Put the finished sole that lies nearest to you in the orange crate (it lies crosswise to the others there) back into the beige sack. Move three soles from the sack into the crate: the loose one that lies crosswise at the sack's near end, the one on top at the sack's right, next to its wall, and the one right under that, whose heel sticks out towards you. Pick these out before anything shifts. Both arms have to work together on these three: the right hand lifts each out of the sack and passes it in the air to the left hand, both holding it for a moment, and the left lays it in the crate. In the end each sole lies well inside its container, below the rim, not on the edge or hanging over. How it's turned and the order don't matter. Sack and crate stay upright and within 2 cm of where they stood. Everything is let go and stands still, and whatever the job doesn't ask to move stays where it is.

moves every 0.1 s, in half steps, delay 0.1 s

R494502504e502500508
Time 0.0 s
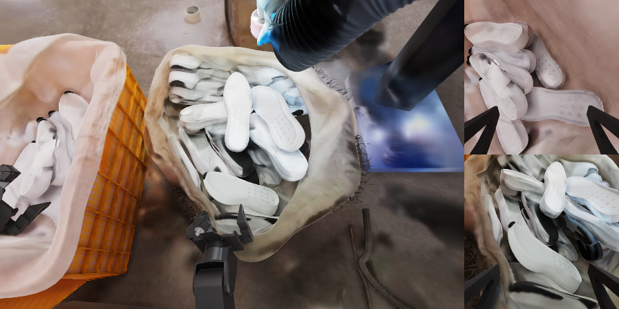C563 R490643285504539592595470508099e505636166 L375626291504581559575536445100e318611211

R477504517494498500500e506500530
R452512533484494501500e511498557
R433512552480490499500e517494591
R423516558476490495500e522486611
R419526553467490490500e523476623
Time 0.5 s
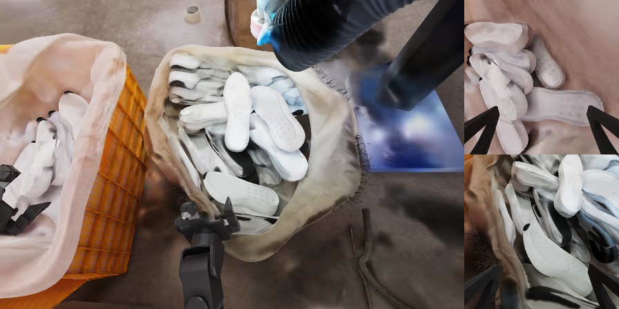C563 R478646292501552585595472516099e508633181 L375626291504581559575536445100e318611211

R422530544463490482500e523464631
R440528537465492476500e523454633
R463526528464494470500e523442627
R491526519464500464500e520436617
R515518515468506462500e516434605
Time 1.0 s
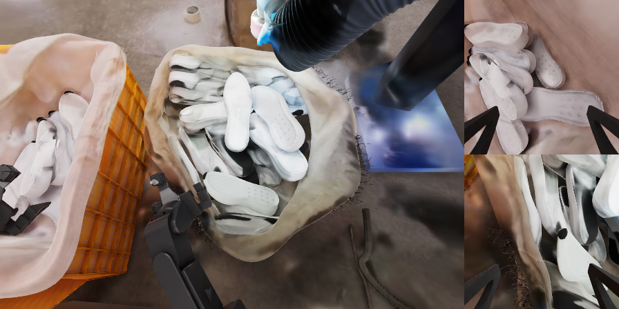C563 R465653298509575565588463530099e512625208 L375626291504581559575536445100e318611211

R529512512472508463500e513434589
R539504510478510467500e512442571
R540500508486510473500e509452552
R528500504493508484500e506470530
R514502503496502492500e503488512
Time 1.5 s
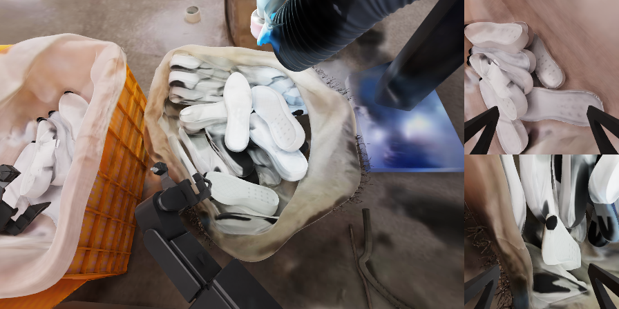C563 R471654300534581547579448532099e515612226 L375626291504581559575536445100e318611211

R508502502
R506500502
R506500502
R506498504
R506498502
R504498504
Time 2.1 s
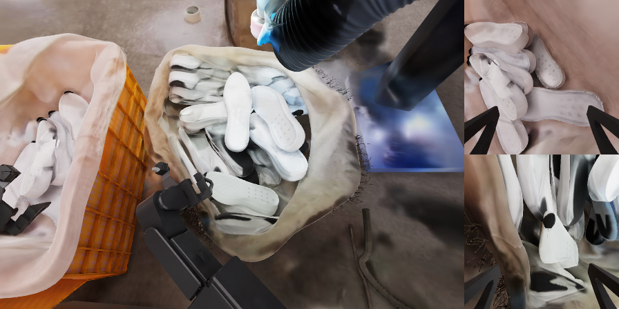C563 R472655300535581546578447533099e515611227 L375626291504581559575536445100e318611211

R502498504
hold
hold
hold
R504512508500502500460
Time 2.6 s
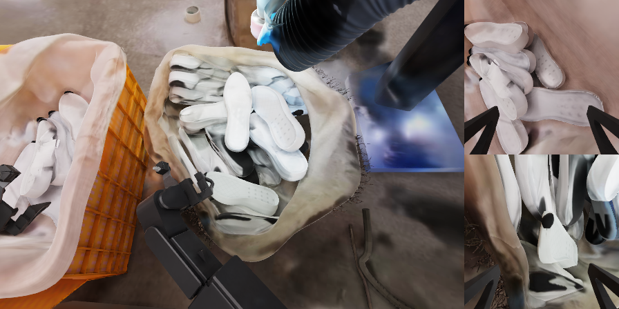C563 R472655300536581546578447533099e515610228 L375626291504581559575536445100e318611211

R511524513500502498460
R517540521498502498464
R515546525498500498484
R509538520
R503530514
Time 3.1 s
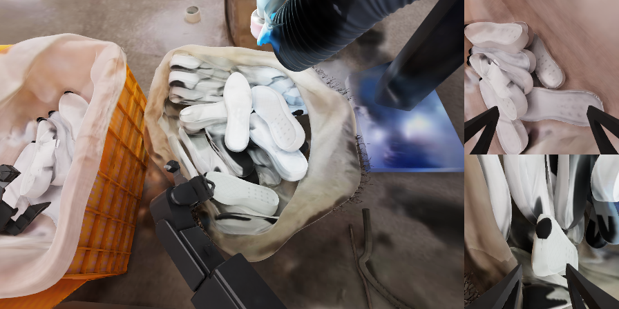C563 R477662304538580546577445532049e514610228 L375626291504581559575536445100e318611211

R501524514
R499522512
R499518512
R495514510
R492508506e493494510
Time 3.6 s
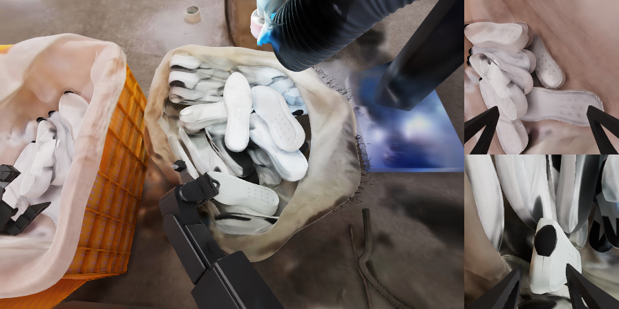C563 R480668307539580546577445532049e512611229 L375626291504581559575536445100e318611211

R492508506e493494510
R494506508
R498514504
R494516502
R490510501
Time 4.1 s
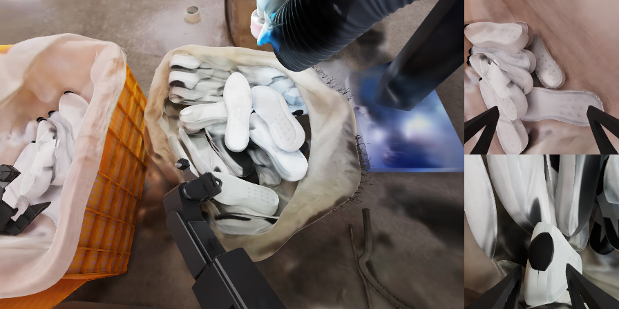C563 R482670309538580546577445532049e512610230 L375626291504581559575536445100e318611211

R484504501
R484502499
R482502501
R484502501498498502460
R484502499498498502460
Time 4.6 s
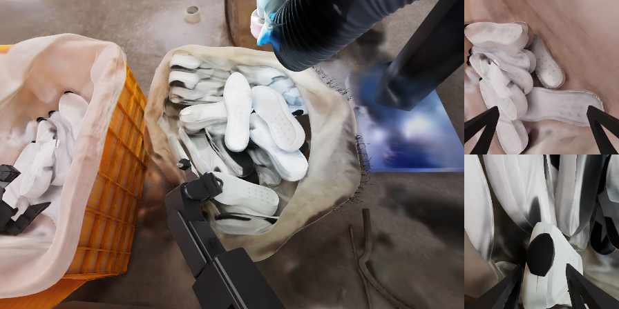C563 R481671309538581545578446532036e512610230 L375626291504581559575536445100e318611211

R488498501500498502464
R492502498500500502478
R492506494500500502479
R492506494498498502480
R490506495498498500480
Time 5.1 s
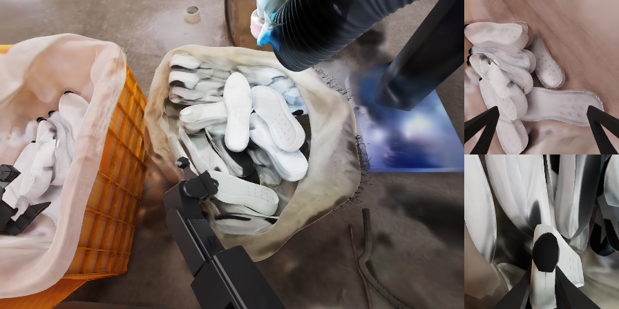C563 R481669310538580546578445531021e511609231 L375626291504581559575536445100e318611212

R494506494
R492506494
R492504494
R494506494
R494506496
R496506496
R494504496
R494504496
R490498497 L502492502
R486492497 L504484502500498498500
R478478499 L510462505502496492500
R470462502 L519438511503494488500e496472538
R460438508506494502490 L527416517505494486500e497462552
R455420513508492502490 L527412513506498492500
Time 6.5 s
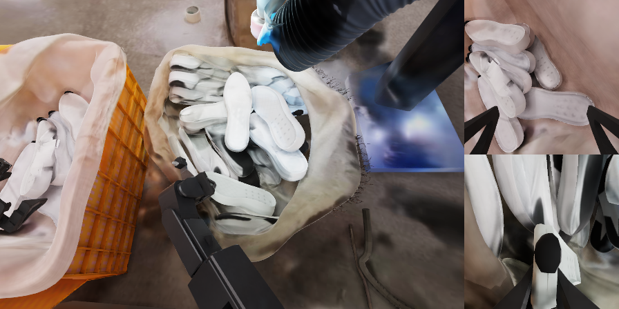C563 R478666309539581543577445532019e511609232 L378618292506582557580530448100e317606217

R455404511514484499490 L519412513505494490500
R462392510518478497490 L523416511503494490500e462388570
R476380509524470495490 L513410513506494496500e462372568
R499372510530470492490 L513412511506494496500
R502370504530468492490 L520420507504496492500
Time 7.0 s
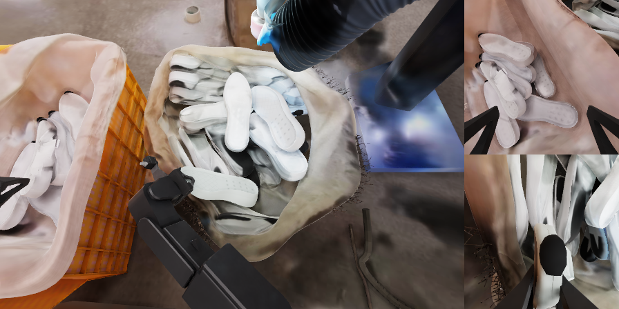C563 R465650306530577556570442542019e513606233 L382599295510580559587522455100e314588231

R492372498528466492490e561438511 L520420507501496490500
R486368497530466492490e555434513 L521422513504492492500e500404542
R490368499530466492490 L523426517506492492500e510412539
R494382494528472494490 L533454516502496492500
R498394494526476493490 L539474520502494492500
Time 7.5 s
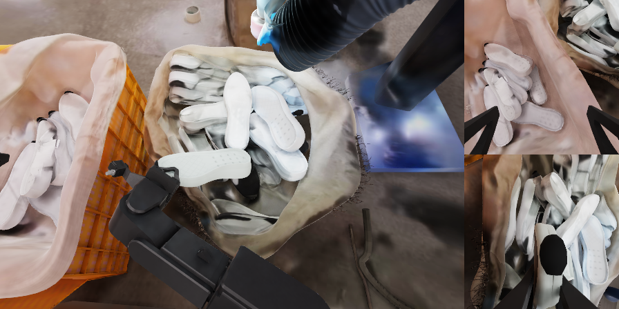C563 R459625304514564575554431549018e524595234 L388581298514578561591513462100e315567242

R500410496520480495490 L545488520500496492500
R502406496522480495490 L545492522500498494500e534464536
R502404496522478495490 L541490526502494494500e530454532
R504410494520482495490 L535492524502494498500
R500408494522482495490 L541500520500498496500
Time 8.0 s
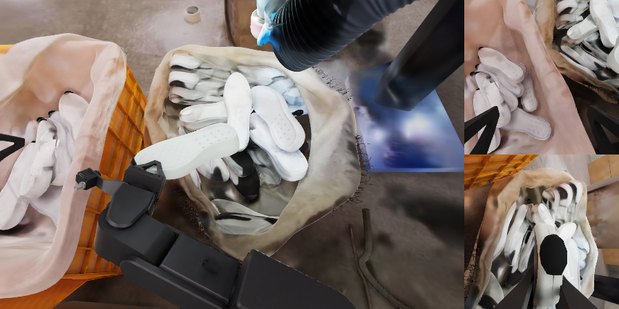C563 R455608300499554584541423549018e530588235 L397578303516578561594507466100e321561249

R494406492524476495490 L537502522500496496500e531476524
R498416494522482495490 L529498520502496496500e525466521
R486424495522482495490 L531494518502498498500
R466434494524474493490e507458514 L537498520500496494500
R478444497520482495490 L533502514
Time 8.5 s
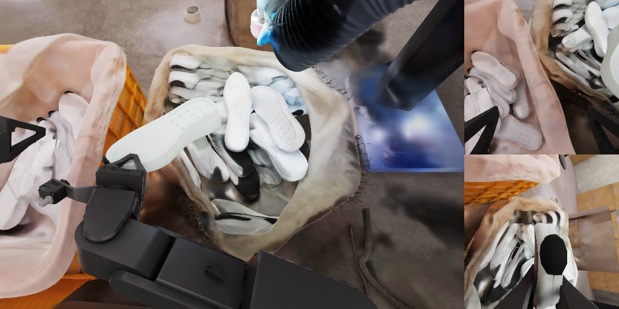C563 R447595297482542589528416546018e533581236 L405578307518576562595503470100e328557255

R472456500520486495490 L523500511e519468513
R452470499520480495490 L515500511500496498500e513460509
R444474497518478495490 L511490513
R448474505520482495490 L519496511500498498500
R454474509520484495490 L522502507
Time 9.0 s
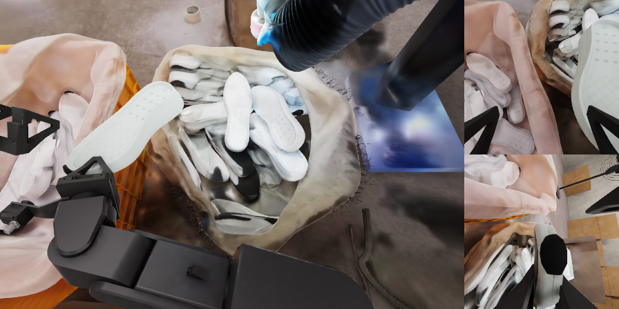C563 R433591294465532588516410540018e529579240 L410578310518576563596500472100e333553258

R455478511518486495490 L518502507500500498500e515482509
R479480513512494497490 L512500505e508478506
R489480517512496497490 L506492508502498500500
R489480517514494495490 L510494507
R485478515512494495490 L514498505
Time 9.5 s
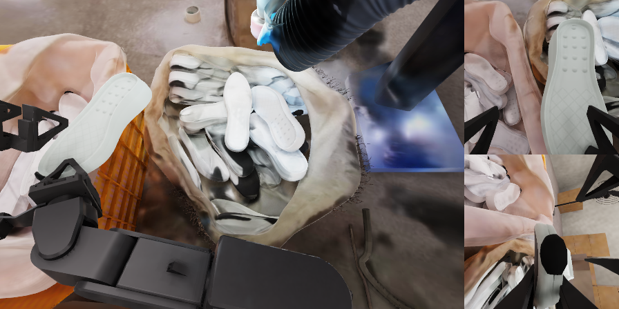C563 R422590293454526585510406534018e523580244 L412579311519576563596499473100e335551259

R489478515510496497490 L512498503
R495476516512498499490 L508498504
R501478518510500497490 L508498504
R501480516510500497490 L510498503e508484504
R499478516510500499490 L512498503500500498500e510484505
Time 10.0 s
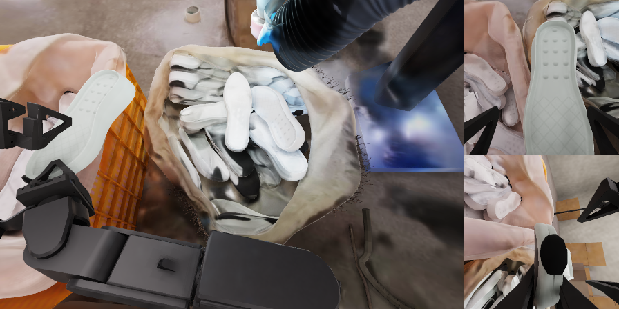C563 R417591292449524582506405531018e520579246 L414579312519576562596498473100e336551260

R499478516510500499490 L510492507
R501478516510500499490 L512496503
R509478518508502500490 L508498502
R513478517506504500490 L504498502
R515478517506506500490 L504498502
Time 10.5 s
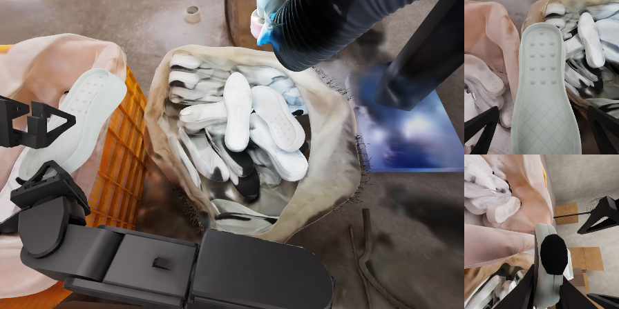C563 R414591292446522581505405530018e519579247 L415579312519575563596498473100e338550260

R513478517506504500490 L504498502
R513478515506504500490 L504498502
R513476517506504500490 L504496500
R513484513506504500490 L504498500
R511490509
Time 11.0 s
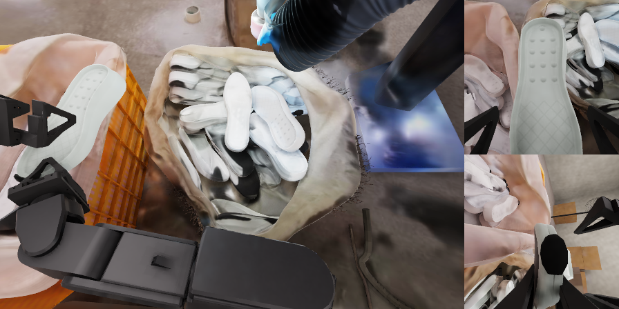C563 R415589293447521582505404528018e519578247 L415578313519575563596498473100e338549260

R508496506
R506498506
R506498506
R504496504
R502496502
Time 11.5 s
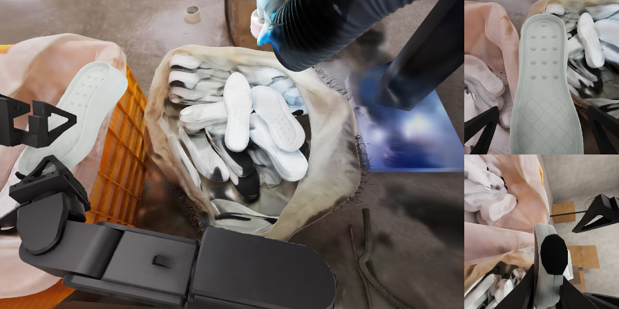C563 R415588294448521583505404527018e519578247 L416578313519575563596498473100e338549260

R500496500
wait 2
L502510508498498498500
L505520516496498498500
L509536526494500498500
L510546530492500498500
L503546524492496498500
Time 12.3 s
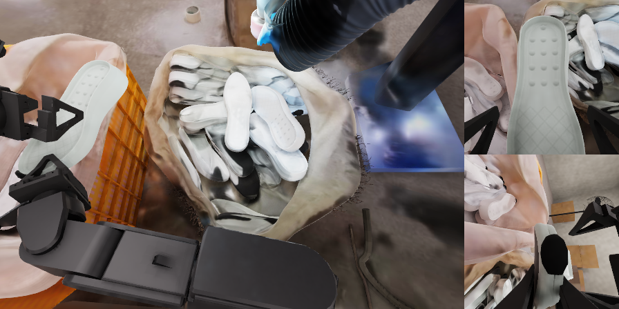C563 R415588294448520583505404527018e519578247 L417581316520576562596497472100e340551261

L501536520
L505528518
L505530514
L503526510
L500522508
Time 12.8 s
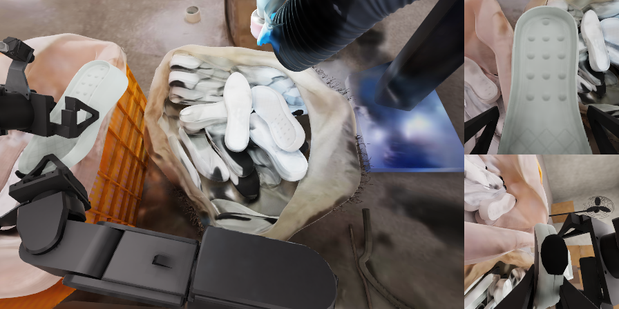C563 R415588294448520583505404526018e519578247 L419587321519577561596496474100e343555262

L500516506
L502518504
L502518506
L502522506
L502518504
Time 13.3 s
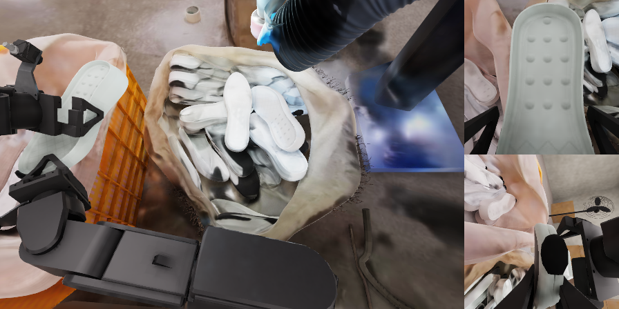C563 R415588294448520583505404526018e519578247 L419590323519577561596496474100e344556262

L502514500
L502510500
L500510498
L500508498
L500510498498500500460
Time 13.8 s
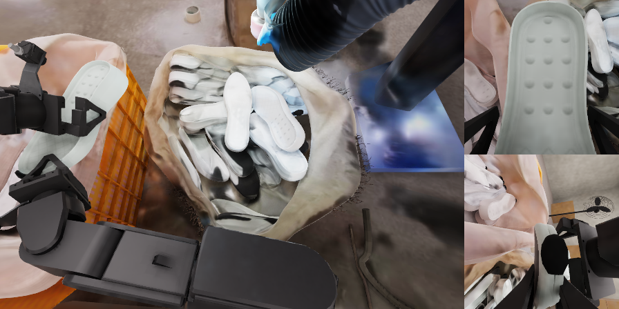C563 R415588294448520583505404526018e519578247 L419591324519577561597496474100e344557263

L500508498498500500460
L500508498498500500460
L498506498498500500460
L498506498498500500460
L498506498498500500460
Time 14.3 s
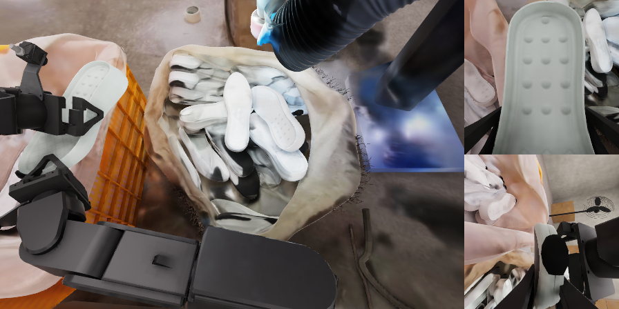C563 R415588294448520583505404526018e519578247 L420591324520577561596496474085e344558262

L498504498
L498504498
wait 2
R500500500500500500520
R500500500500500500520
R500500500500500500517
L502490504
L500488504
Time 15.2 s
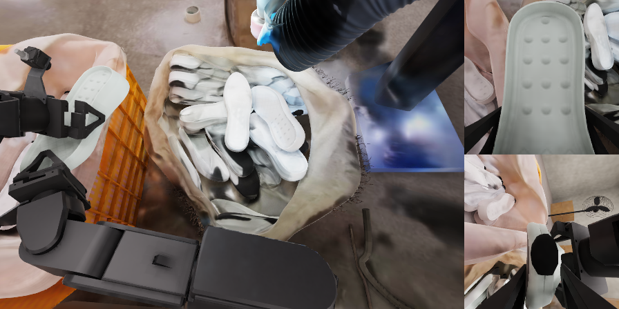C563 R416588294448520583506404526037e520578247 L419593323520578559596495474085e344559262

L500490504
L500494502
R506500494 L500494502
R509498485 L500494502
R519496473 L496492506
R518494457 L491490513
R515498453502496498523 L469486526
R510502455504494498523 L450484537500494502490
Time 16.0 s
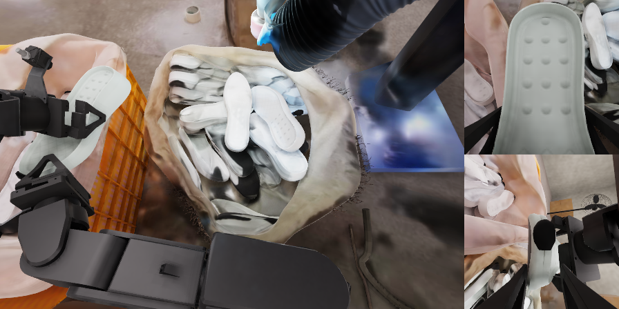C563 R420586290449519584505403525041e522577245 L420593324521579558596496472085e343558262

R508510462504496498514 L424484544500486502490
R506518466502498496500 L418488545500486504490
R502520470502496496500 L428494536500488504490
R500514472502496498500 L428500532498486504490
R503518474502498498500 L425504528496486504490
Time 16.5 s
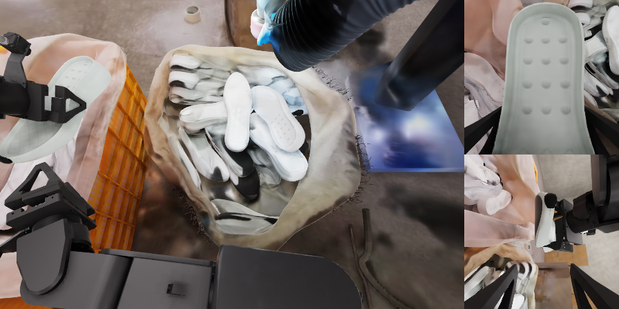C563 R422585285449515585503402519059e525578243 L406593332514580559598499478085e338556260

R501518474502496498500 L418506531496484506490
R499518480 L439502521498488504490
R501516484500498498500 L441502521498488504490e483504491
R499516482504498496500 L435504524498488506490e483506491
R497520478 L418508531498484506490
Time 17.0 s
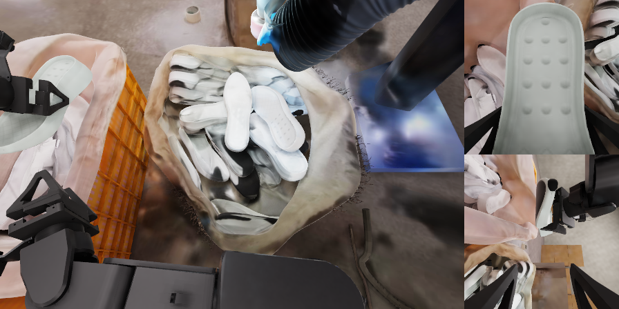C563 R422586282448512585501401514059e526579242 L391594337506582557599502486084e334555258

R499518482 L433510520498486504490
R499514484502498498500 L435514520498486504490
R499516482504498498500 L435518522496488506490
R499522478500496496500 L419520524496484508490
R499520478502496496500 L417538525496484508490
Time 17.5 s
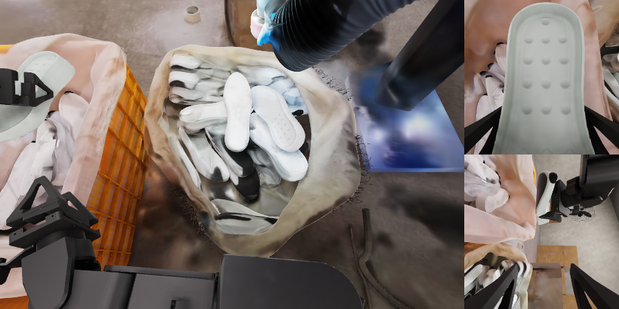C563 R422587280448510585499401511059e526580242 L379597342499583555600505494084e332555257

R499516482504498498500 L427554524496486508490
R497520482 L449548515494490506490
R497520482500498498500 L470562508494492504490
R497514482 L488570509
R497516482500498498500 L498576506
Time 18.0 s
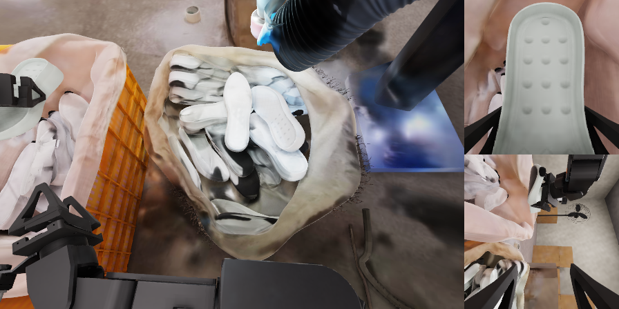C563 R422589278448507585497400507059e526581241 L366607347490584554599510503085e332559256

R497514484 L510582501
R497512488 L512576505e526552505
R497512490 L514578505e530554504
R497512490 L512558501
R498508492 L508558500
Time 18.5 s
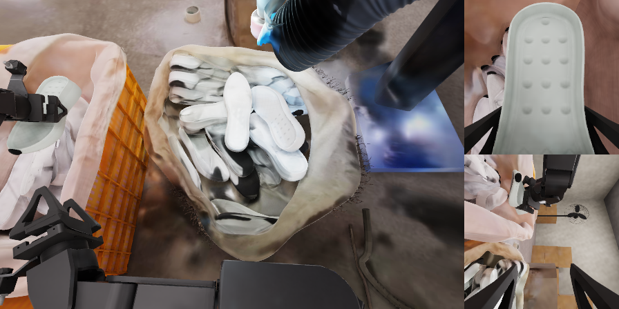C563 R422590277448507585497400506059e526582241 L368626347491585552600510502085e337569257

R500504494 L506562508
L512576505
L514584499
L508576498
L504556502
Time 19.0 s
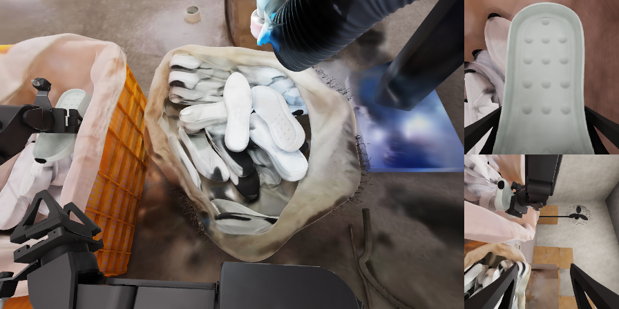C563 R422590276447508585497400507059e526582241 L370639350491584554599510502085e343575258

L502544500
L506534500
L508530500
L508530500
L508530496
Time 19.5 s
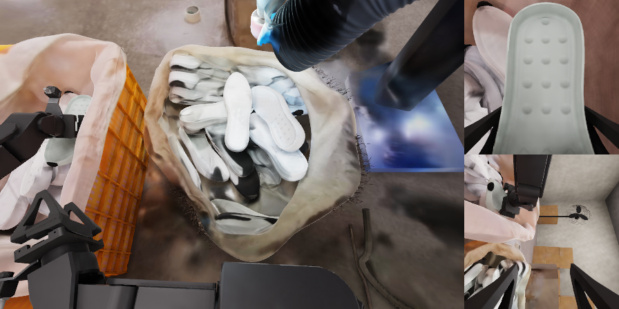C563 R422590276447508585496400507059e526582241 L371647351490584554599510503085e348579259

L506526496
L506520496
L508520498
L510522497
L508520496
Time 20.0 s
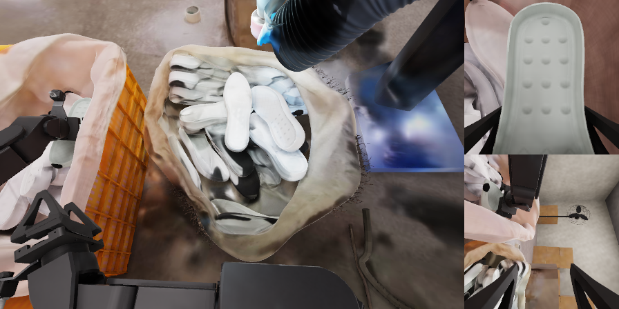C563 R422590276447508585496400507059e526582241 L371649351490584554599511503085e350580259

L506516494
L504512496
L506510496498498500514
L508508496498500500514
L510506497500502498514
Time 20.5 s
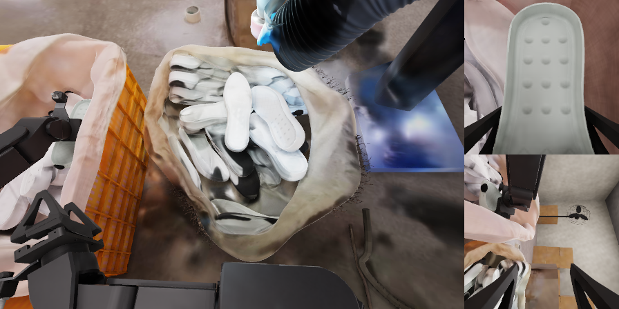C563 R422590276447508585497400507059e526582241 L371651351489584553599511503090e351581259

L502506496
L500508494
L498506496
hold
hold
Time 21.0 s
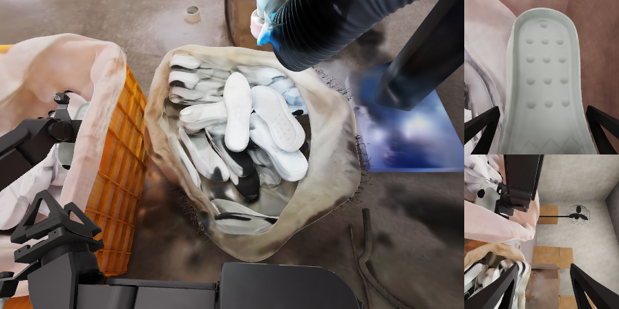C563 R422590276447508585497400507059e526582241 L372652351490584553599510503098e351581259

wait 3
L502490498
L502480496
L500456492
L489438491
L491430484502510502500
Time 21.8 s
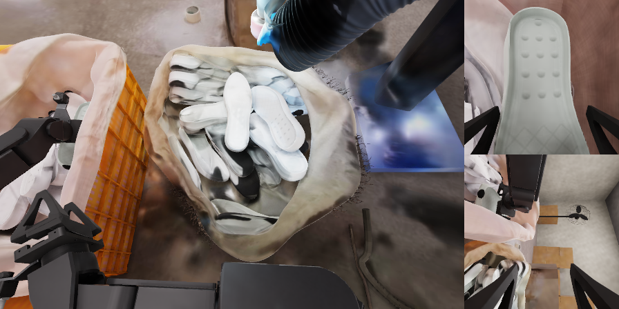C563 R422590276447508585497400507059e526582241 L373648347490586551600509504098e346580258

L497424484502518502500
L491438476502526502500
L484458469502532502500
L476478461498536504500
L474486459498538504500
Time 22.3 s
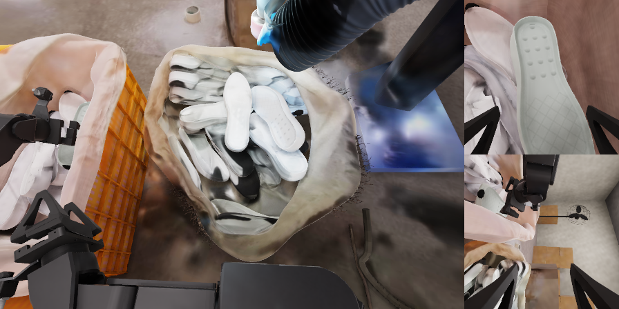C563 R422590276447508585497400507059e526582241 L372638341502586550598508483098e333575253

L474488459498536502500
L474486457496536502500
L474488457496536502500
L472484461496536502500e456484468
L472482463498534500500e460484470
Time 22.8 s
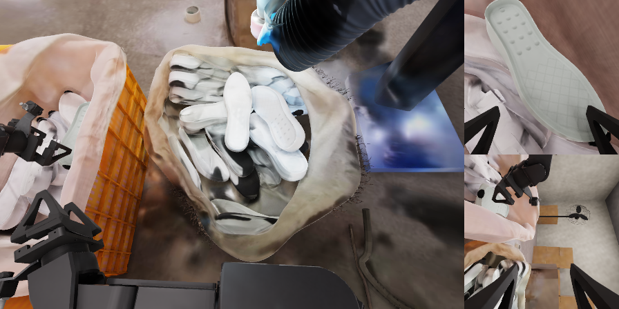C563 R422590276447508585497400507059e526582241 L369636329518589542585507448098e320570246

L470484466500532500500
L466490460496534502500
L468492462496534504500
L466484470498534504500
L462484470498532504500
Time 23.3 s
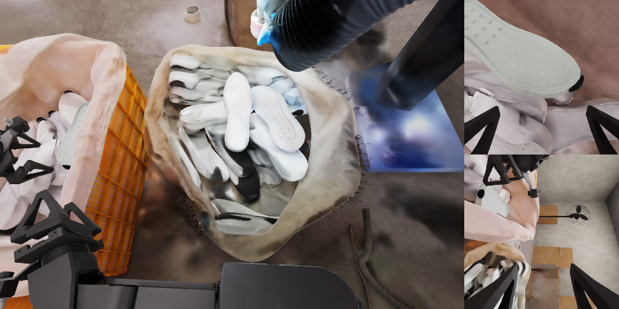C563 R422590276447508585497400507059e526582241 L366634317533590529561503421098e312566240

L456488470498530504500
L456492468498532504500
L463498474496532504500
L467502478496530504500
L477514485498530504500
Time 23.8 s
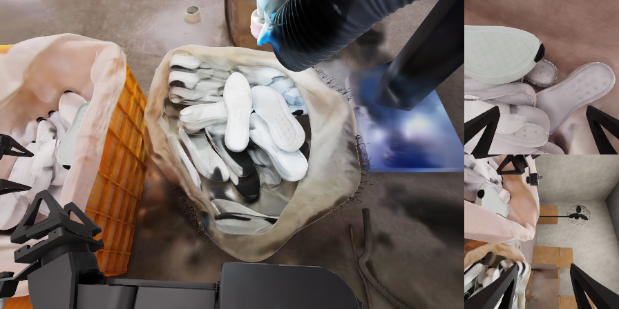C563 R422590276447508585497400507059e526582241 L362633306541590513530499405098e310563239

L489522489498532504500
L502528492496534502500
L510530493496536500500
L510528495496532500500
L510530493496530500500
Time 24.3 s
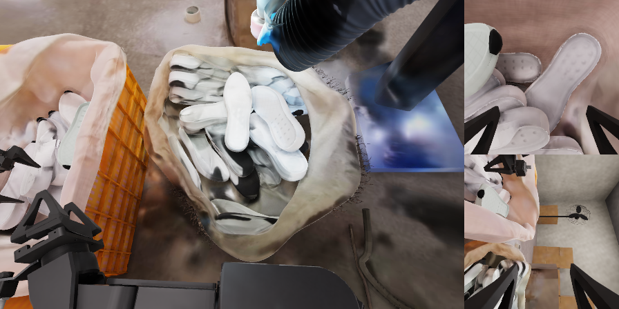C563 R422590276447508585497400507059e526582241 L360640300540591494493497400098e316564244

L511532487494534498500
L517534483492534496500
L513522489496520500500
L506520492498520506500
L508512496500524500500e530468528
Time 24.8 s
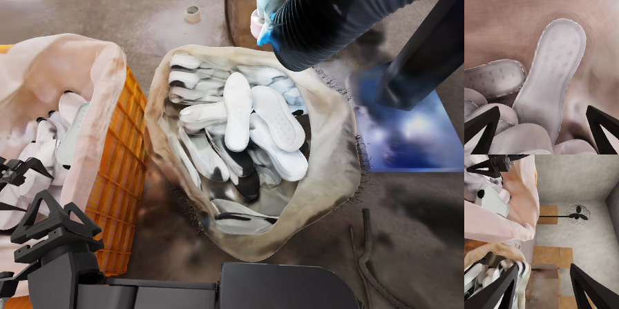C563 R422590276447508585497400507059e526582241 L361648295538590481471492405098e323566249

L508516492498524504500e536468530
L504506496498516504500
L500506500500514504500
L498508500500514504500
L506506500500516502500
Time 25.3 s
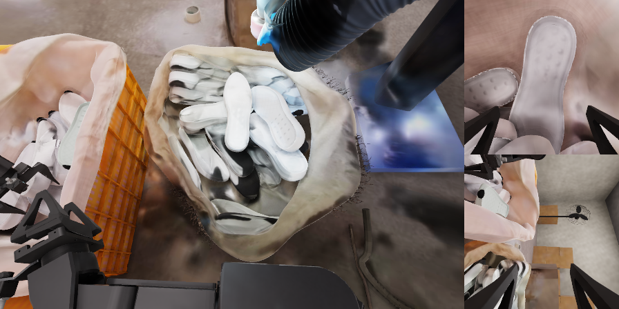C563 R422590276447508585497400507059e526582241 L361652293535590474457490410098e327562253

L508506502500516502500
L504504502500514504500
L504504502502512504500
L502500506502508502500
L502496506
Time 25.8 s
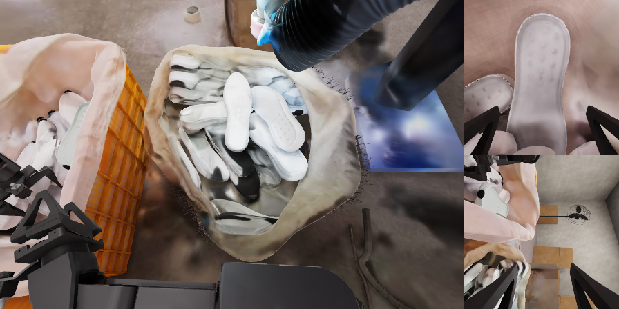C563 R422590276447508585497400507059e526582241 L362655291532589469448489415098e331562256

L501494510
L501492510
L499494510
L501494510
L500496508
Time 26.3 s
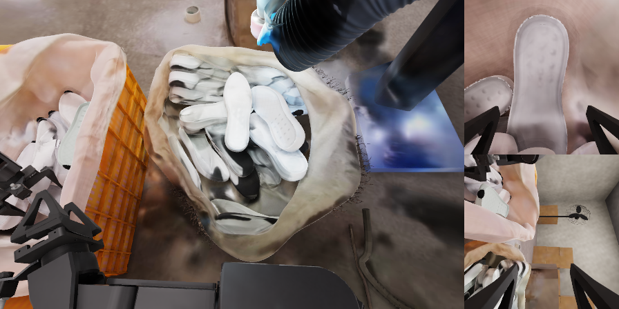C563 R422590276447508585497400507059e526582241 L363654291532589469447489416098e331562256

L500498504
hold
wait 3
L504512498
L508526496
L517548487
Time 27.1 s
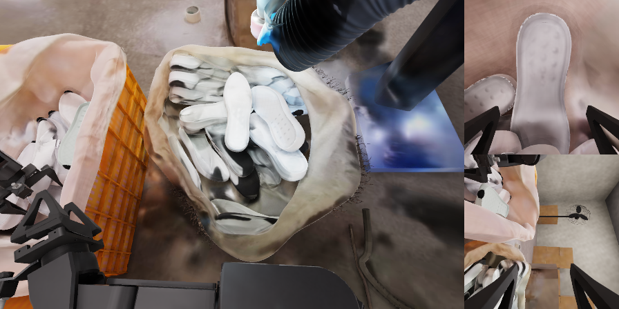C563 R422590276447508585497400507059e526582241 L363655293530591471447491416098e332563256

L525562479498500498500
L521558473
L519542479
L515534487
L515532485
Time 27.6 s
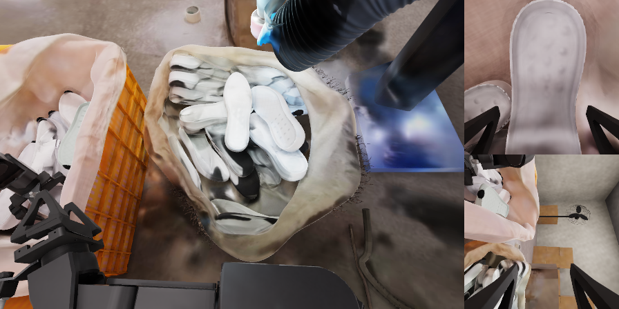C563 R422590276447508585497400507059e526582241 L366664291529591471446491417098e334568256

L515532481
L513526483
L511518487
L511518487
L511520487
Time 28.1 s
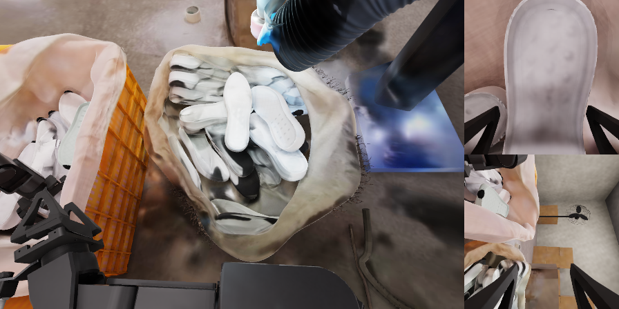C563 R422590276447508585497400507059e526582241 L367668289530591471446491417098e336571256

L511522485
L511522485
L509516487
L507512490
L507510490
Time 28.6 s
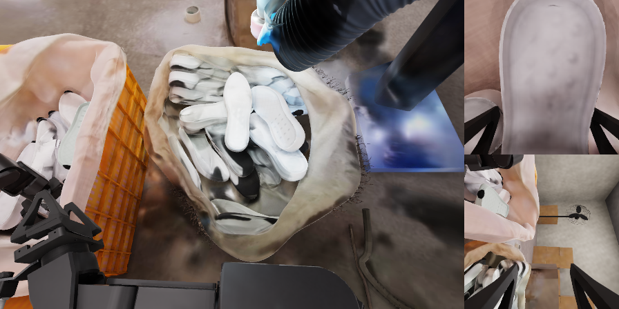C563 R422590276447508585497400507059e526582241 L368671289529591471446491417098e337573256

L507510490
L507508490498498496460
L507508490498498496460
L504508492498500498460
L506504494500500498460
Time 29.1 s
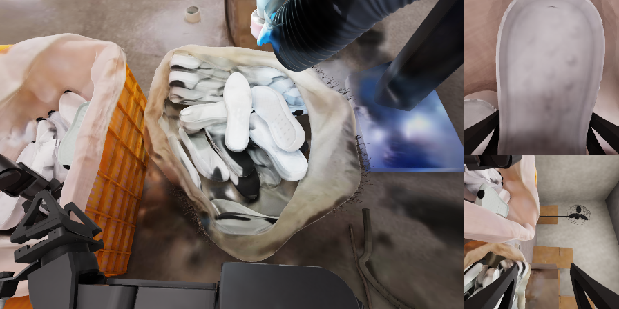C563 R422590276447508585497400507059e526582241 L368671288530591470446491416079e337573256

L506504494500500498460
L504504494498500498460
L504504494
L504504496
L506504494
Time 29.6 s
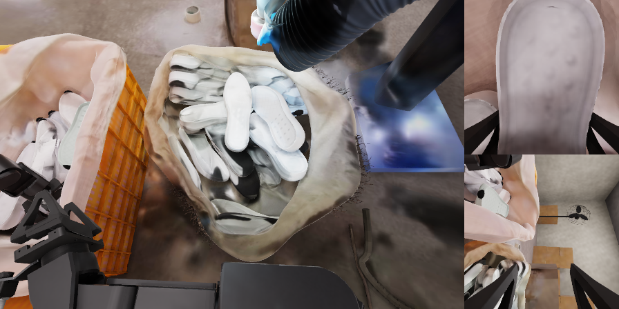C563 R422590276447508585497400507059e526582241 L368672288530591471446491416079e337573256

L506504494
L506504494
L504504494
L504504494
L504504496
L504502494498498498490
L504498492498496496490
L503490490494490492490
L503482488491486488490
L509470487489484483490
L509464487489482481490
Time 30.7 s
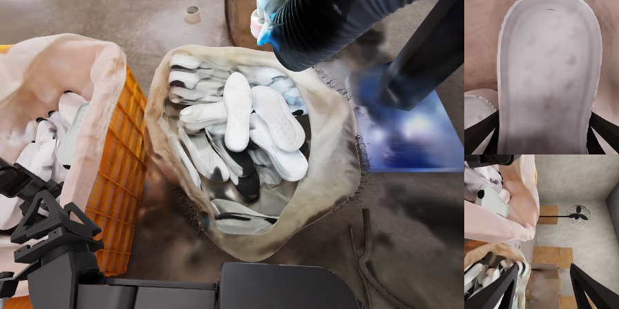C563 R422590276447508585497400507059e526582241 L368669286536588469453489413079e334573255

L513458489489482479490
L515454489489484479490
L513454489491484478490
L513452489493484476490
L513450489493484476490
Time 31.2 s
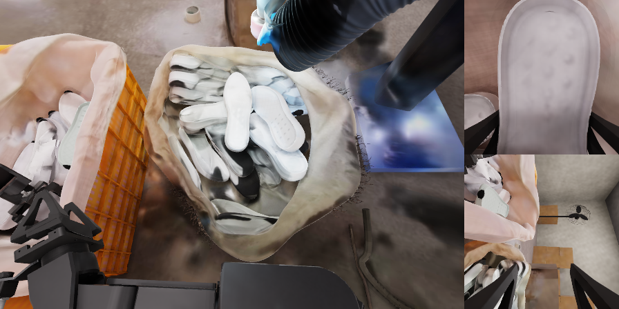C563 R422590276447508585497400507059e526582241 L369661284553579468464486408078e328572251

L509452489495484480490
L505448490497484482490
L503442490497484482490
L500432496501486488490
L494424502504486492490e454458470
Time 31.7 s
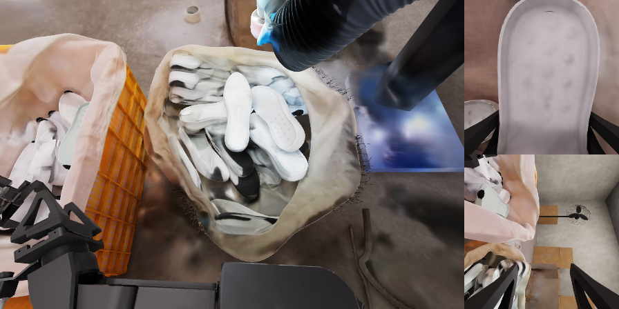C563 R422590276447508585497400507059e526582241 L371651281568568473477486404078e318569245

L488408507504488496490e456444472
L477402513506492504490
L479388525508486502490
L479390525504480506490
L480394531505476510490
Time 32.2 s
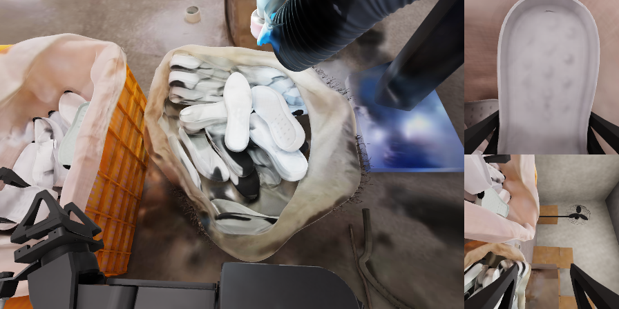C563 R422590276447508585497400507059e526582241 L370627284572567485492486401078e309556238

L484394535502470508490
L486394535500468508490
L488394535501466510490
L492394536502466508490
L498392532502468508490
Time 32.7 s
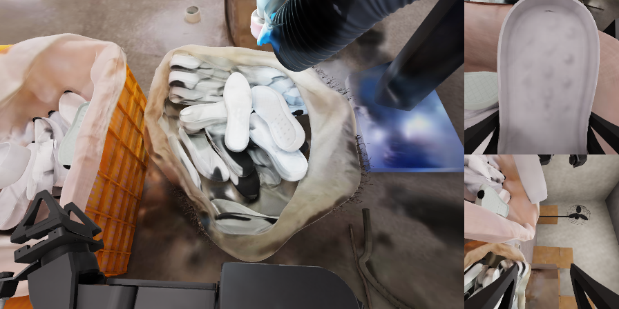C563 R422590276447508585497400507059e526582241 L368602296568573507526486404078e305539234

L516408533502466506490
L530422534502466506490
L551452525500472504490
L567474522502476504490e517492519
L575486512500486504490e522498527
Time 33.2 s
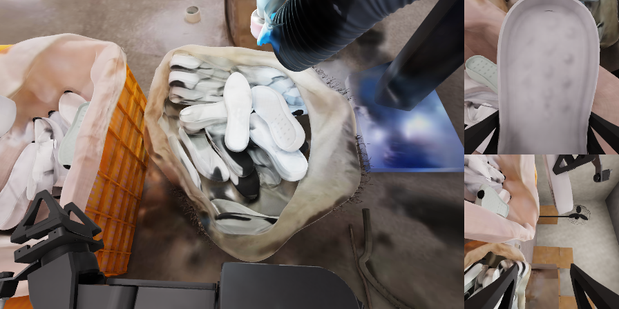C563 R422590276447508585497400507059e526582241 L372588307557577528557488418078e305530232

L581486512500488500490
L573502518498482502490
L579502518498482504490
L583502517498482502490
L583500517500482502490
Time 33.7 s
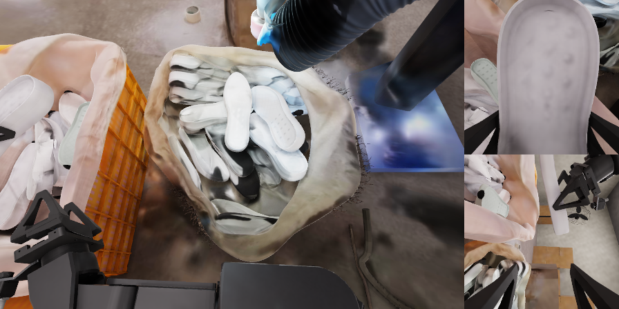C563 R422590276447508585497400507059e526582241 L388588314547580539573490432078e314529241

L579500520500482504490
L581500520498482504490
L581500522498480502490e569508550
L573500522500482502490e565512545
L545500518500488500490
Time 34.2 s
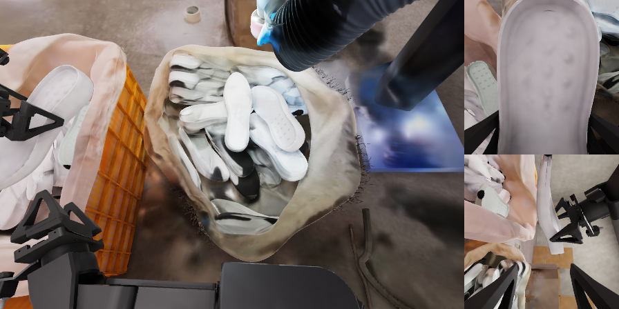C563 R422590276447508585497400507059e526582241 L408590321533582547586493450078e331528254

L531496518502490502490
L527492521502486500490
L533496518500490500490
L535496512500494500490
L521496513500492500490
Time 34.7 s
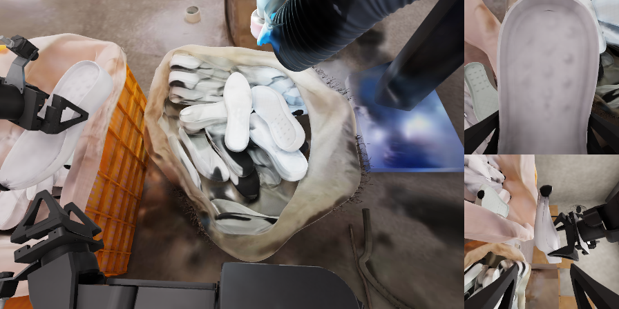C563 R422590276447508585497400507059e526582241 L416590324527582549591495458078e341529259

L513496511500492500490
L515496509500494500490
L517496509500494498490
L517496509
L515496509500496500490
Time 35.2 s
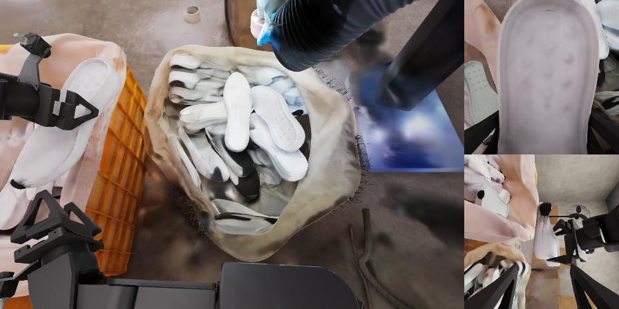C563 R422590276447508585497400507059e526582241 L419591326524583550593495463078e346529261

L506494508
L504494504
L498494504
L498494504
L498494504
L498494502
L500494502
L500496502
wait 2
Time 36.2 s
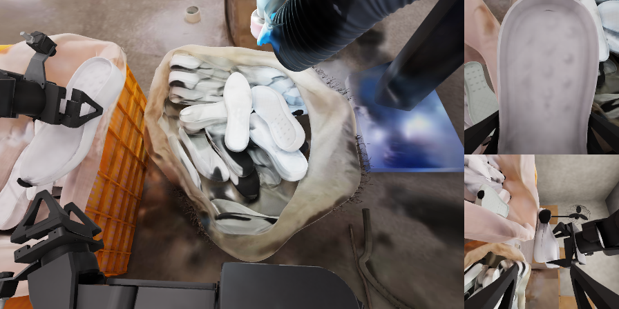C563 R422590276447508585497400507059e526583241 L420590327523583551593495464078e348529262

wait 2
R495504514502498502500
R492508529502496506500
R487518553502500506500
R486520565504502506500
R483514555504502506500
R484506545
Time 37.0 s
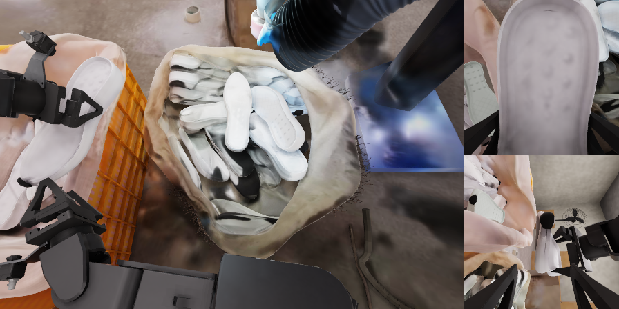C563 R419592283443503582502400504059e524584241 L420590327524583551593495464078e348529262

R482504537
R480498533
R484496529
R487494527
R491490523
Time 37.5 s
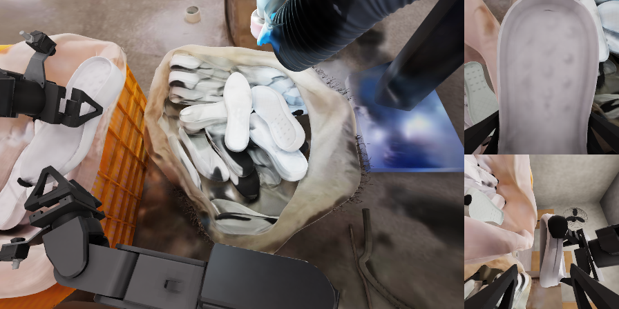C563 R416595289444503583502400505059e520585243 L420590327523583551593495464078e348529262

R491488521
R489488521
R487490523
R487488523
R491488519
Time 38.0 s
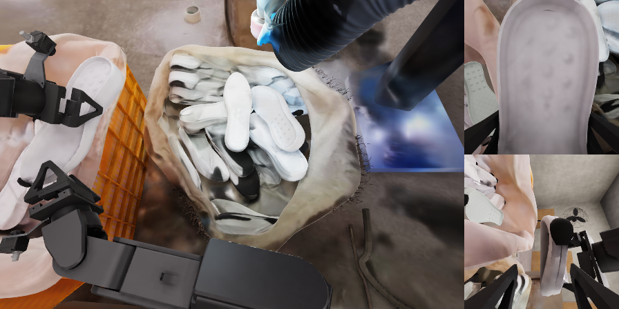C563 R414595292444503583502400505059e519585244 L420590327523583551593495464078e348529262

R495488514
R497490512
R497490510
R497490510500502500460
R496490506500502500460
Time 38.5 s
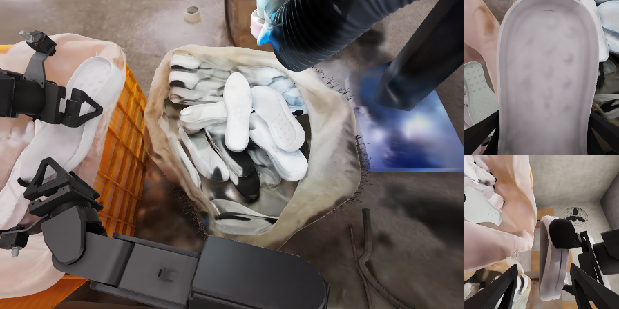C563 R414594293444502583502400505052e518585245 L420590327523583551593495464078e348529262

R498492504502500500460
R500500502500500500474
R500502502500500500482
R500502502500500500482
R500502502500500500482
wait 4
L500500498500500500523
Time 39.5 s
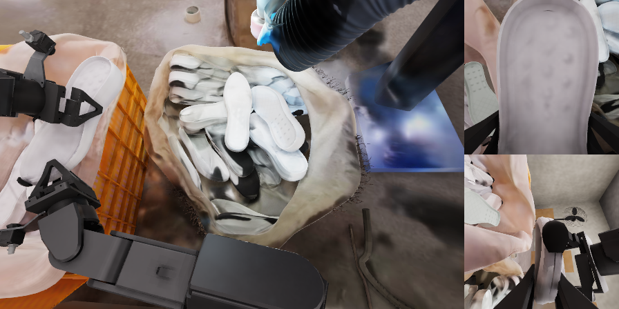C563 R413593294444502583503400504019e517584245 L420590327523583551593495465078e348529262

L500500498500500500523
L500500498500500500521
R498496494
R498496492
R498496494
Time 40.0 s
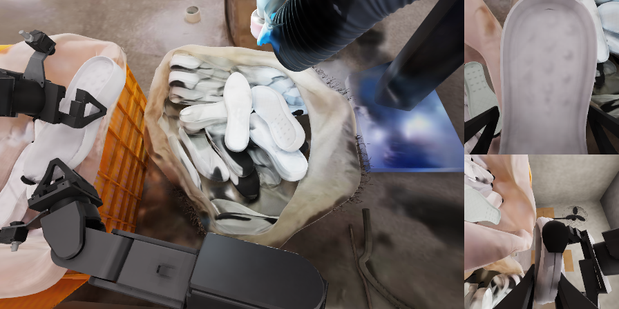C563 R414594295445502584502400504019e517584245 L420590327523583551593495464099e348529262

R500498496
R500498496 L496494496
R500498496 L496488492
R500498496 L493468482
L485450479
R510498497498504500490 L483444481
R522500497496508500490 L485454481504502500500
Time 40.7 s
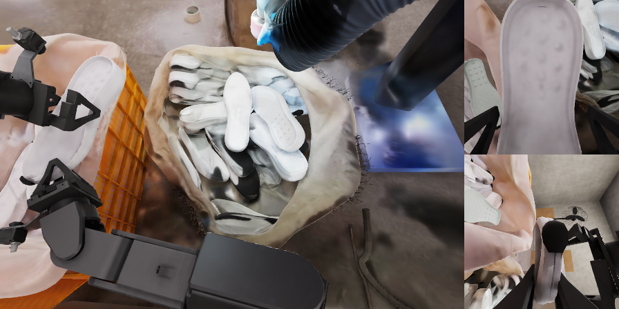C563 R414593295446502584503400504018e519584245 L419584322523583551593495464099e345526260

R546502493488516503490 L489466479504506502500
R574504494484524505490 L487466481506506502500
R584502491484526505490 L489470485508512504500
R580502490484524505490 L491478486510516505500
R563498488486520505490 L487486491510514505500
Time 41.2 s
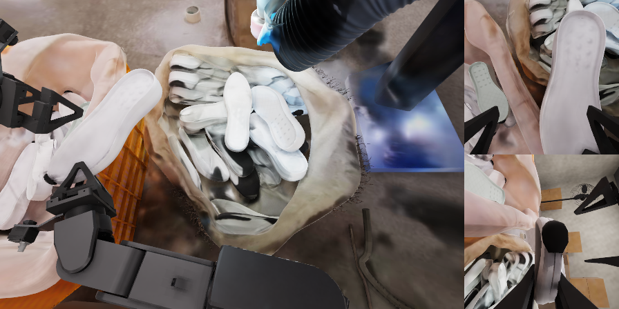C563 R427594293461510591507401514018e524585241 L418578317527582551590497457099e341522257

R566502490486522505490 L491494490512518507500e477502491
R572506494484524505490 L494498494515522509500
R564510494486520503490 L496506492508518506500
R558520505486524503490 L494506494512518507500
R557534511482528505490 L494508494515524509500
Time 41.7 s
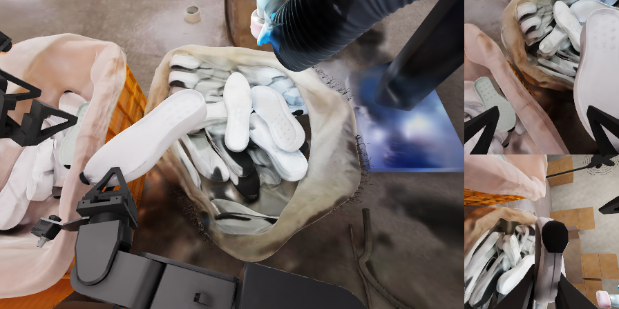C563 R444597292482523596515405525018e531586235 L419576315533577555580508440099e337521255

R545534510486520505490 L492510492510518507500
R545544520488522503490 L490504497510516507500
R552558529484528501490 L494500496515522509500
R546564532482526501490 L492500498512518507500
R542562530484526503490 L490500497512518507500
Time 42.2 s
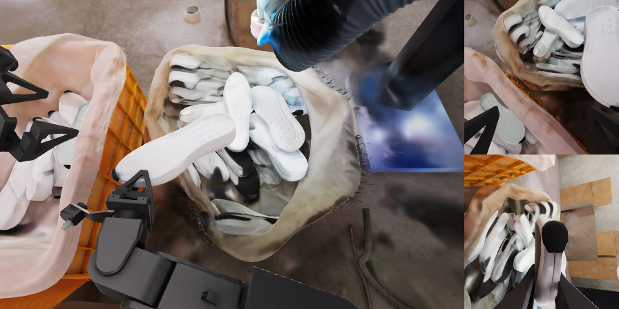C563 R454607294499534594524409533018e532590232 L420579312540574554565518427099e335521254

R540560530484526503490 L494500496514522507500
R536560528484524503490 L494502496512518507500e484506493
R540564528484526503490 L492502498512518507500e486506493
R540568528482528503490 L496504494512522507500
R535564524482526501490 L492506498512518507500
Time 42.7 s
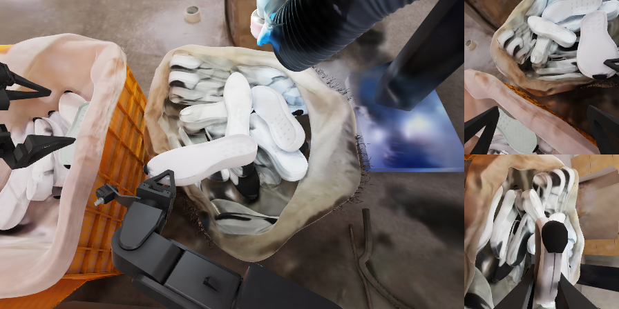C563 R462621299516546588536415538018e529595230 L422578310547570554547532418099e332521252

R533566524484526503490e476534493 L492508496510518507500
R531570524484526503490e472538494 L492508496512520507500
R529572518482526503490 L490506501512518507500
R529572516482526503490 L490502503512516507500
R529572520482528503490 L492498502515518509500
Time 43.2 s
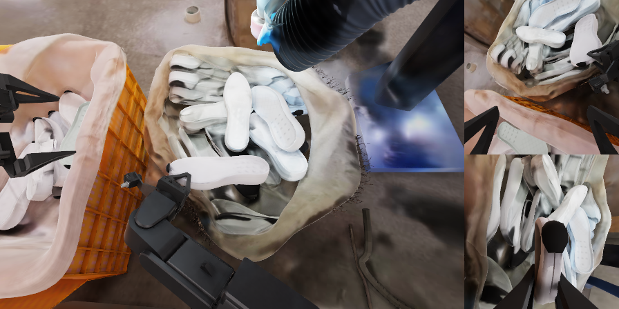C563 R468636303530557576546421540018e523602230 L423581306554568550528541413099e331521252

R527570519482526503490 L490498505512516507500
R527574515482524501490 L488498507512514505500e490504495
R531580512482526501490 L486500509512514507500e490506495
R529572512484524501490 L490500507508512504500
R529570508486518501490 L492502508510512505500
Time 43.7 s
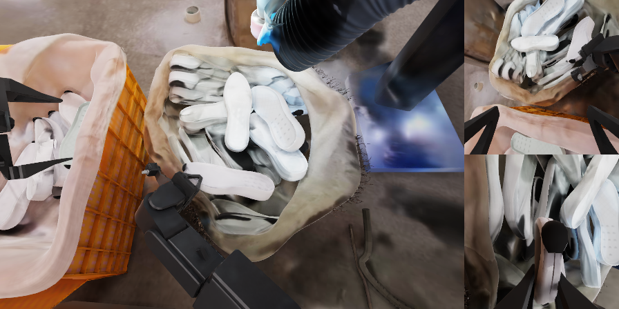C563 R473649307541566563556427540018e516606231 L424580304559566547512550414099e330520251

R531562508490514501490 L490502509510512505500
R532560504490514501490 L490504507508508504500
R522544499492510500490 L488504509506504504500
R518534499494506498490 L488504509
R514530501 L487504511504500504500
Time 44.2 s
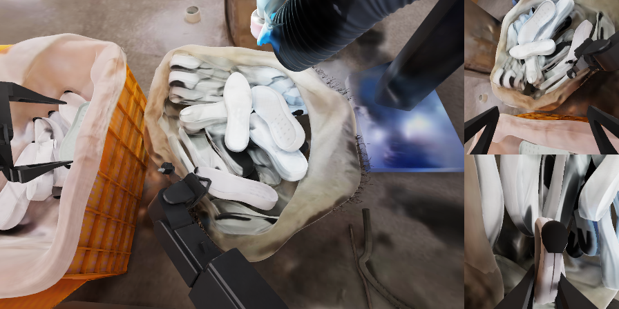C563 R477661309546570555560430539018e512609231 L425581303562565544502555416099e330520251

R516532499 L487504511
R516530495 L486504509502500504500
R514528495 L488502509
R512522497 L489500513504500502500
R512520499 L489498513
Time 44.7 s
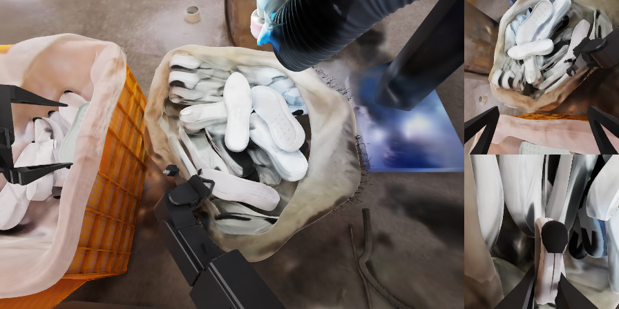C563 R479665309546570555560430539018e512610230 L425581303563565543499556417099e330520251

R510522497 L487500513
R510522497 L490498509
R508518496 L494498506
R508512498 L498498502
R506508498498504500522
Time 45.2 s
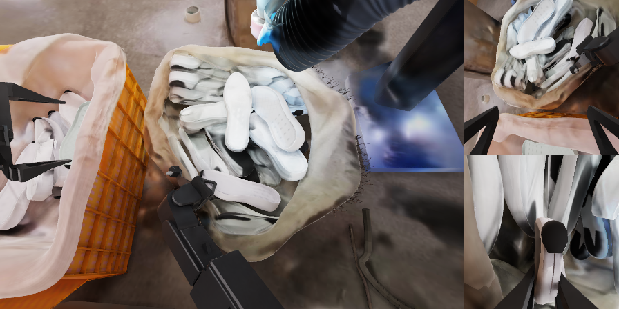C563 R480667309546570555560430539018e511610230 L424582304562565544499557418099e330520251

R506508498498504500522
R504510498496502500519
R504510498
R506508498
R506504500
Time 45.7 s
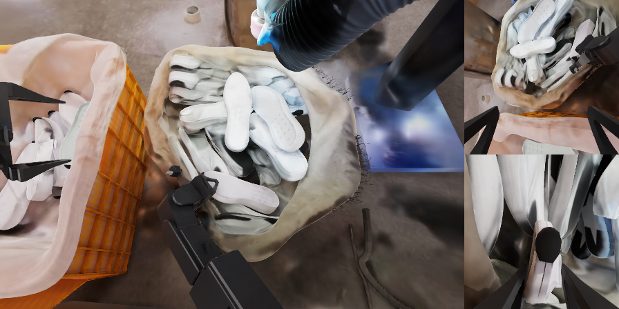C563 R481668309546570554561430538039e511611230 L423582304562565544499557418099e330520251

R504502500
R502502498
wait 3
R498496496
R494490492
R483474483
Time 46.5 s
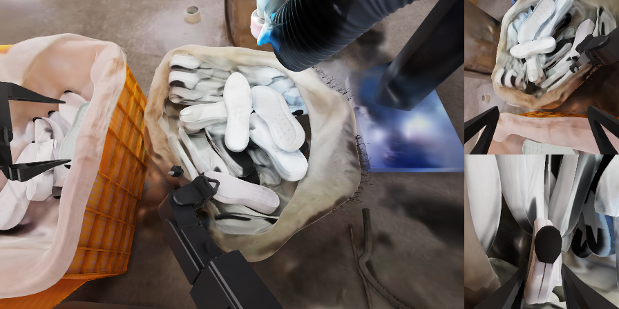C563 R482668308548571552561430538039e512610230 L423582304562565544499557418099e330520251

R473460477
R473438475506494502500
R478426473506492502500
R493406478508490504500
R501390486510488503500
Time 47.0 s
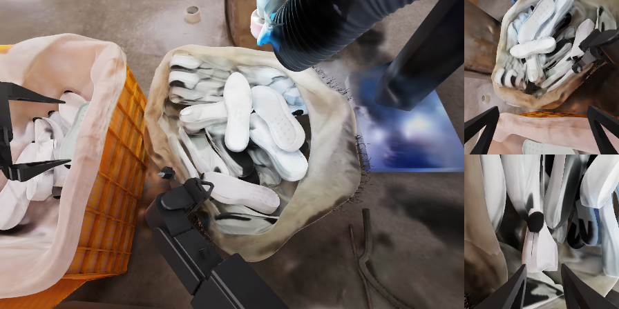C563 R478656301547571552561431539039e517608228 L423581304562565544499557418099e330520251

R520388503512488503540
R535390518514488505540
R553422525512490503540
R562448527510492501528
R557468521506496500516
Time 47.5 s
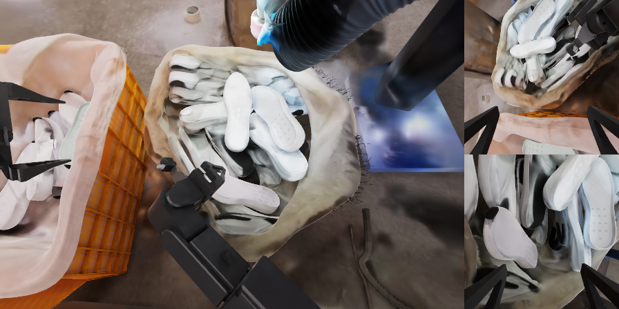C563 R486638304541569560559430540088e529600227 L423582304562565544499557418099e330520251

R558474527506496500506
R564480533506494500500
R576484536506496500500
R563490523
R563490523504502498500
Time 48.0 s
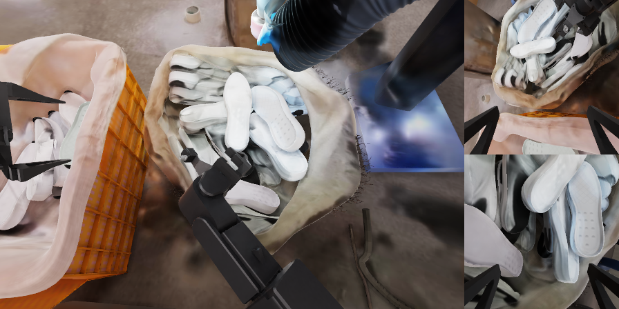C563 R499635310536567565558430541098e537594223 L423582304562565544499557418099e330520251

R560490529506496500500
R584488533506500498500
R569488524
R561490525504502498500
R558490529504496500500
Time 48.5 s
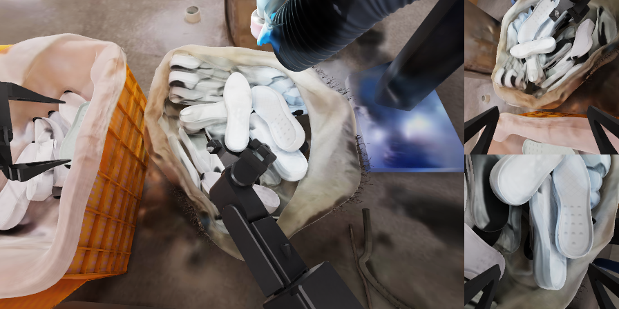C563 R512634316534565568558429540098e542589221 L423582304562565544499557418099e330520251

R578488530504500498500
R573486522
R555490517502502498500
R539494518502498500500
R543490518
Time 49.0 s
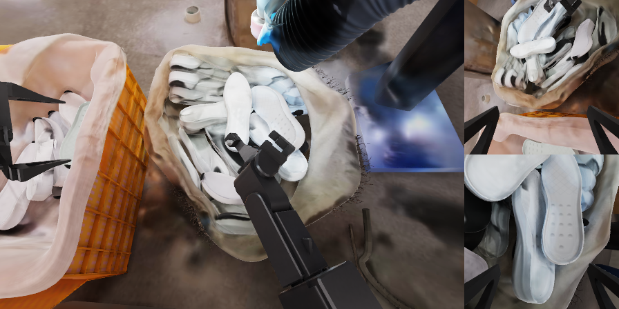C563 R523634323530564571557428540098e544585221 L423582304562565544499557418099e330520251

R543488514502502498500
R535490510
R529490508502500498500
R526490507
R526490507504500498500
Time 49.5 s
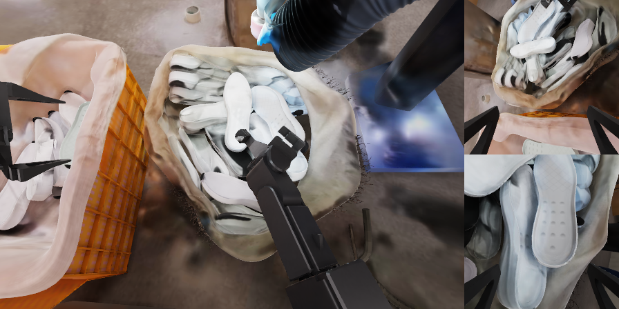C563 R529633325530563571556428540098e545584221 L423582304562565544499557418099e330520251

R527490509
R526492507
R520490505
R514490503
R510492501
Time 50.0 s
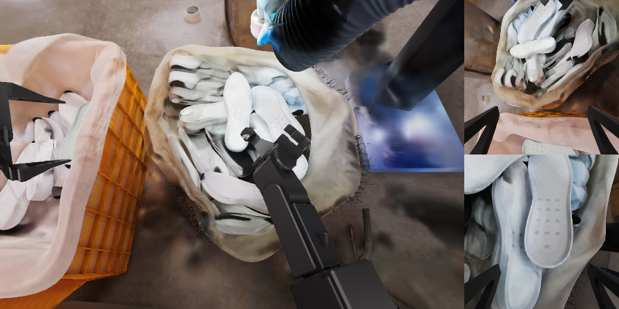C563 R531633326530563572557428540098e545583221 L423582304562565544499557418099e330520251

R510490501
R508490502
R510490501
R508492502
R504496500
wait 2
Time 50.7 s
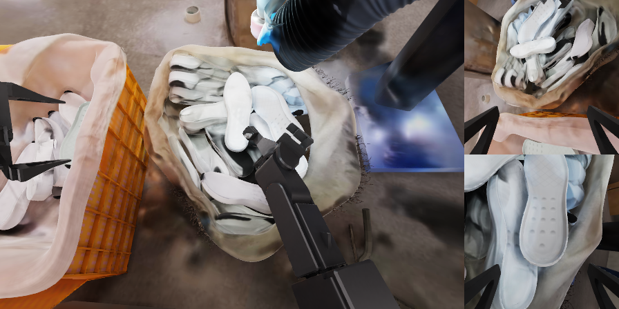C563 R533632326531562572556427539098e545582222 L423582304562565544499557418099e330520251

R505508510
R507516520500498502500
R514532533
R508542540
R502540532
R505534524
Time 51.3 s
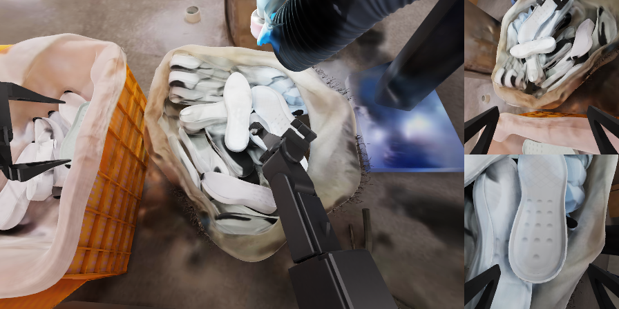C563 R536636333529561573556427539098e542583225 L423582304562565544499557418099e330520251

R507528522
R503524520
R497522516
R495520514
R494516508
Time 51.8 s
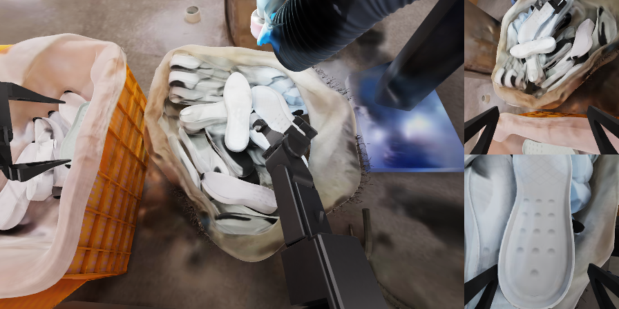C563 R539640337530562573556427539098e537583230 L423582304562565544499557418099e330520251

R492516508
R493514512
R491516515
R491514513
R490512507
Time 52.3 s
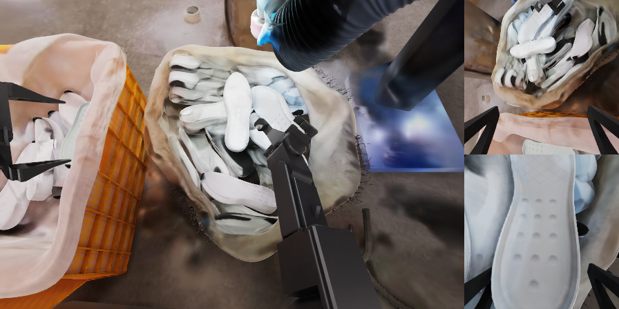C563 R540642340530562573557427539098e535583233 L423582304562565544499557418099e330520251

R490508501
R488506501
R488506503
R488506503500498502460
R490506501500500502460
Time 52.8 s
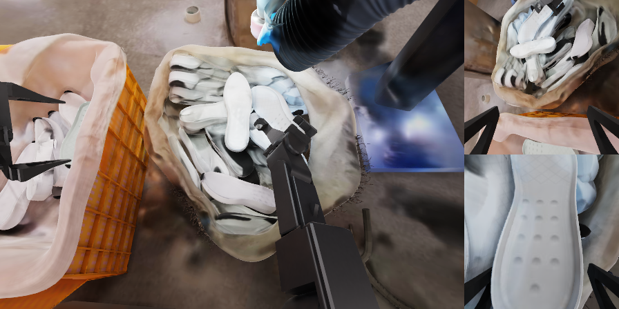C563 R539643340530562572556427539085e534583234 L423582304562565544499557418099e330520251

R496502500500500500460
R498502500500500500460
R496502500500500502460
R498502498500500502460
hold
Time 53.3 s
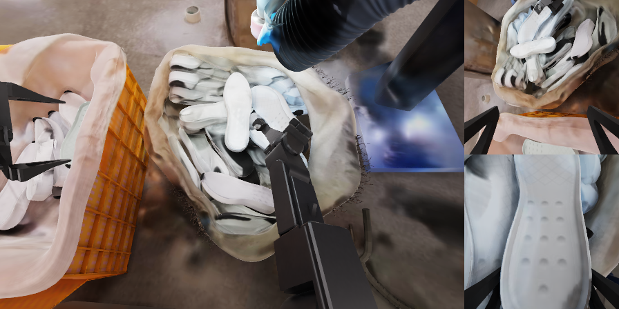C563 R539643340530562572557428539081e534583234 L423582304562565544499557418099e330520251

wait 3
R502496498
R504494494
R507482486
R509474479
R514460471
R512448467
R504430462506498500490
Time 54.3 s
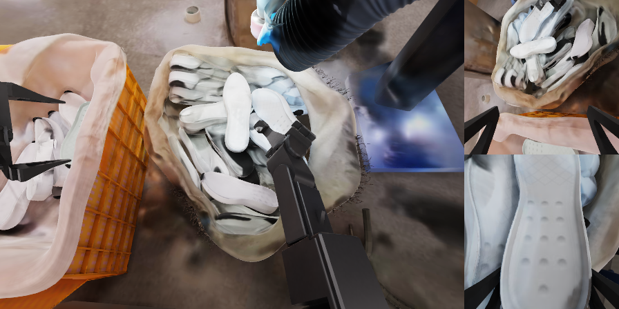C563 R540640335530564570557429540081e539582229 L423582304562565544499557418099e330520251

R494420458506496500490
R481406455506496502490
R477398449506496502490
R465398454508490502490
R458404456506486502490
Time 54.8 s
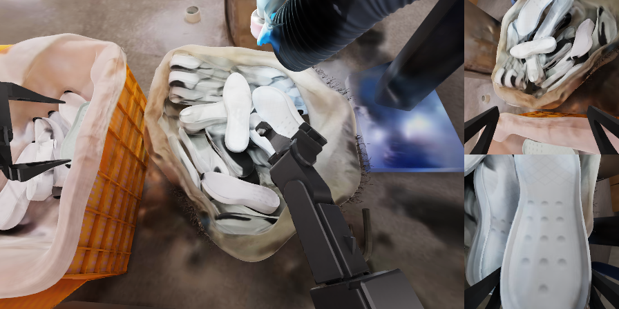C563 R538622321530564571557429540081e550577217 L423582304562565544499557418099e330520251

R444424469504480504490
R435438480504476504490
R453450491504482504490
R452452497506480506490
R446454499504476506490
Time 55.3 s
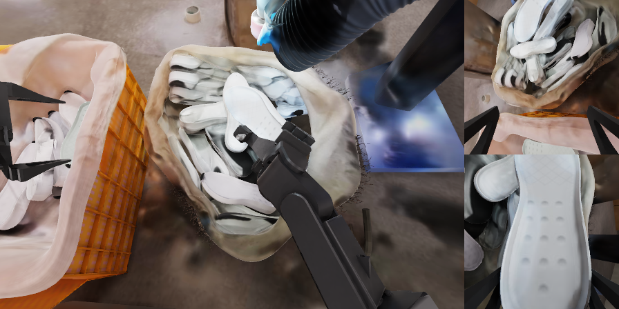C563 R525613316516566573553432550080e554573212 L423582304562565544499557418099e330520251

R446458499504476506490
R442456501506476506490
R434462498502474506490
R438466499502476506490
R432466502504474508490
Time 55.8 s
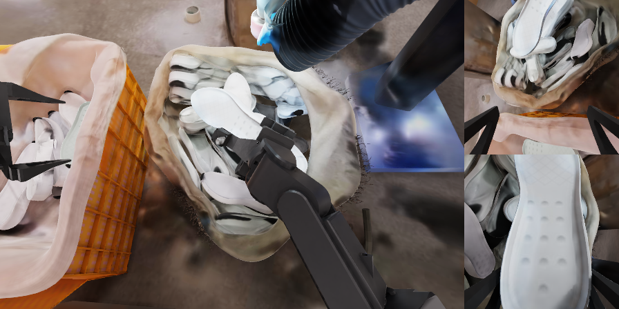C563 R510607315495567574544435562080e554571214 L423582304562565544499557418099e330520251

R424468498502470508490
R432468498502474506490
R430468500502474508490
R428468498502472508490
R436470500502476506490
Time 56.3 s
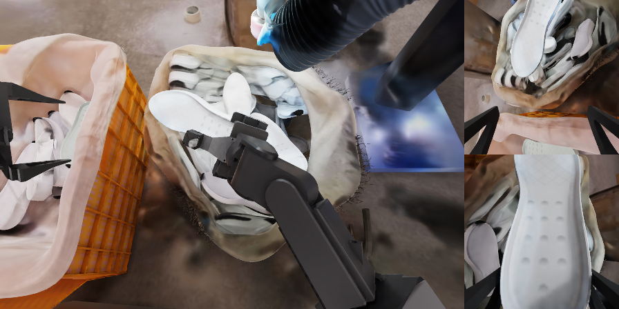C563 R495604313475567570534438571080e552570218 L423582304562565544499557418099e330520251

R436472500502476506490
R432472500500474508490
R438472503500478508490
R440472505502478506490
R442476503500476506490
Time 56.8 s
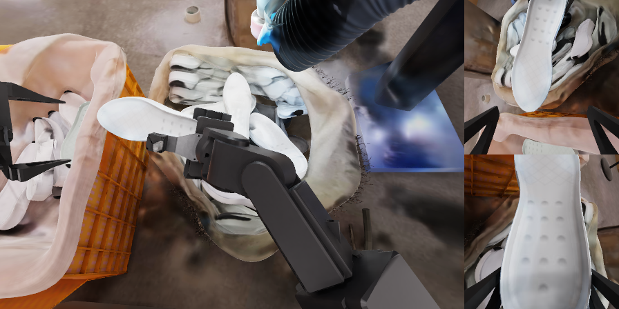C563 R477599312455565561520441578080e548569224 L423582304562565544499557418099e330520251

R446476503500478506490
R442474503500478508490
R444476503500478506490
R448478505500480506490
R468482508502488504490
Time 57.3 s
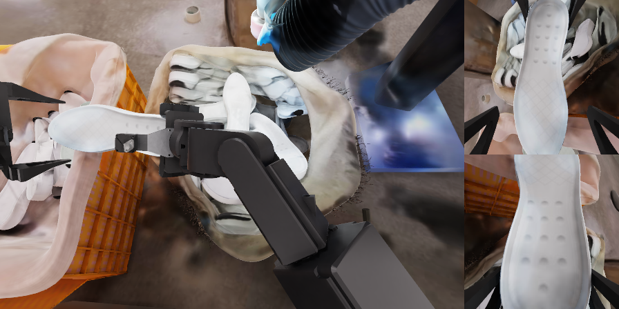C563 R461595310438563548506443582080e542568232 L423582304562565544499557418099e330520251

R482486509502492502490
R482488507500492502490
R474484507500492502490
R476484507502492502490
R484486507502494502490
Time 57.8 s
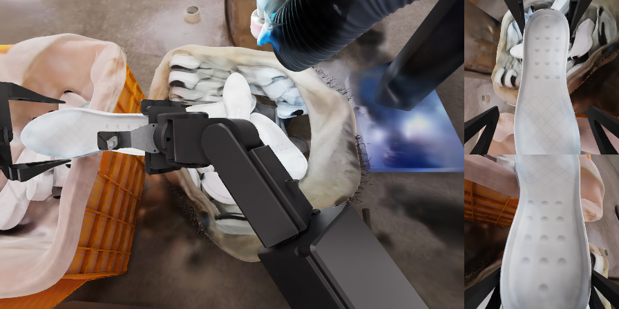C563 R454593309432561541499444583080e538567236 L423582304562565544499557418099e330520251

R492488508502496500490
R490488507502496502490
R488488507502496502490
R486490505502496500490
R492488506
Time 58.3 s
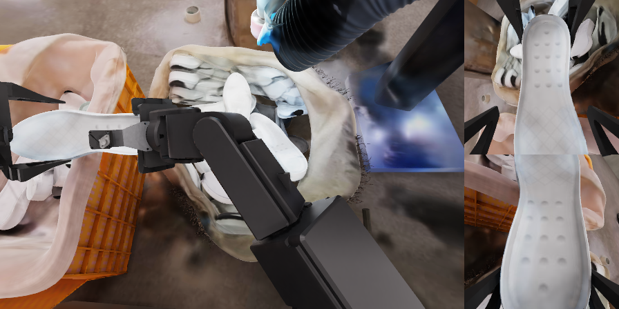C563 R451593309429560537496444583080e536567238 L423582304562565544499557418099e330520251

R498488506
R502490508
R502492508
R502492506
R500494504
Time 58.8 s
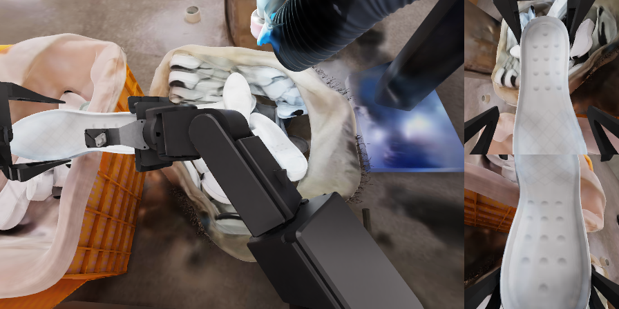C563 R450592310429560537495443582080e536566239 L423582304562565544499557418099e330520251

R500496502
hold
hold
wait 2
L506508506502498500500
L511518511504498498500
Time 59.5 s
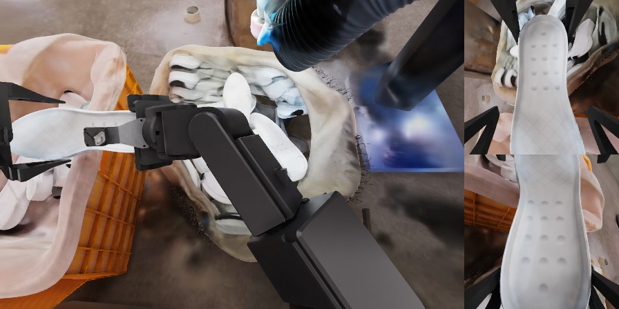C563 R450591310429560538495443582080e536566239 L423581305562564545500557418099e331521251

L525534517504500498500
L531550518502500500500
L533548510
L528536506
L523526513
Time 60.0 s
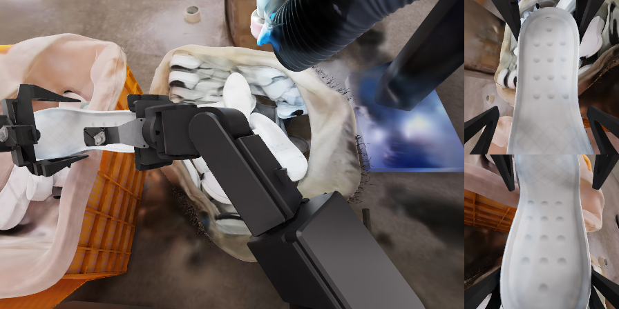C563 R450591310429560538495443582080e536566239 L427586309562562548502560420099e334524254

L525528511
L522528505
L520526503
L514520501
L516520501
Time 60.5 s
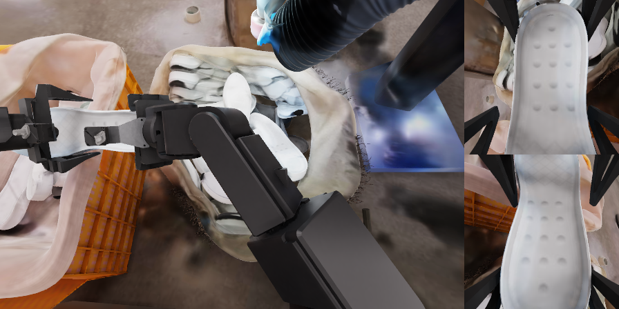C563 R450591310430560538495443582080e536566239 L430589312562562548502560420100e338526257

L516520503
L518522505e515522513
L514520503e511520509
L512514501
L512506497
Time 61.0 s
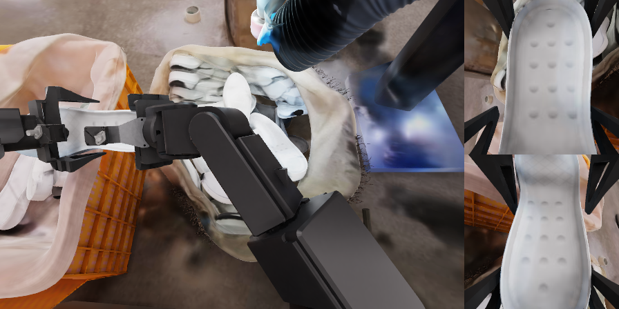C563 R450591310430560538496443582080e536566239 L431592313562562548502560420100e339528258

L514504497
L514504497
L510506495500500498460
L504506496500500498460
L502502498500500500460
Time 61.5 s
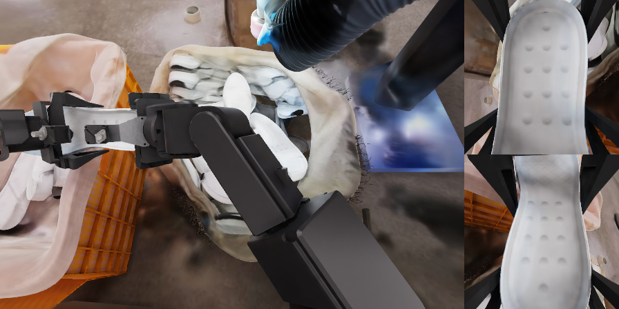C563 R450591311430560539496443582080e536566239 L433593313562562548502560420083e340529259

L500498500500500500460
L500498500500500500460
L500498500500500500460
hold
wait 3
R500502500498498502520
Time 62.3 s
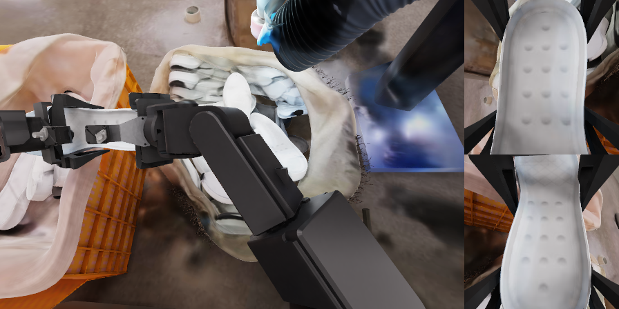C563 R450591311430560539496443582080e536566239 L433593313562562548502560420083e340529259

R500502500498498500520
R500502500500500500519
hold
R504500502
R504500502
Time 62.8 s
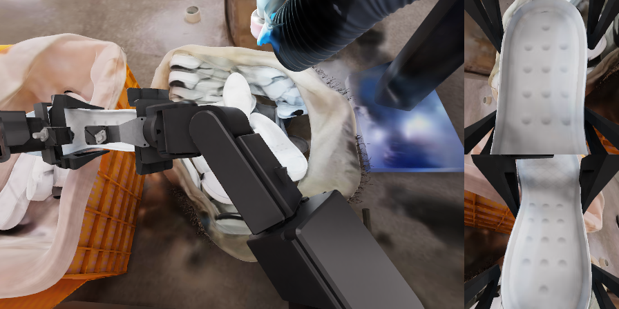C563 R450591310429560537495443582098e536565238 L432593313562562548502560420083e340529259

R504502502
R510496497
R516492495
R529478486 L492498500
R543466482 L486496501496500500490
R559462481506506496477 L464492500490500503490
R567468480506510496477 L444484507488496503490
R569494480508514492487 L419474516488492505490
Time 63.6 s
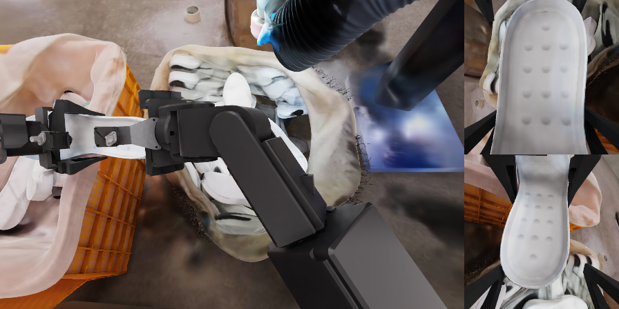C563 R458587307431561539496444583081e541563234 L431594310562566542498555416083e339529258

R569514486509520487500 L413474513488494505490
R549522483505514490500 L428482510492494502490
R545534481505514490500 L430490504490494503490
R552534491509520489500 L425496492486496503490
R557540485505520488500 L420492494488494503490e450502467
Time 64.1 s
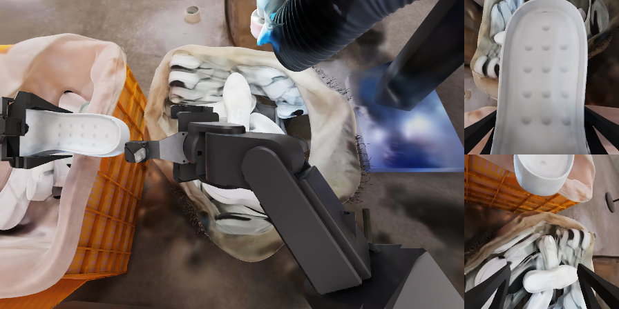C563 R473590305444563553504438578075e550563224 L415592309559573534497544410083e330525252

R557540485505520488500 L416492495490494503490e448504465
R553534489507520488500 L423494490488494501490
R557538485505520488500 L421502484486494503490
R533524488504512492500 L446496497494496502490
R537526488504512492500 L442492499494494500490
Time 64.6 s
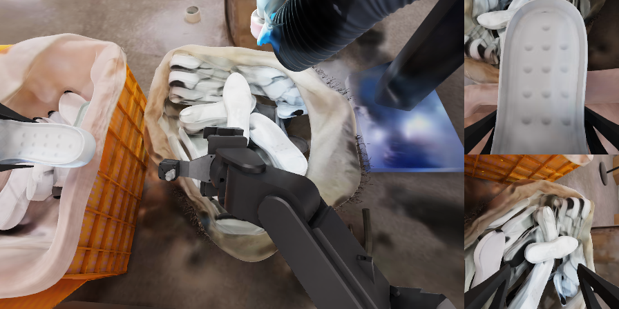C563 R486600303462565565511433573075e555566214 L398593304556579526497533406083e320525245

R548528493509518489500 L435496490490498503490
R561542485505522488500 L419496488488494503490
R561544483505522486500 L418496495490492503490e460510466
R557540487507522486500 L425496490490494503490e464512468
R551542485503520488500 L438496493492494498490
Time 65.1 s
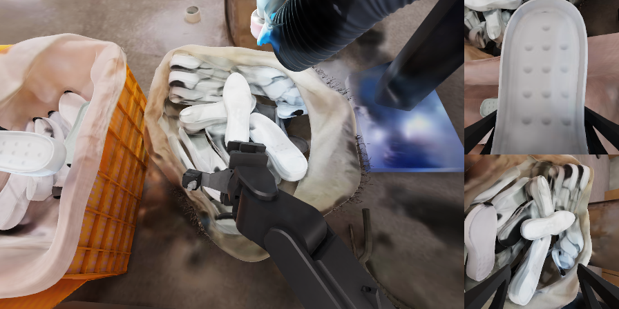C563 R499607303481563576516426565075e558568208 L383593300553583518496524403083e314525239

R555544485503520488500 L441506489490496501490
R559544487507522486500 L441506489490496503490
R555550483503520486500 L443506491490494503490
R549556485503520486500 L441504491490494503490
R552558493507526484500 L441498491492496502490
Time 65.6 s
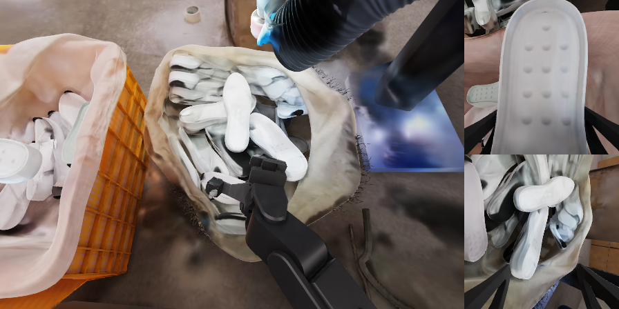C563 R513615301504557582519419556075e559572203 L371595296551585511496515401083e309526235

R538556490501520490500 L452494497496494500490e481510481
R528568498499520490500 L456494498496494500490e481512481
R529568510507528486500 L464496496496496498490
R516566505501520490500 L472506496494496500490
R510572499497518490500 L470504496
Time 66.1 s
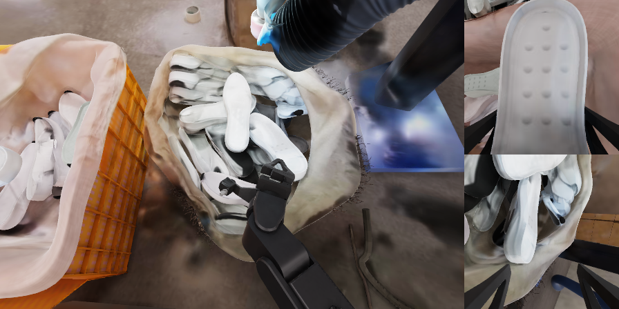C563 R522626302528549583520413545075e556579204 L362594295550586507497510401083e307527232

R522556507503522488500 L472504494496496500490
R516564507501520490500 L467504492494496500490
R508550500498512494500 L476504495
R510540499500510494500 L480504499
R516532503502512492500 L482502497
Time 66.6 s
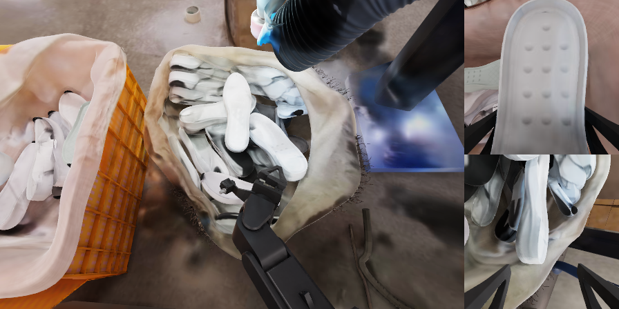C563 R525636304543543580519410539075e550588208 L358595294549587505497507400083e306527231

R508542502500510494500 L480502495
R506538500500508496500 L480502497498498500490
R510534497498508496500 L482502497
R510526497498508494500 L484502501
R506526498498506496500 L484502499498498502490
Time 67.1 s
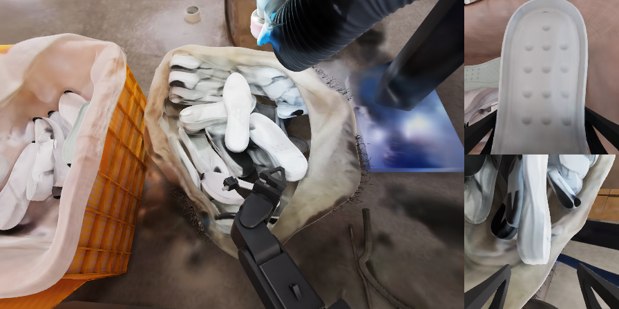C563 R527641305550539577518408535075e547592210 L356595293550587504497506400083e305527231

R504528498500506496500 L482502497
R506528498500506494500 L482502497498496500490
R504526496 L484504497
R502516496 L484504497
R504510496 L488502497
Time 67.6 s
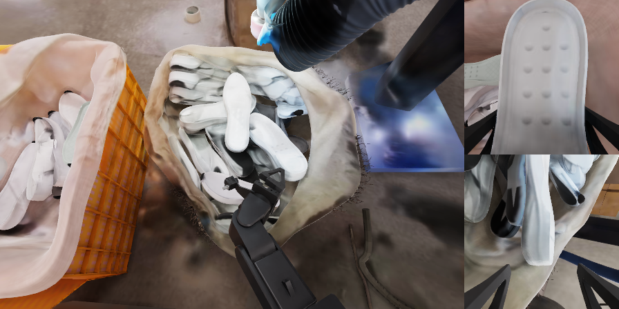C563 R527644305554537575517407534075e545595211 L354595293549587504498505400083e305527230

R502510496 L490502497
R502510496 L490504497
R502510496 L490504497
R502510498 L492502498
R500508498 L496500500
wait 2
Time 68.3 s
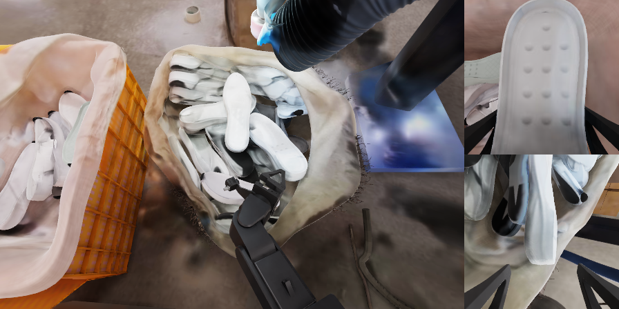C563 R528645305555537575516408534075e544595211 L353595293549587504499505400083e305528230

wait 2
R504506508502500498500 L500512498
R509512514502498494500 L500522496
R517524523501498488500 L499550490
R526524533503498484500 L503566488
R523518525501500490500 L509550483
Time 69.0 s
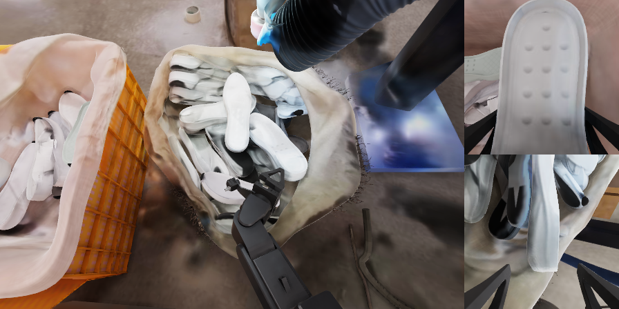C563 R529650308555532577509406533075e542597213 L352604292549587505500505400083e304531230

R523502525 L511548483
R524494527 L511554489
R522496531 L511570483
R515494521 L509550479
R517494521 L509544485
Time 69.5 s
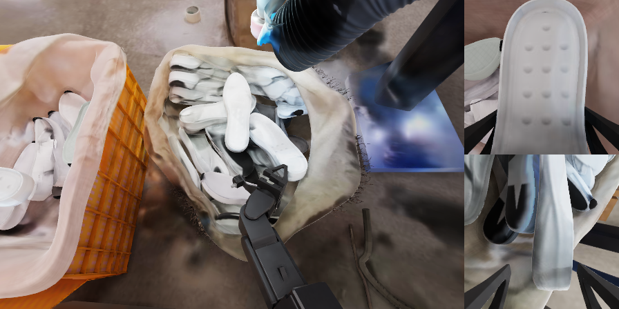C563 R533653312555531577507406533075e539598216 L352619288548588502500503400083e303539231

R519496525 L510550493
R522496531 L509572483
R517492523 L509554481496504500490
R515490517 L515546487
R515490517 L516554495e507538510
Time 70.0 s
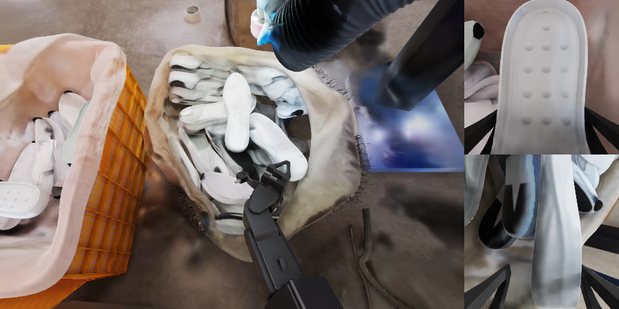C563 R536654316555531577506406534075e537598218 L351630287549587504501504400083e303545232

R513492519 L519570485e509548514
R509490516 L525578483
R507488510 L524570493
R505486510 L522558497
R505486510 L522558493
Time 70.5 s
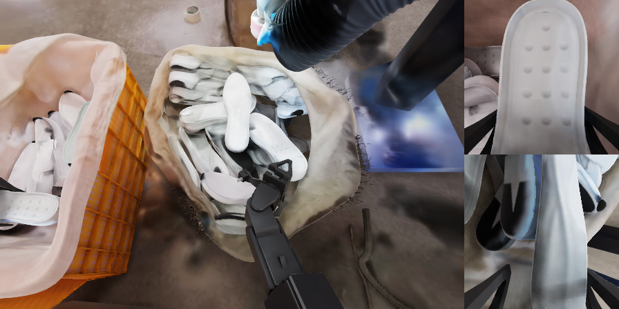C563 R537655317555531577506406534075e536598220 L353647284549587504500505400083e305554234

R505486510 L520562491
R505486510 L522554491
R502488508502502500460 L520546491
R502494504502502500460 L516536495
R502498502500500500460 L516532495
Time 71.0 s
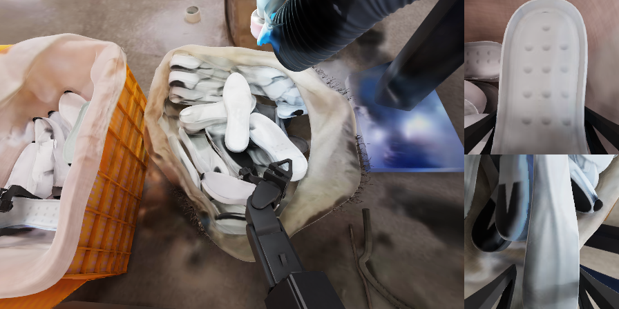C563 R537654318556531577507406533052e536598220 L355658283549587504500505400083e308560237

R502498500500500500460 L516528495
R500502498500500500466 L516518497
R500502498500500500467 L514516497
R500502498500500500467 L514516499
L516520495
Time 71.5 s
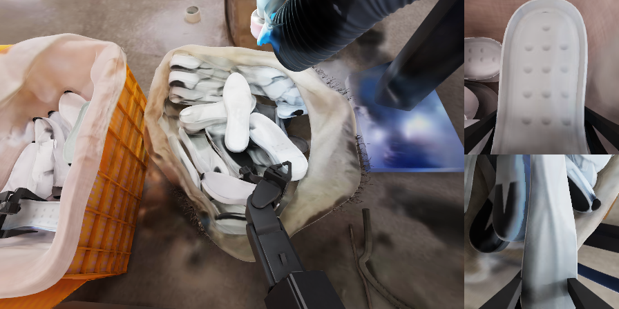C563 R537653319556530577507405532033e536598220 L356663283549587504500505400083e309563238

L516518495
L516516495
L514514497
L514512497
L514508497
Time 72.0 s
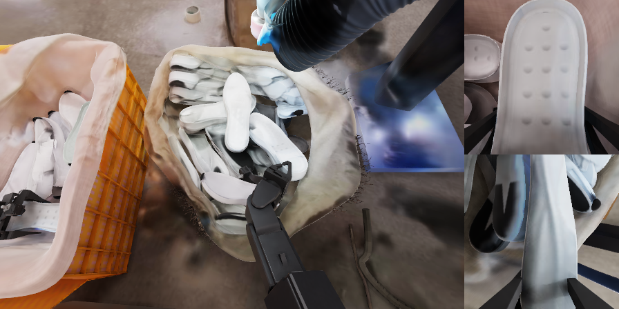C563 R537653319556530577507405532033e536598220 L356665282549587504500505400083e310564239

L514504499500504500514
L514504497500504500509
L514504497500504500509e502512500
L516504497
L516502497
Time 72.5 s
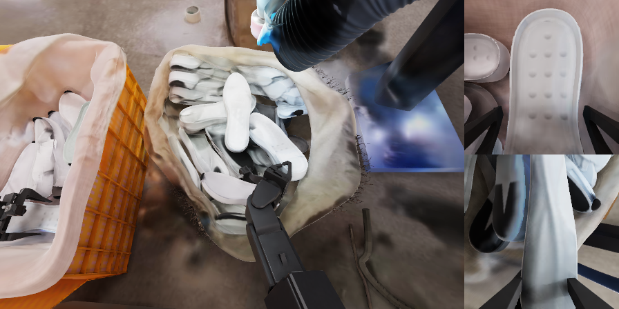C563 R537653319556530577507405532033e536598220 L356666282548587504499505400091e310565239

L508502500
hold
hold
hold
hold
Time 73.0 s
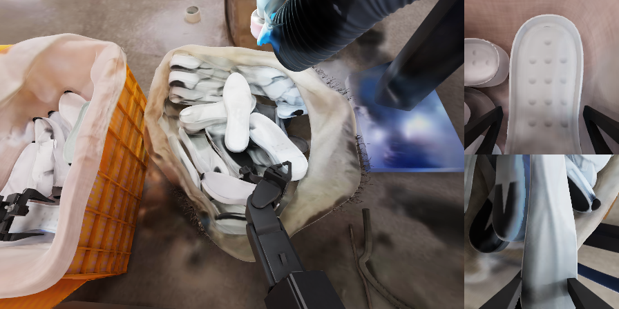C563 R537653319556530577507405532033e536598220 L358666282549587504499505400091e311565239

hold
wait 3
R500498496 L498492500
R500496492500502500490 L498484498
R495492482498506500490 L490464503
R490486472498506500490 L488446503
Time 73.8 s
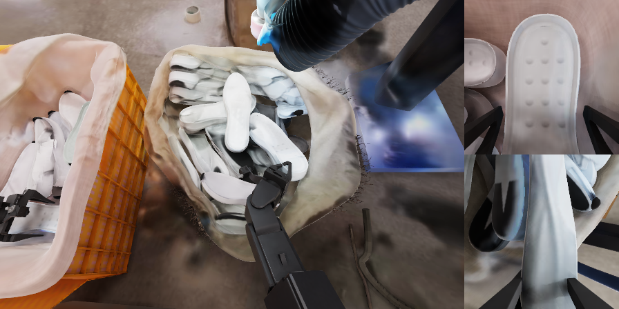C563 R537652318558530575508406532033e537598219 L358665280548588501497503400091e310564238

R490482464500506500490 L479422513504496498509
R490478459500508500490 L479412517504494496509
R486480469 L487426515504496496506
R480464465502500502490 L487416517504498496500
R477448455 L485394519504496496500
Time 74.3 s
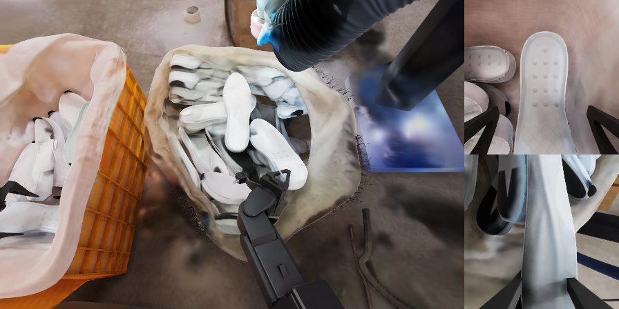C563 R535649310563531571508406533033e541596216 L355651282549587501498503400099e305557234

R464426458504490504490 L480370533508494496500
R452412467506480504490 L480366535508496494500
R437406479510470503490 L482372531508496494500e478458467
R429404488512464501490 L482372531508494494500e480462469
R422402498514460501490 L482376531508492494500
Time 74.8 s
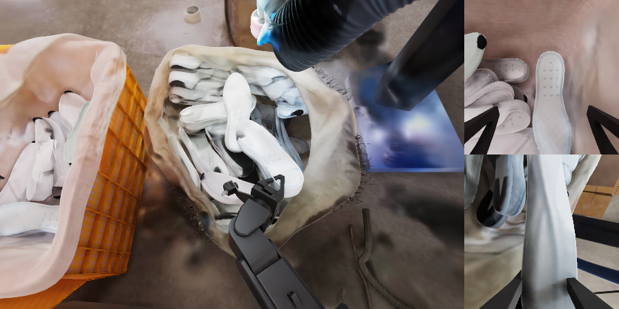C563 R524631301551529581504405531033e550589209 L353621287553585502499503400100e301545229

R420402502514458501490 L482378535508492496500
R422404504514458501490 L506394534506494496500
R424406502516458499490 L524414533506494498500
R430422502514464499490 L547446525504496498500
R438440501512472501490 L565462522
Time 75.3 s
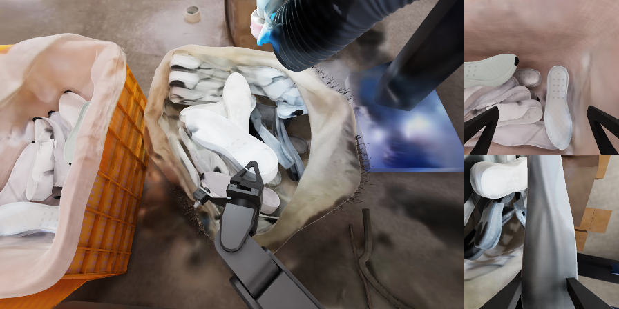C563 R506612302520521596496402522033e554581208 L357598295556583509505508400100e302536229

R440452503510474499490 L571472512500502498500
R438460505510474499490 L573472512502502496500
R434462510510472499490 L573470514
R430468510510474501490 L573474510502502496500
R446476507508482502490 L552480505e515498517
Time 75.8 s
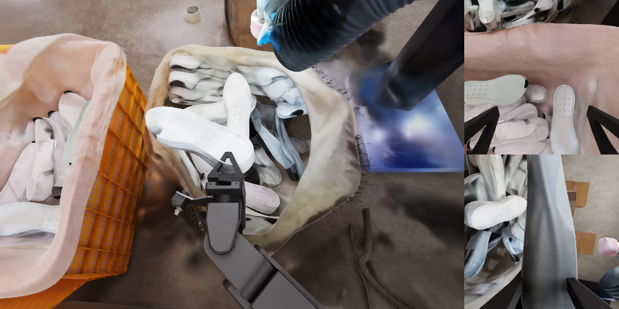C563 R494605304500515599492401515033e554579210 L372593298557581510506508400100e308533235

R444478507508480504490 L550478505
R438476509508476502490 L563472513502498494500
R429474514510476501490 L577478512
R451480513508484500490 L556482503
R455486513506484500490 L550482507502502498500
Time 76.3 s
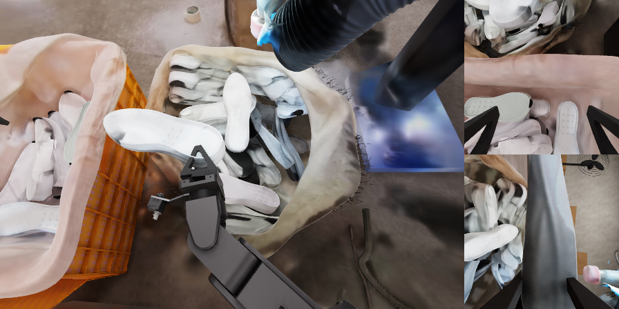C563 R477601305479509597491401507033e550580215 L388590301558581510505508400100e315531242

R451484515508480500490 L557476515502498496500
R435478518510476501490 L575472516502500496500
R453482513506484502490 L555476511
R459484514506486500490 L549480513504500496500e523502519
R449484517508480500490 L557480521504498496500e529506524
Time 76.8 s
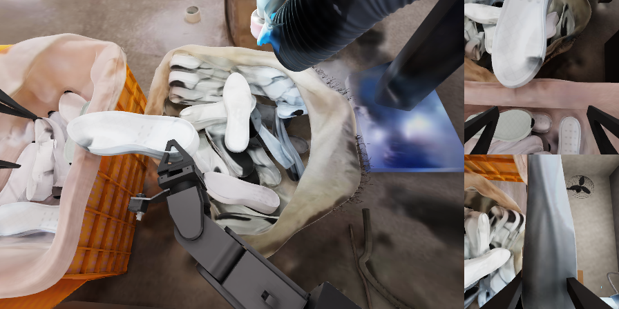C563 R467598307465505593491400502033e547581220 L401587304559580511506509401100e322530248

R437480517510478499490 L569484518
R453482513508484500490 L555496509498500496500
R467486512506488500490 L535496514
R471488514506488500490 L529496516
R467486512506488500490 L531498516
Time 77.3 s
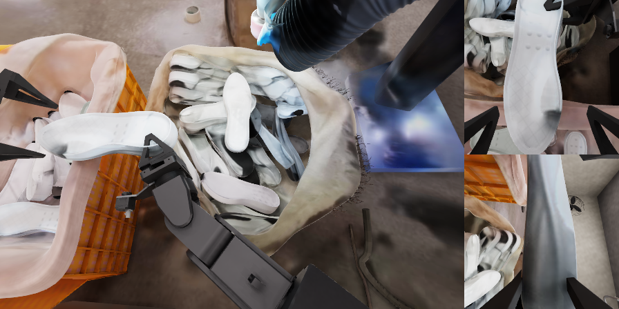C563 R455596310449500586491401495033e543582225 L414585308561578513507511401100e329531253

R472486510504492500490 L531498508500498496500
R478488509504494500490 L519498511
R482490507504494500490 L510500507
R482490507504494502490 L512498507
R484490507504494502490 L514498507
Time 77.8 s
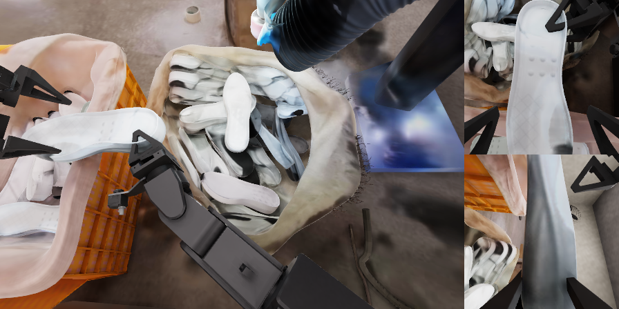C563 R450595310444499583491401493033e540582228 L419585310561578513507511401100e333531256

R482488507504494500490 L514498507
R482488507504494500490 L515498509
R488488507 L508498506
R494492504 L502496504
R498494504 L498496502
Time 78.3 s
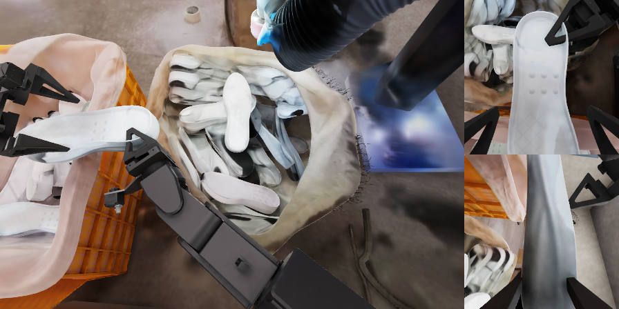C563 R447594311441498581492401492033e539582230 L422585310561578514507512401100e336531257

R498494502 L498496502
R496494502 L498498504
R496492502 L498498502
R496494502 L496498504
R498496502
hold
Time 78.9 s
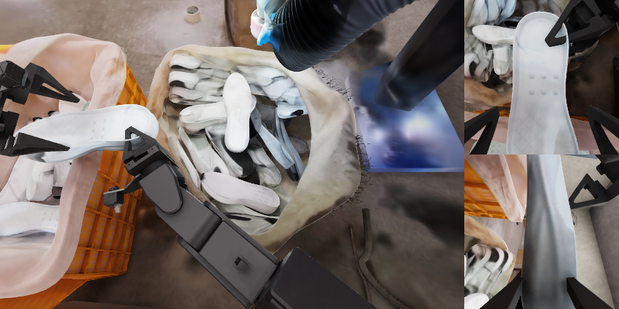C563 R447593311441497581492401491033e539582230 L422584311562578514508511401100e336531257

hold
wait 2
L506510504
L512520505
L525538509
L533546508
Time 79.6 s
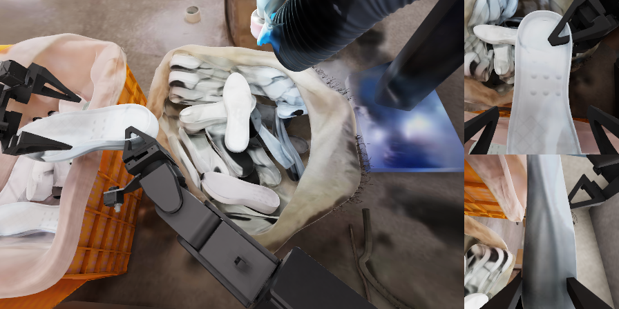C563 R447593312441497581492401491033e539582230 L423586312562577514509511401100e337532258

L530540504
L522532505
L516526507
L516526505
L516524501
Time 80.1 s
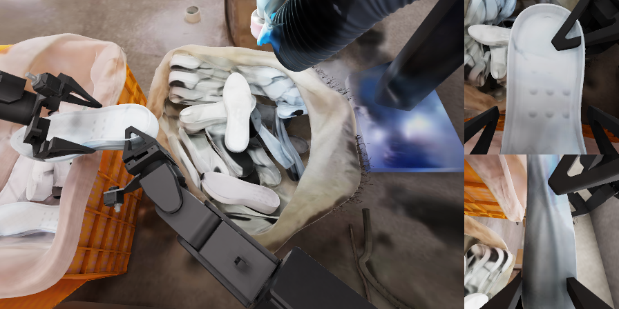C563 R447593312441497581492401491033e539582230 L429593314563577514509511401100e342536261

L512522501
L508516500
L508518500
L510518499
L512522499
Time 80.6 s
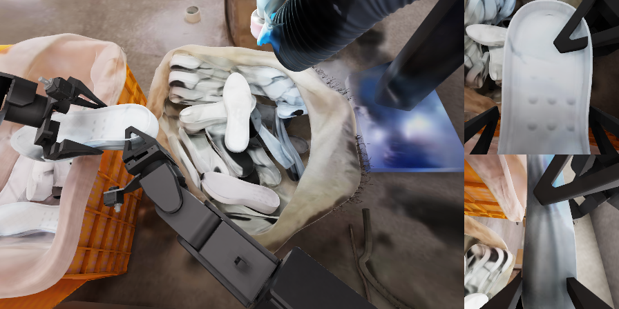C563 R447593312441497581492401491033e539582230 L431596314563577514509511401100e344538262

L510518499
L506514500
L502510498
L502508498
L502508498
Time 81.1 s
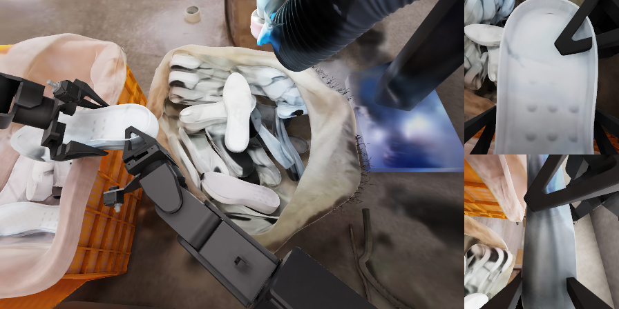C563 R447593312441497581492401491033e539582230 L432597314563577514509511401100e345539263

L504506498500500502460
L502504498500500502460
L500502498500500500460
L498500500500500500460
L498500500500500500460
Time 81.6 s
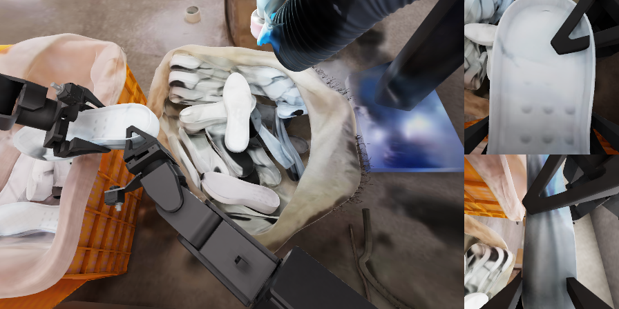C563 R447593312441497581492401491032e538581230 L433598314562577514508511401081e346539263

L498500500500500500460
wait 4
R500500500500500500538
R500500500500502500538
R500500500500502500534
R498502498500498500513 L502496502
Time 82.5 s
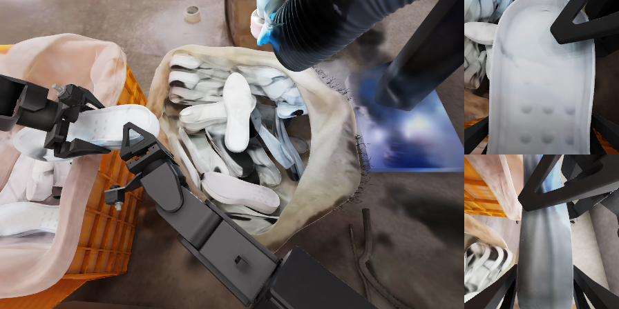C563 R447593312442497581492401490062e538581230 L432599314562578513508511401080e346539263

R496502496 L502494502
L500494502
L500494502
L502496502
R504502494
R509500487
R521500473 L492494502
R534506462 L482494503
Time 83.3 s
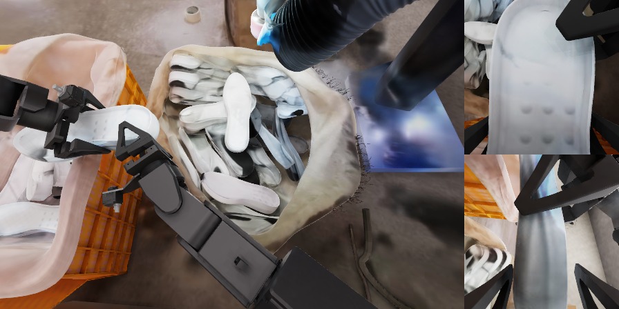C563 R447592311441496580493401490069e539581229 L432599314562578513508510401080e345539263

R545512451 L462490502498500502490
R545512445 L440484503
R539506452498500498531 L424480504500498504490
R534508462498500498531 L420480496500500504490
R527506472498500498519 L433486492
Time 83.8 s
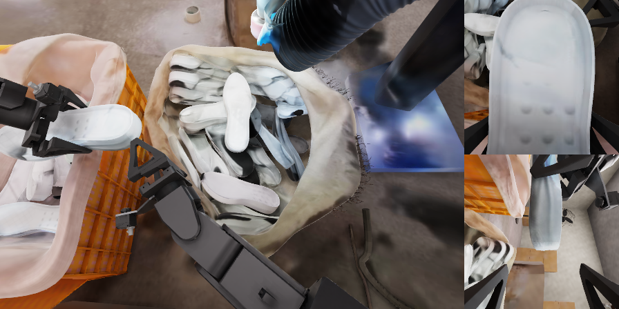C563 R456593301441496581492401489088e547579221 L421597314560579512507509401080e339538260

R525510477 L437496481498502504490
R525508479 L434498474496504504490
R527510480 L428498474e444504467
R519510487 L449496487e459506476
R519510489 L455500482500500502490
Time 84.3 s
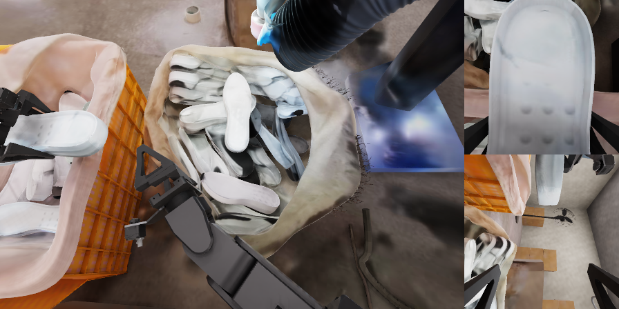C563 R460593297441496581492401489098e551577216 L405596310558581510506508400080e328537254

R519508489 L448510469496504504490
R525510489 L432512466496504504490
R520508491 L441510481
R518508491 L447510479
R519506489 L444510469498504504490
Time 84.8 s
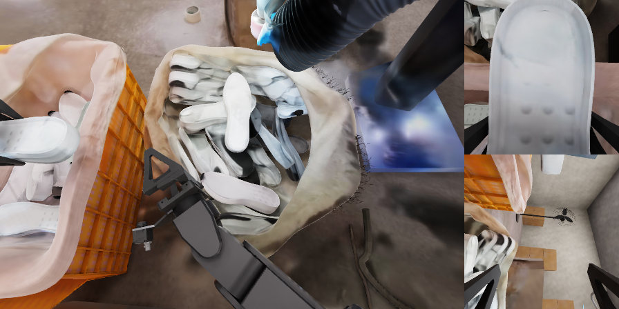C563 R463593296441496581492401489098e553576213 L392597306557582508506506400080e319537247

R525508489 L428510466496504504490
R522508493 L443508481
R516506493 L449510481e470512472
R516504495 L441510475498502504490e466512468
R520506495 L426510470
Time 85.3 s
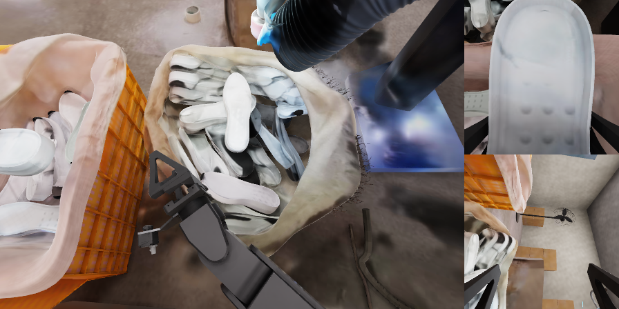C563 R466593294441496580492401489098e554575211 L378598299556583505501505400080e311538240

R518506495 L445510481498498504490
R516508495 L451510481496500502490
R518506495 L445512475
R520506495 L427516476498498504490
R524506495 L424534474496496504490
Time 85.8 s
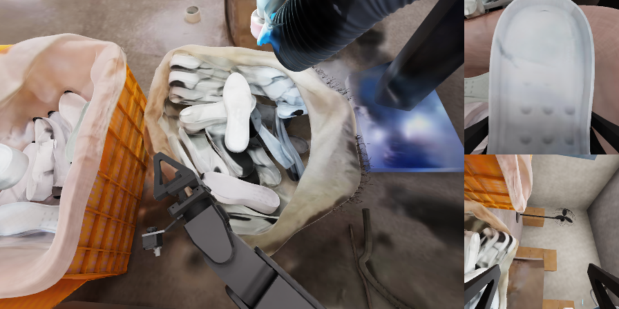C563 R468593294441497580491401489098e555574210 L363601293553585503500503400080e305540233

R522506495 L445550475496498504490
R520506497 L467546478494500502490
R518506497 L479552481
R518506497 L487562489498500504490
R522506497 L491576480494500504490
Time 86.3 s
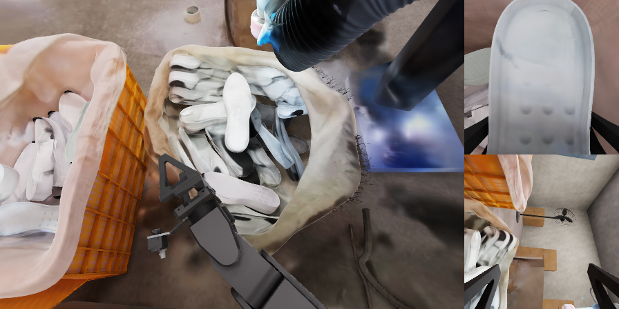C563 R470593293440497580492401490098e556573208 L355613289551586501499502400080e301545229

R520506499 L497578478494502504490
R520506499 L503572484
R518504499 L505572484
R520506499 L509552485496502500490
R516504501 L513552485
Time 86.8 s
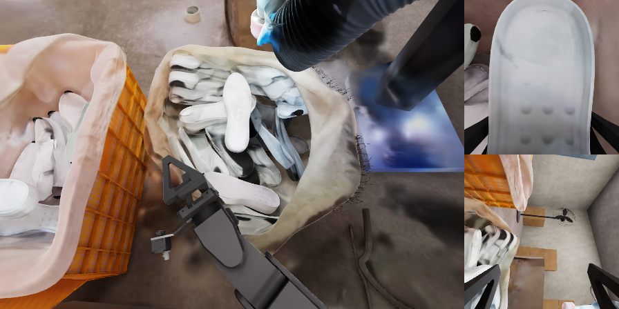C563 R472593292440497580492401490098e557572207 L353631284549587498499498400080e301553230

R514506501 L515562489498504502490
R514504501 L515576485
R512504501 L513556483
R510502501 L513552487
R506502502 L512558491
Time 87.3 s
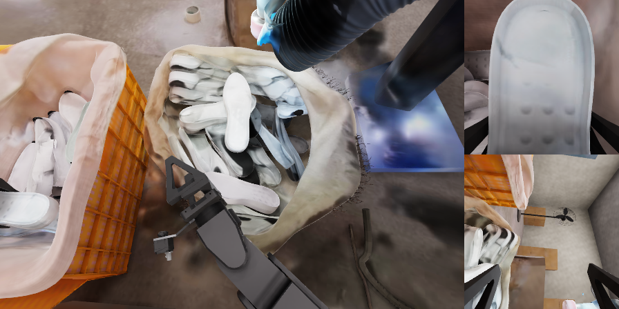C563 R473594292441497581492401490098e557572206 L355643283548588498498499400080e303560231

R504502500 L517562485e512544507
L515554481e510540503
L514538491
L510530497
L510524499
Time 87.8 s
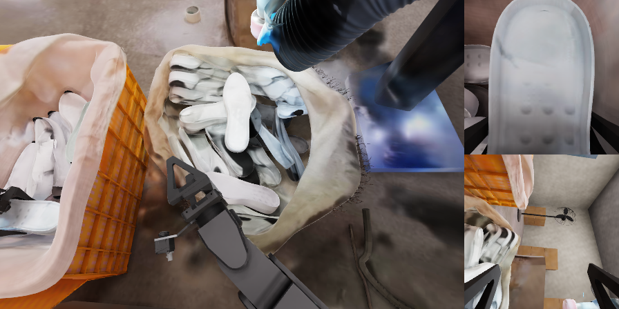C563 R473594292441497581491401491098e558572206 L357654280548588497498498400080e305566232

L510524493
L508524492
L508522494
L508516496
L508516494
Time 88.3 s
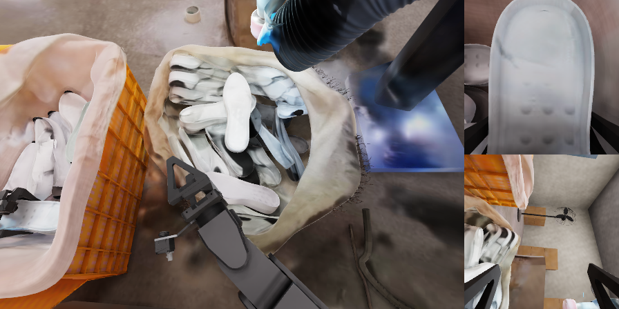C563 R473594292441497581491401491098e558572206 L358658281548588498498499400080e306568233

L506520494
L506520492
L506514492
L506508494
L506508496498502502514
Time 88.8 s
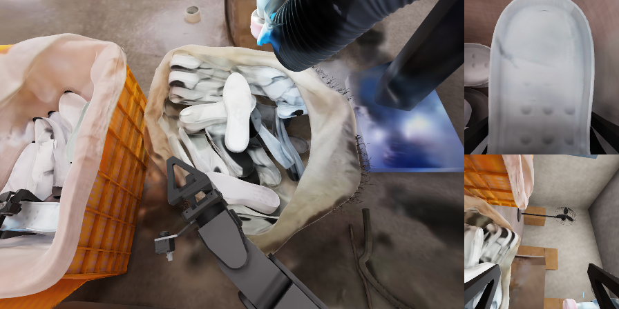C563 R473594292441497581491401491098e558572206 L358660280548588498498499400080e307569233

L506508496498502502514
L506504496498502500513
L500504496
L498504498
hold
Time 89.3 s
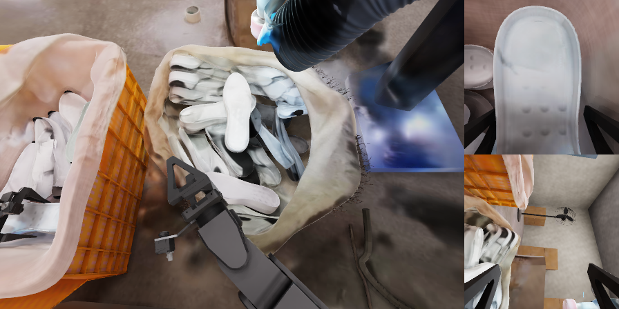C563 R473594292441497581491401491098e558572206 L358660280548588497498498400092e307570234

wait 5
L498492500
L498484500
L494460502
L490440503
L481408515504498498508
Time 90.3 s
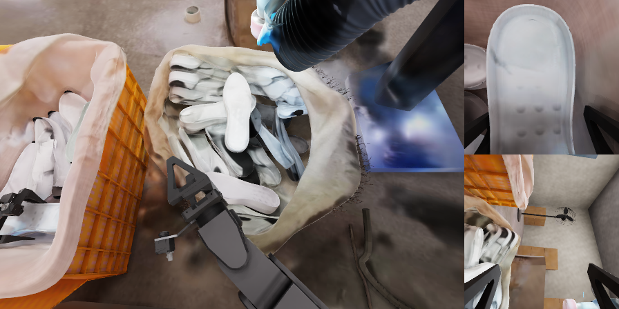C563 R473594292441497581491401491098e558572206 L358659279547588494497496400092e307568233

L475392521506498498508
L480382531506498498505
L482378533
L478378537506500500500
L474378537506498500500
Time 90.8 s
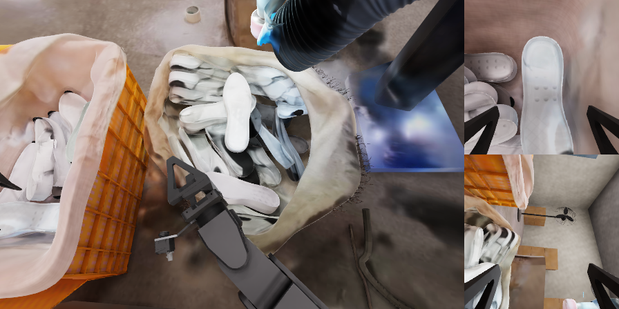C563 R473594292441497581491401491098e558572206 L355631284547588494495496400100e303555231

L472394534504496500500
L472408530504496500500
L475436519
L481454515504496500500
L488476507
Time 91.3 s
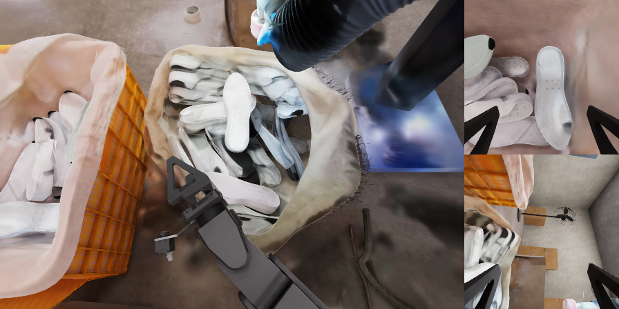C563 R473594292441497581491401491098e558572206 L351614289547588495496497400100e303546232

L492486502
L494490502
L494490502
L494490502
L494490500
L496490500
L496492500
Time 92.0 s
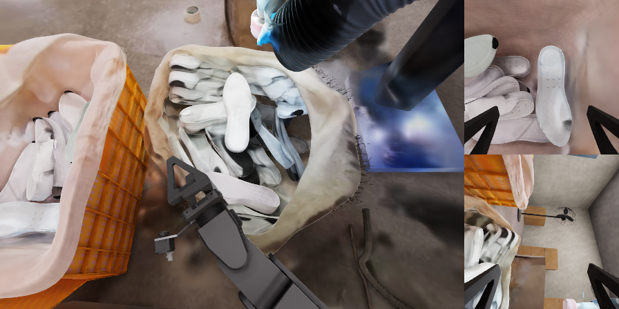C563 R473594292441497581491401491098e558572206 L350612290547588496497497400100e303545231

hold
hold
hold
hold
hold
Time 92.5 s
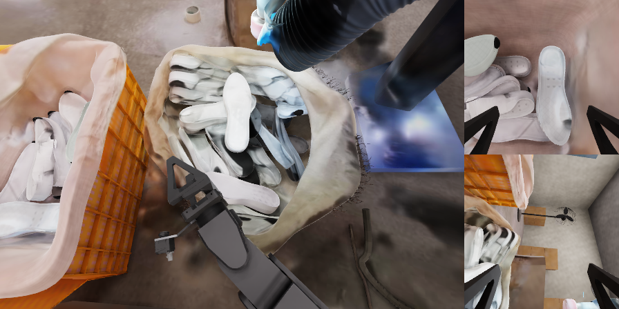C563 R473594292441497581491401491098e558572206 L350611290547588497497498400100e302544231

hold
hold
hold
hold
hold
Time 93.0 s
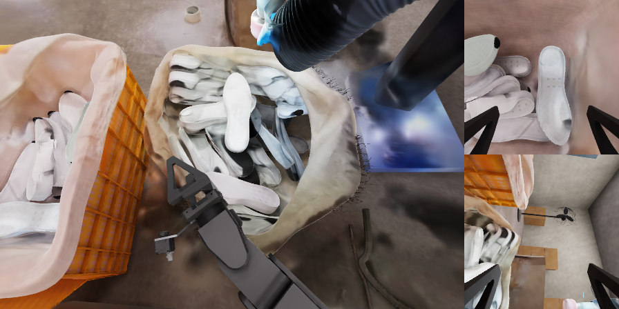C563 R473594292441497581491401491098e558572206 L350611290547588497497498400100e302544231

hold
hold
hold
hold
hold
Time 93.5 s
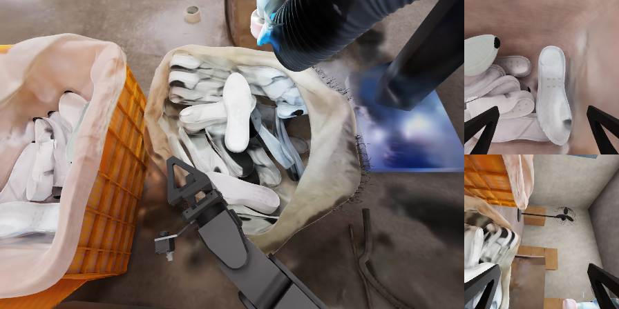C563 R473594292441497581491401491098e558572206 L350611290547588497497498400100e302544231

done
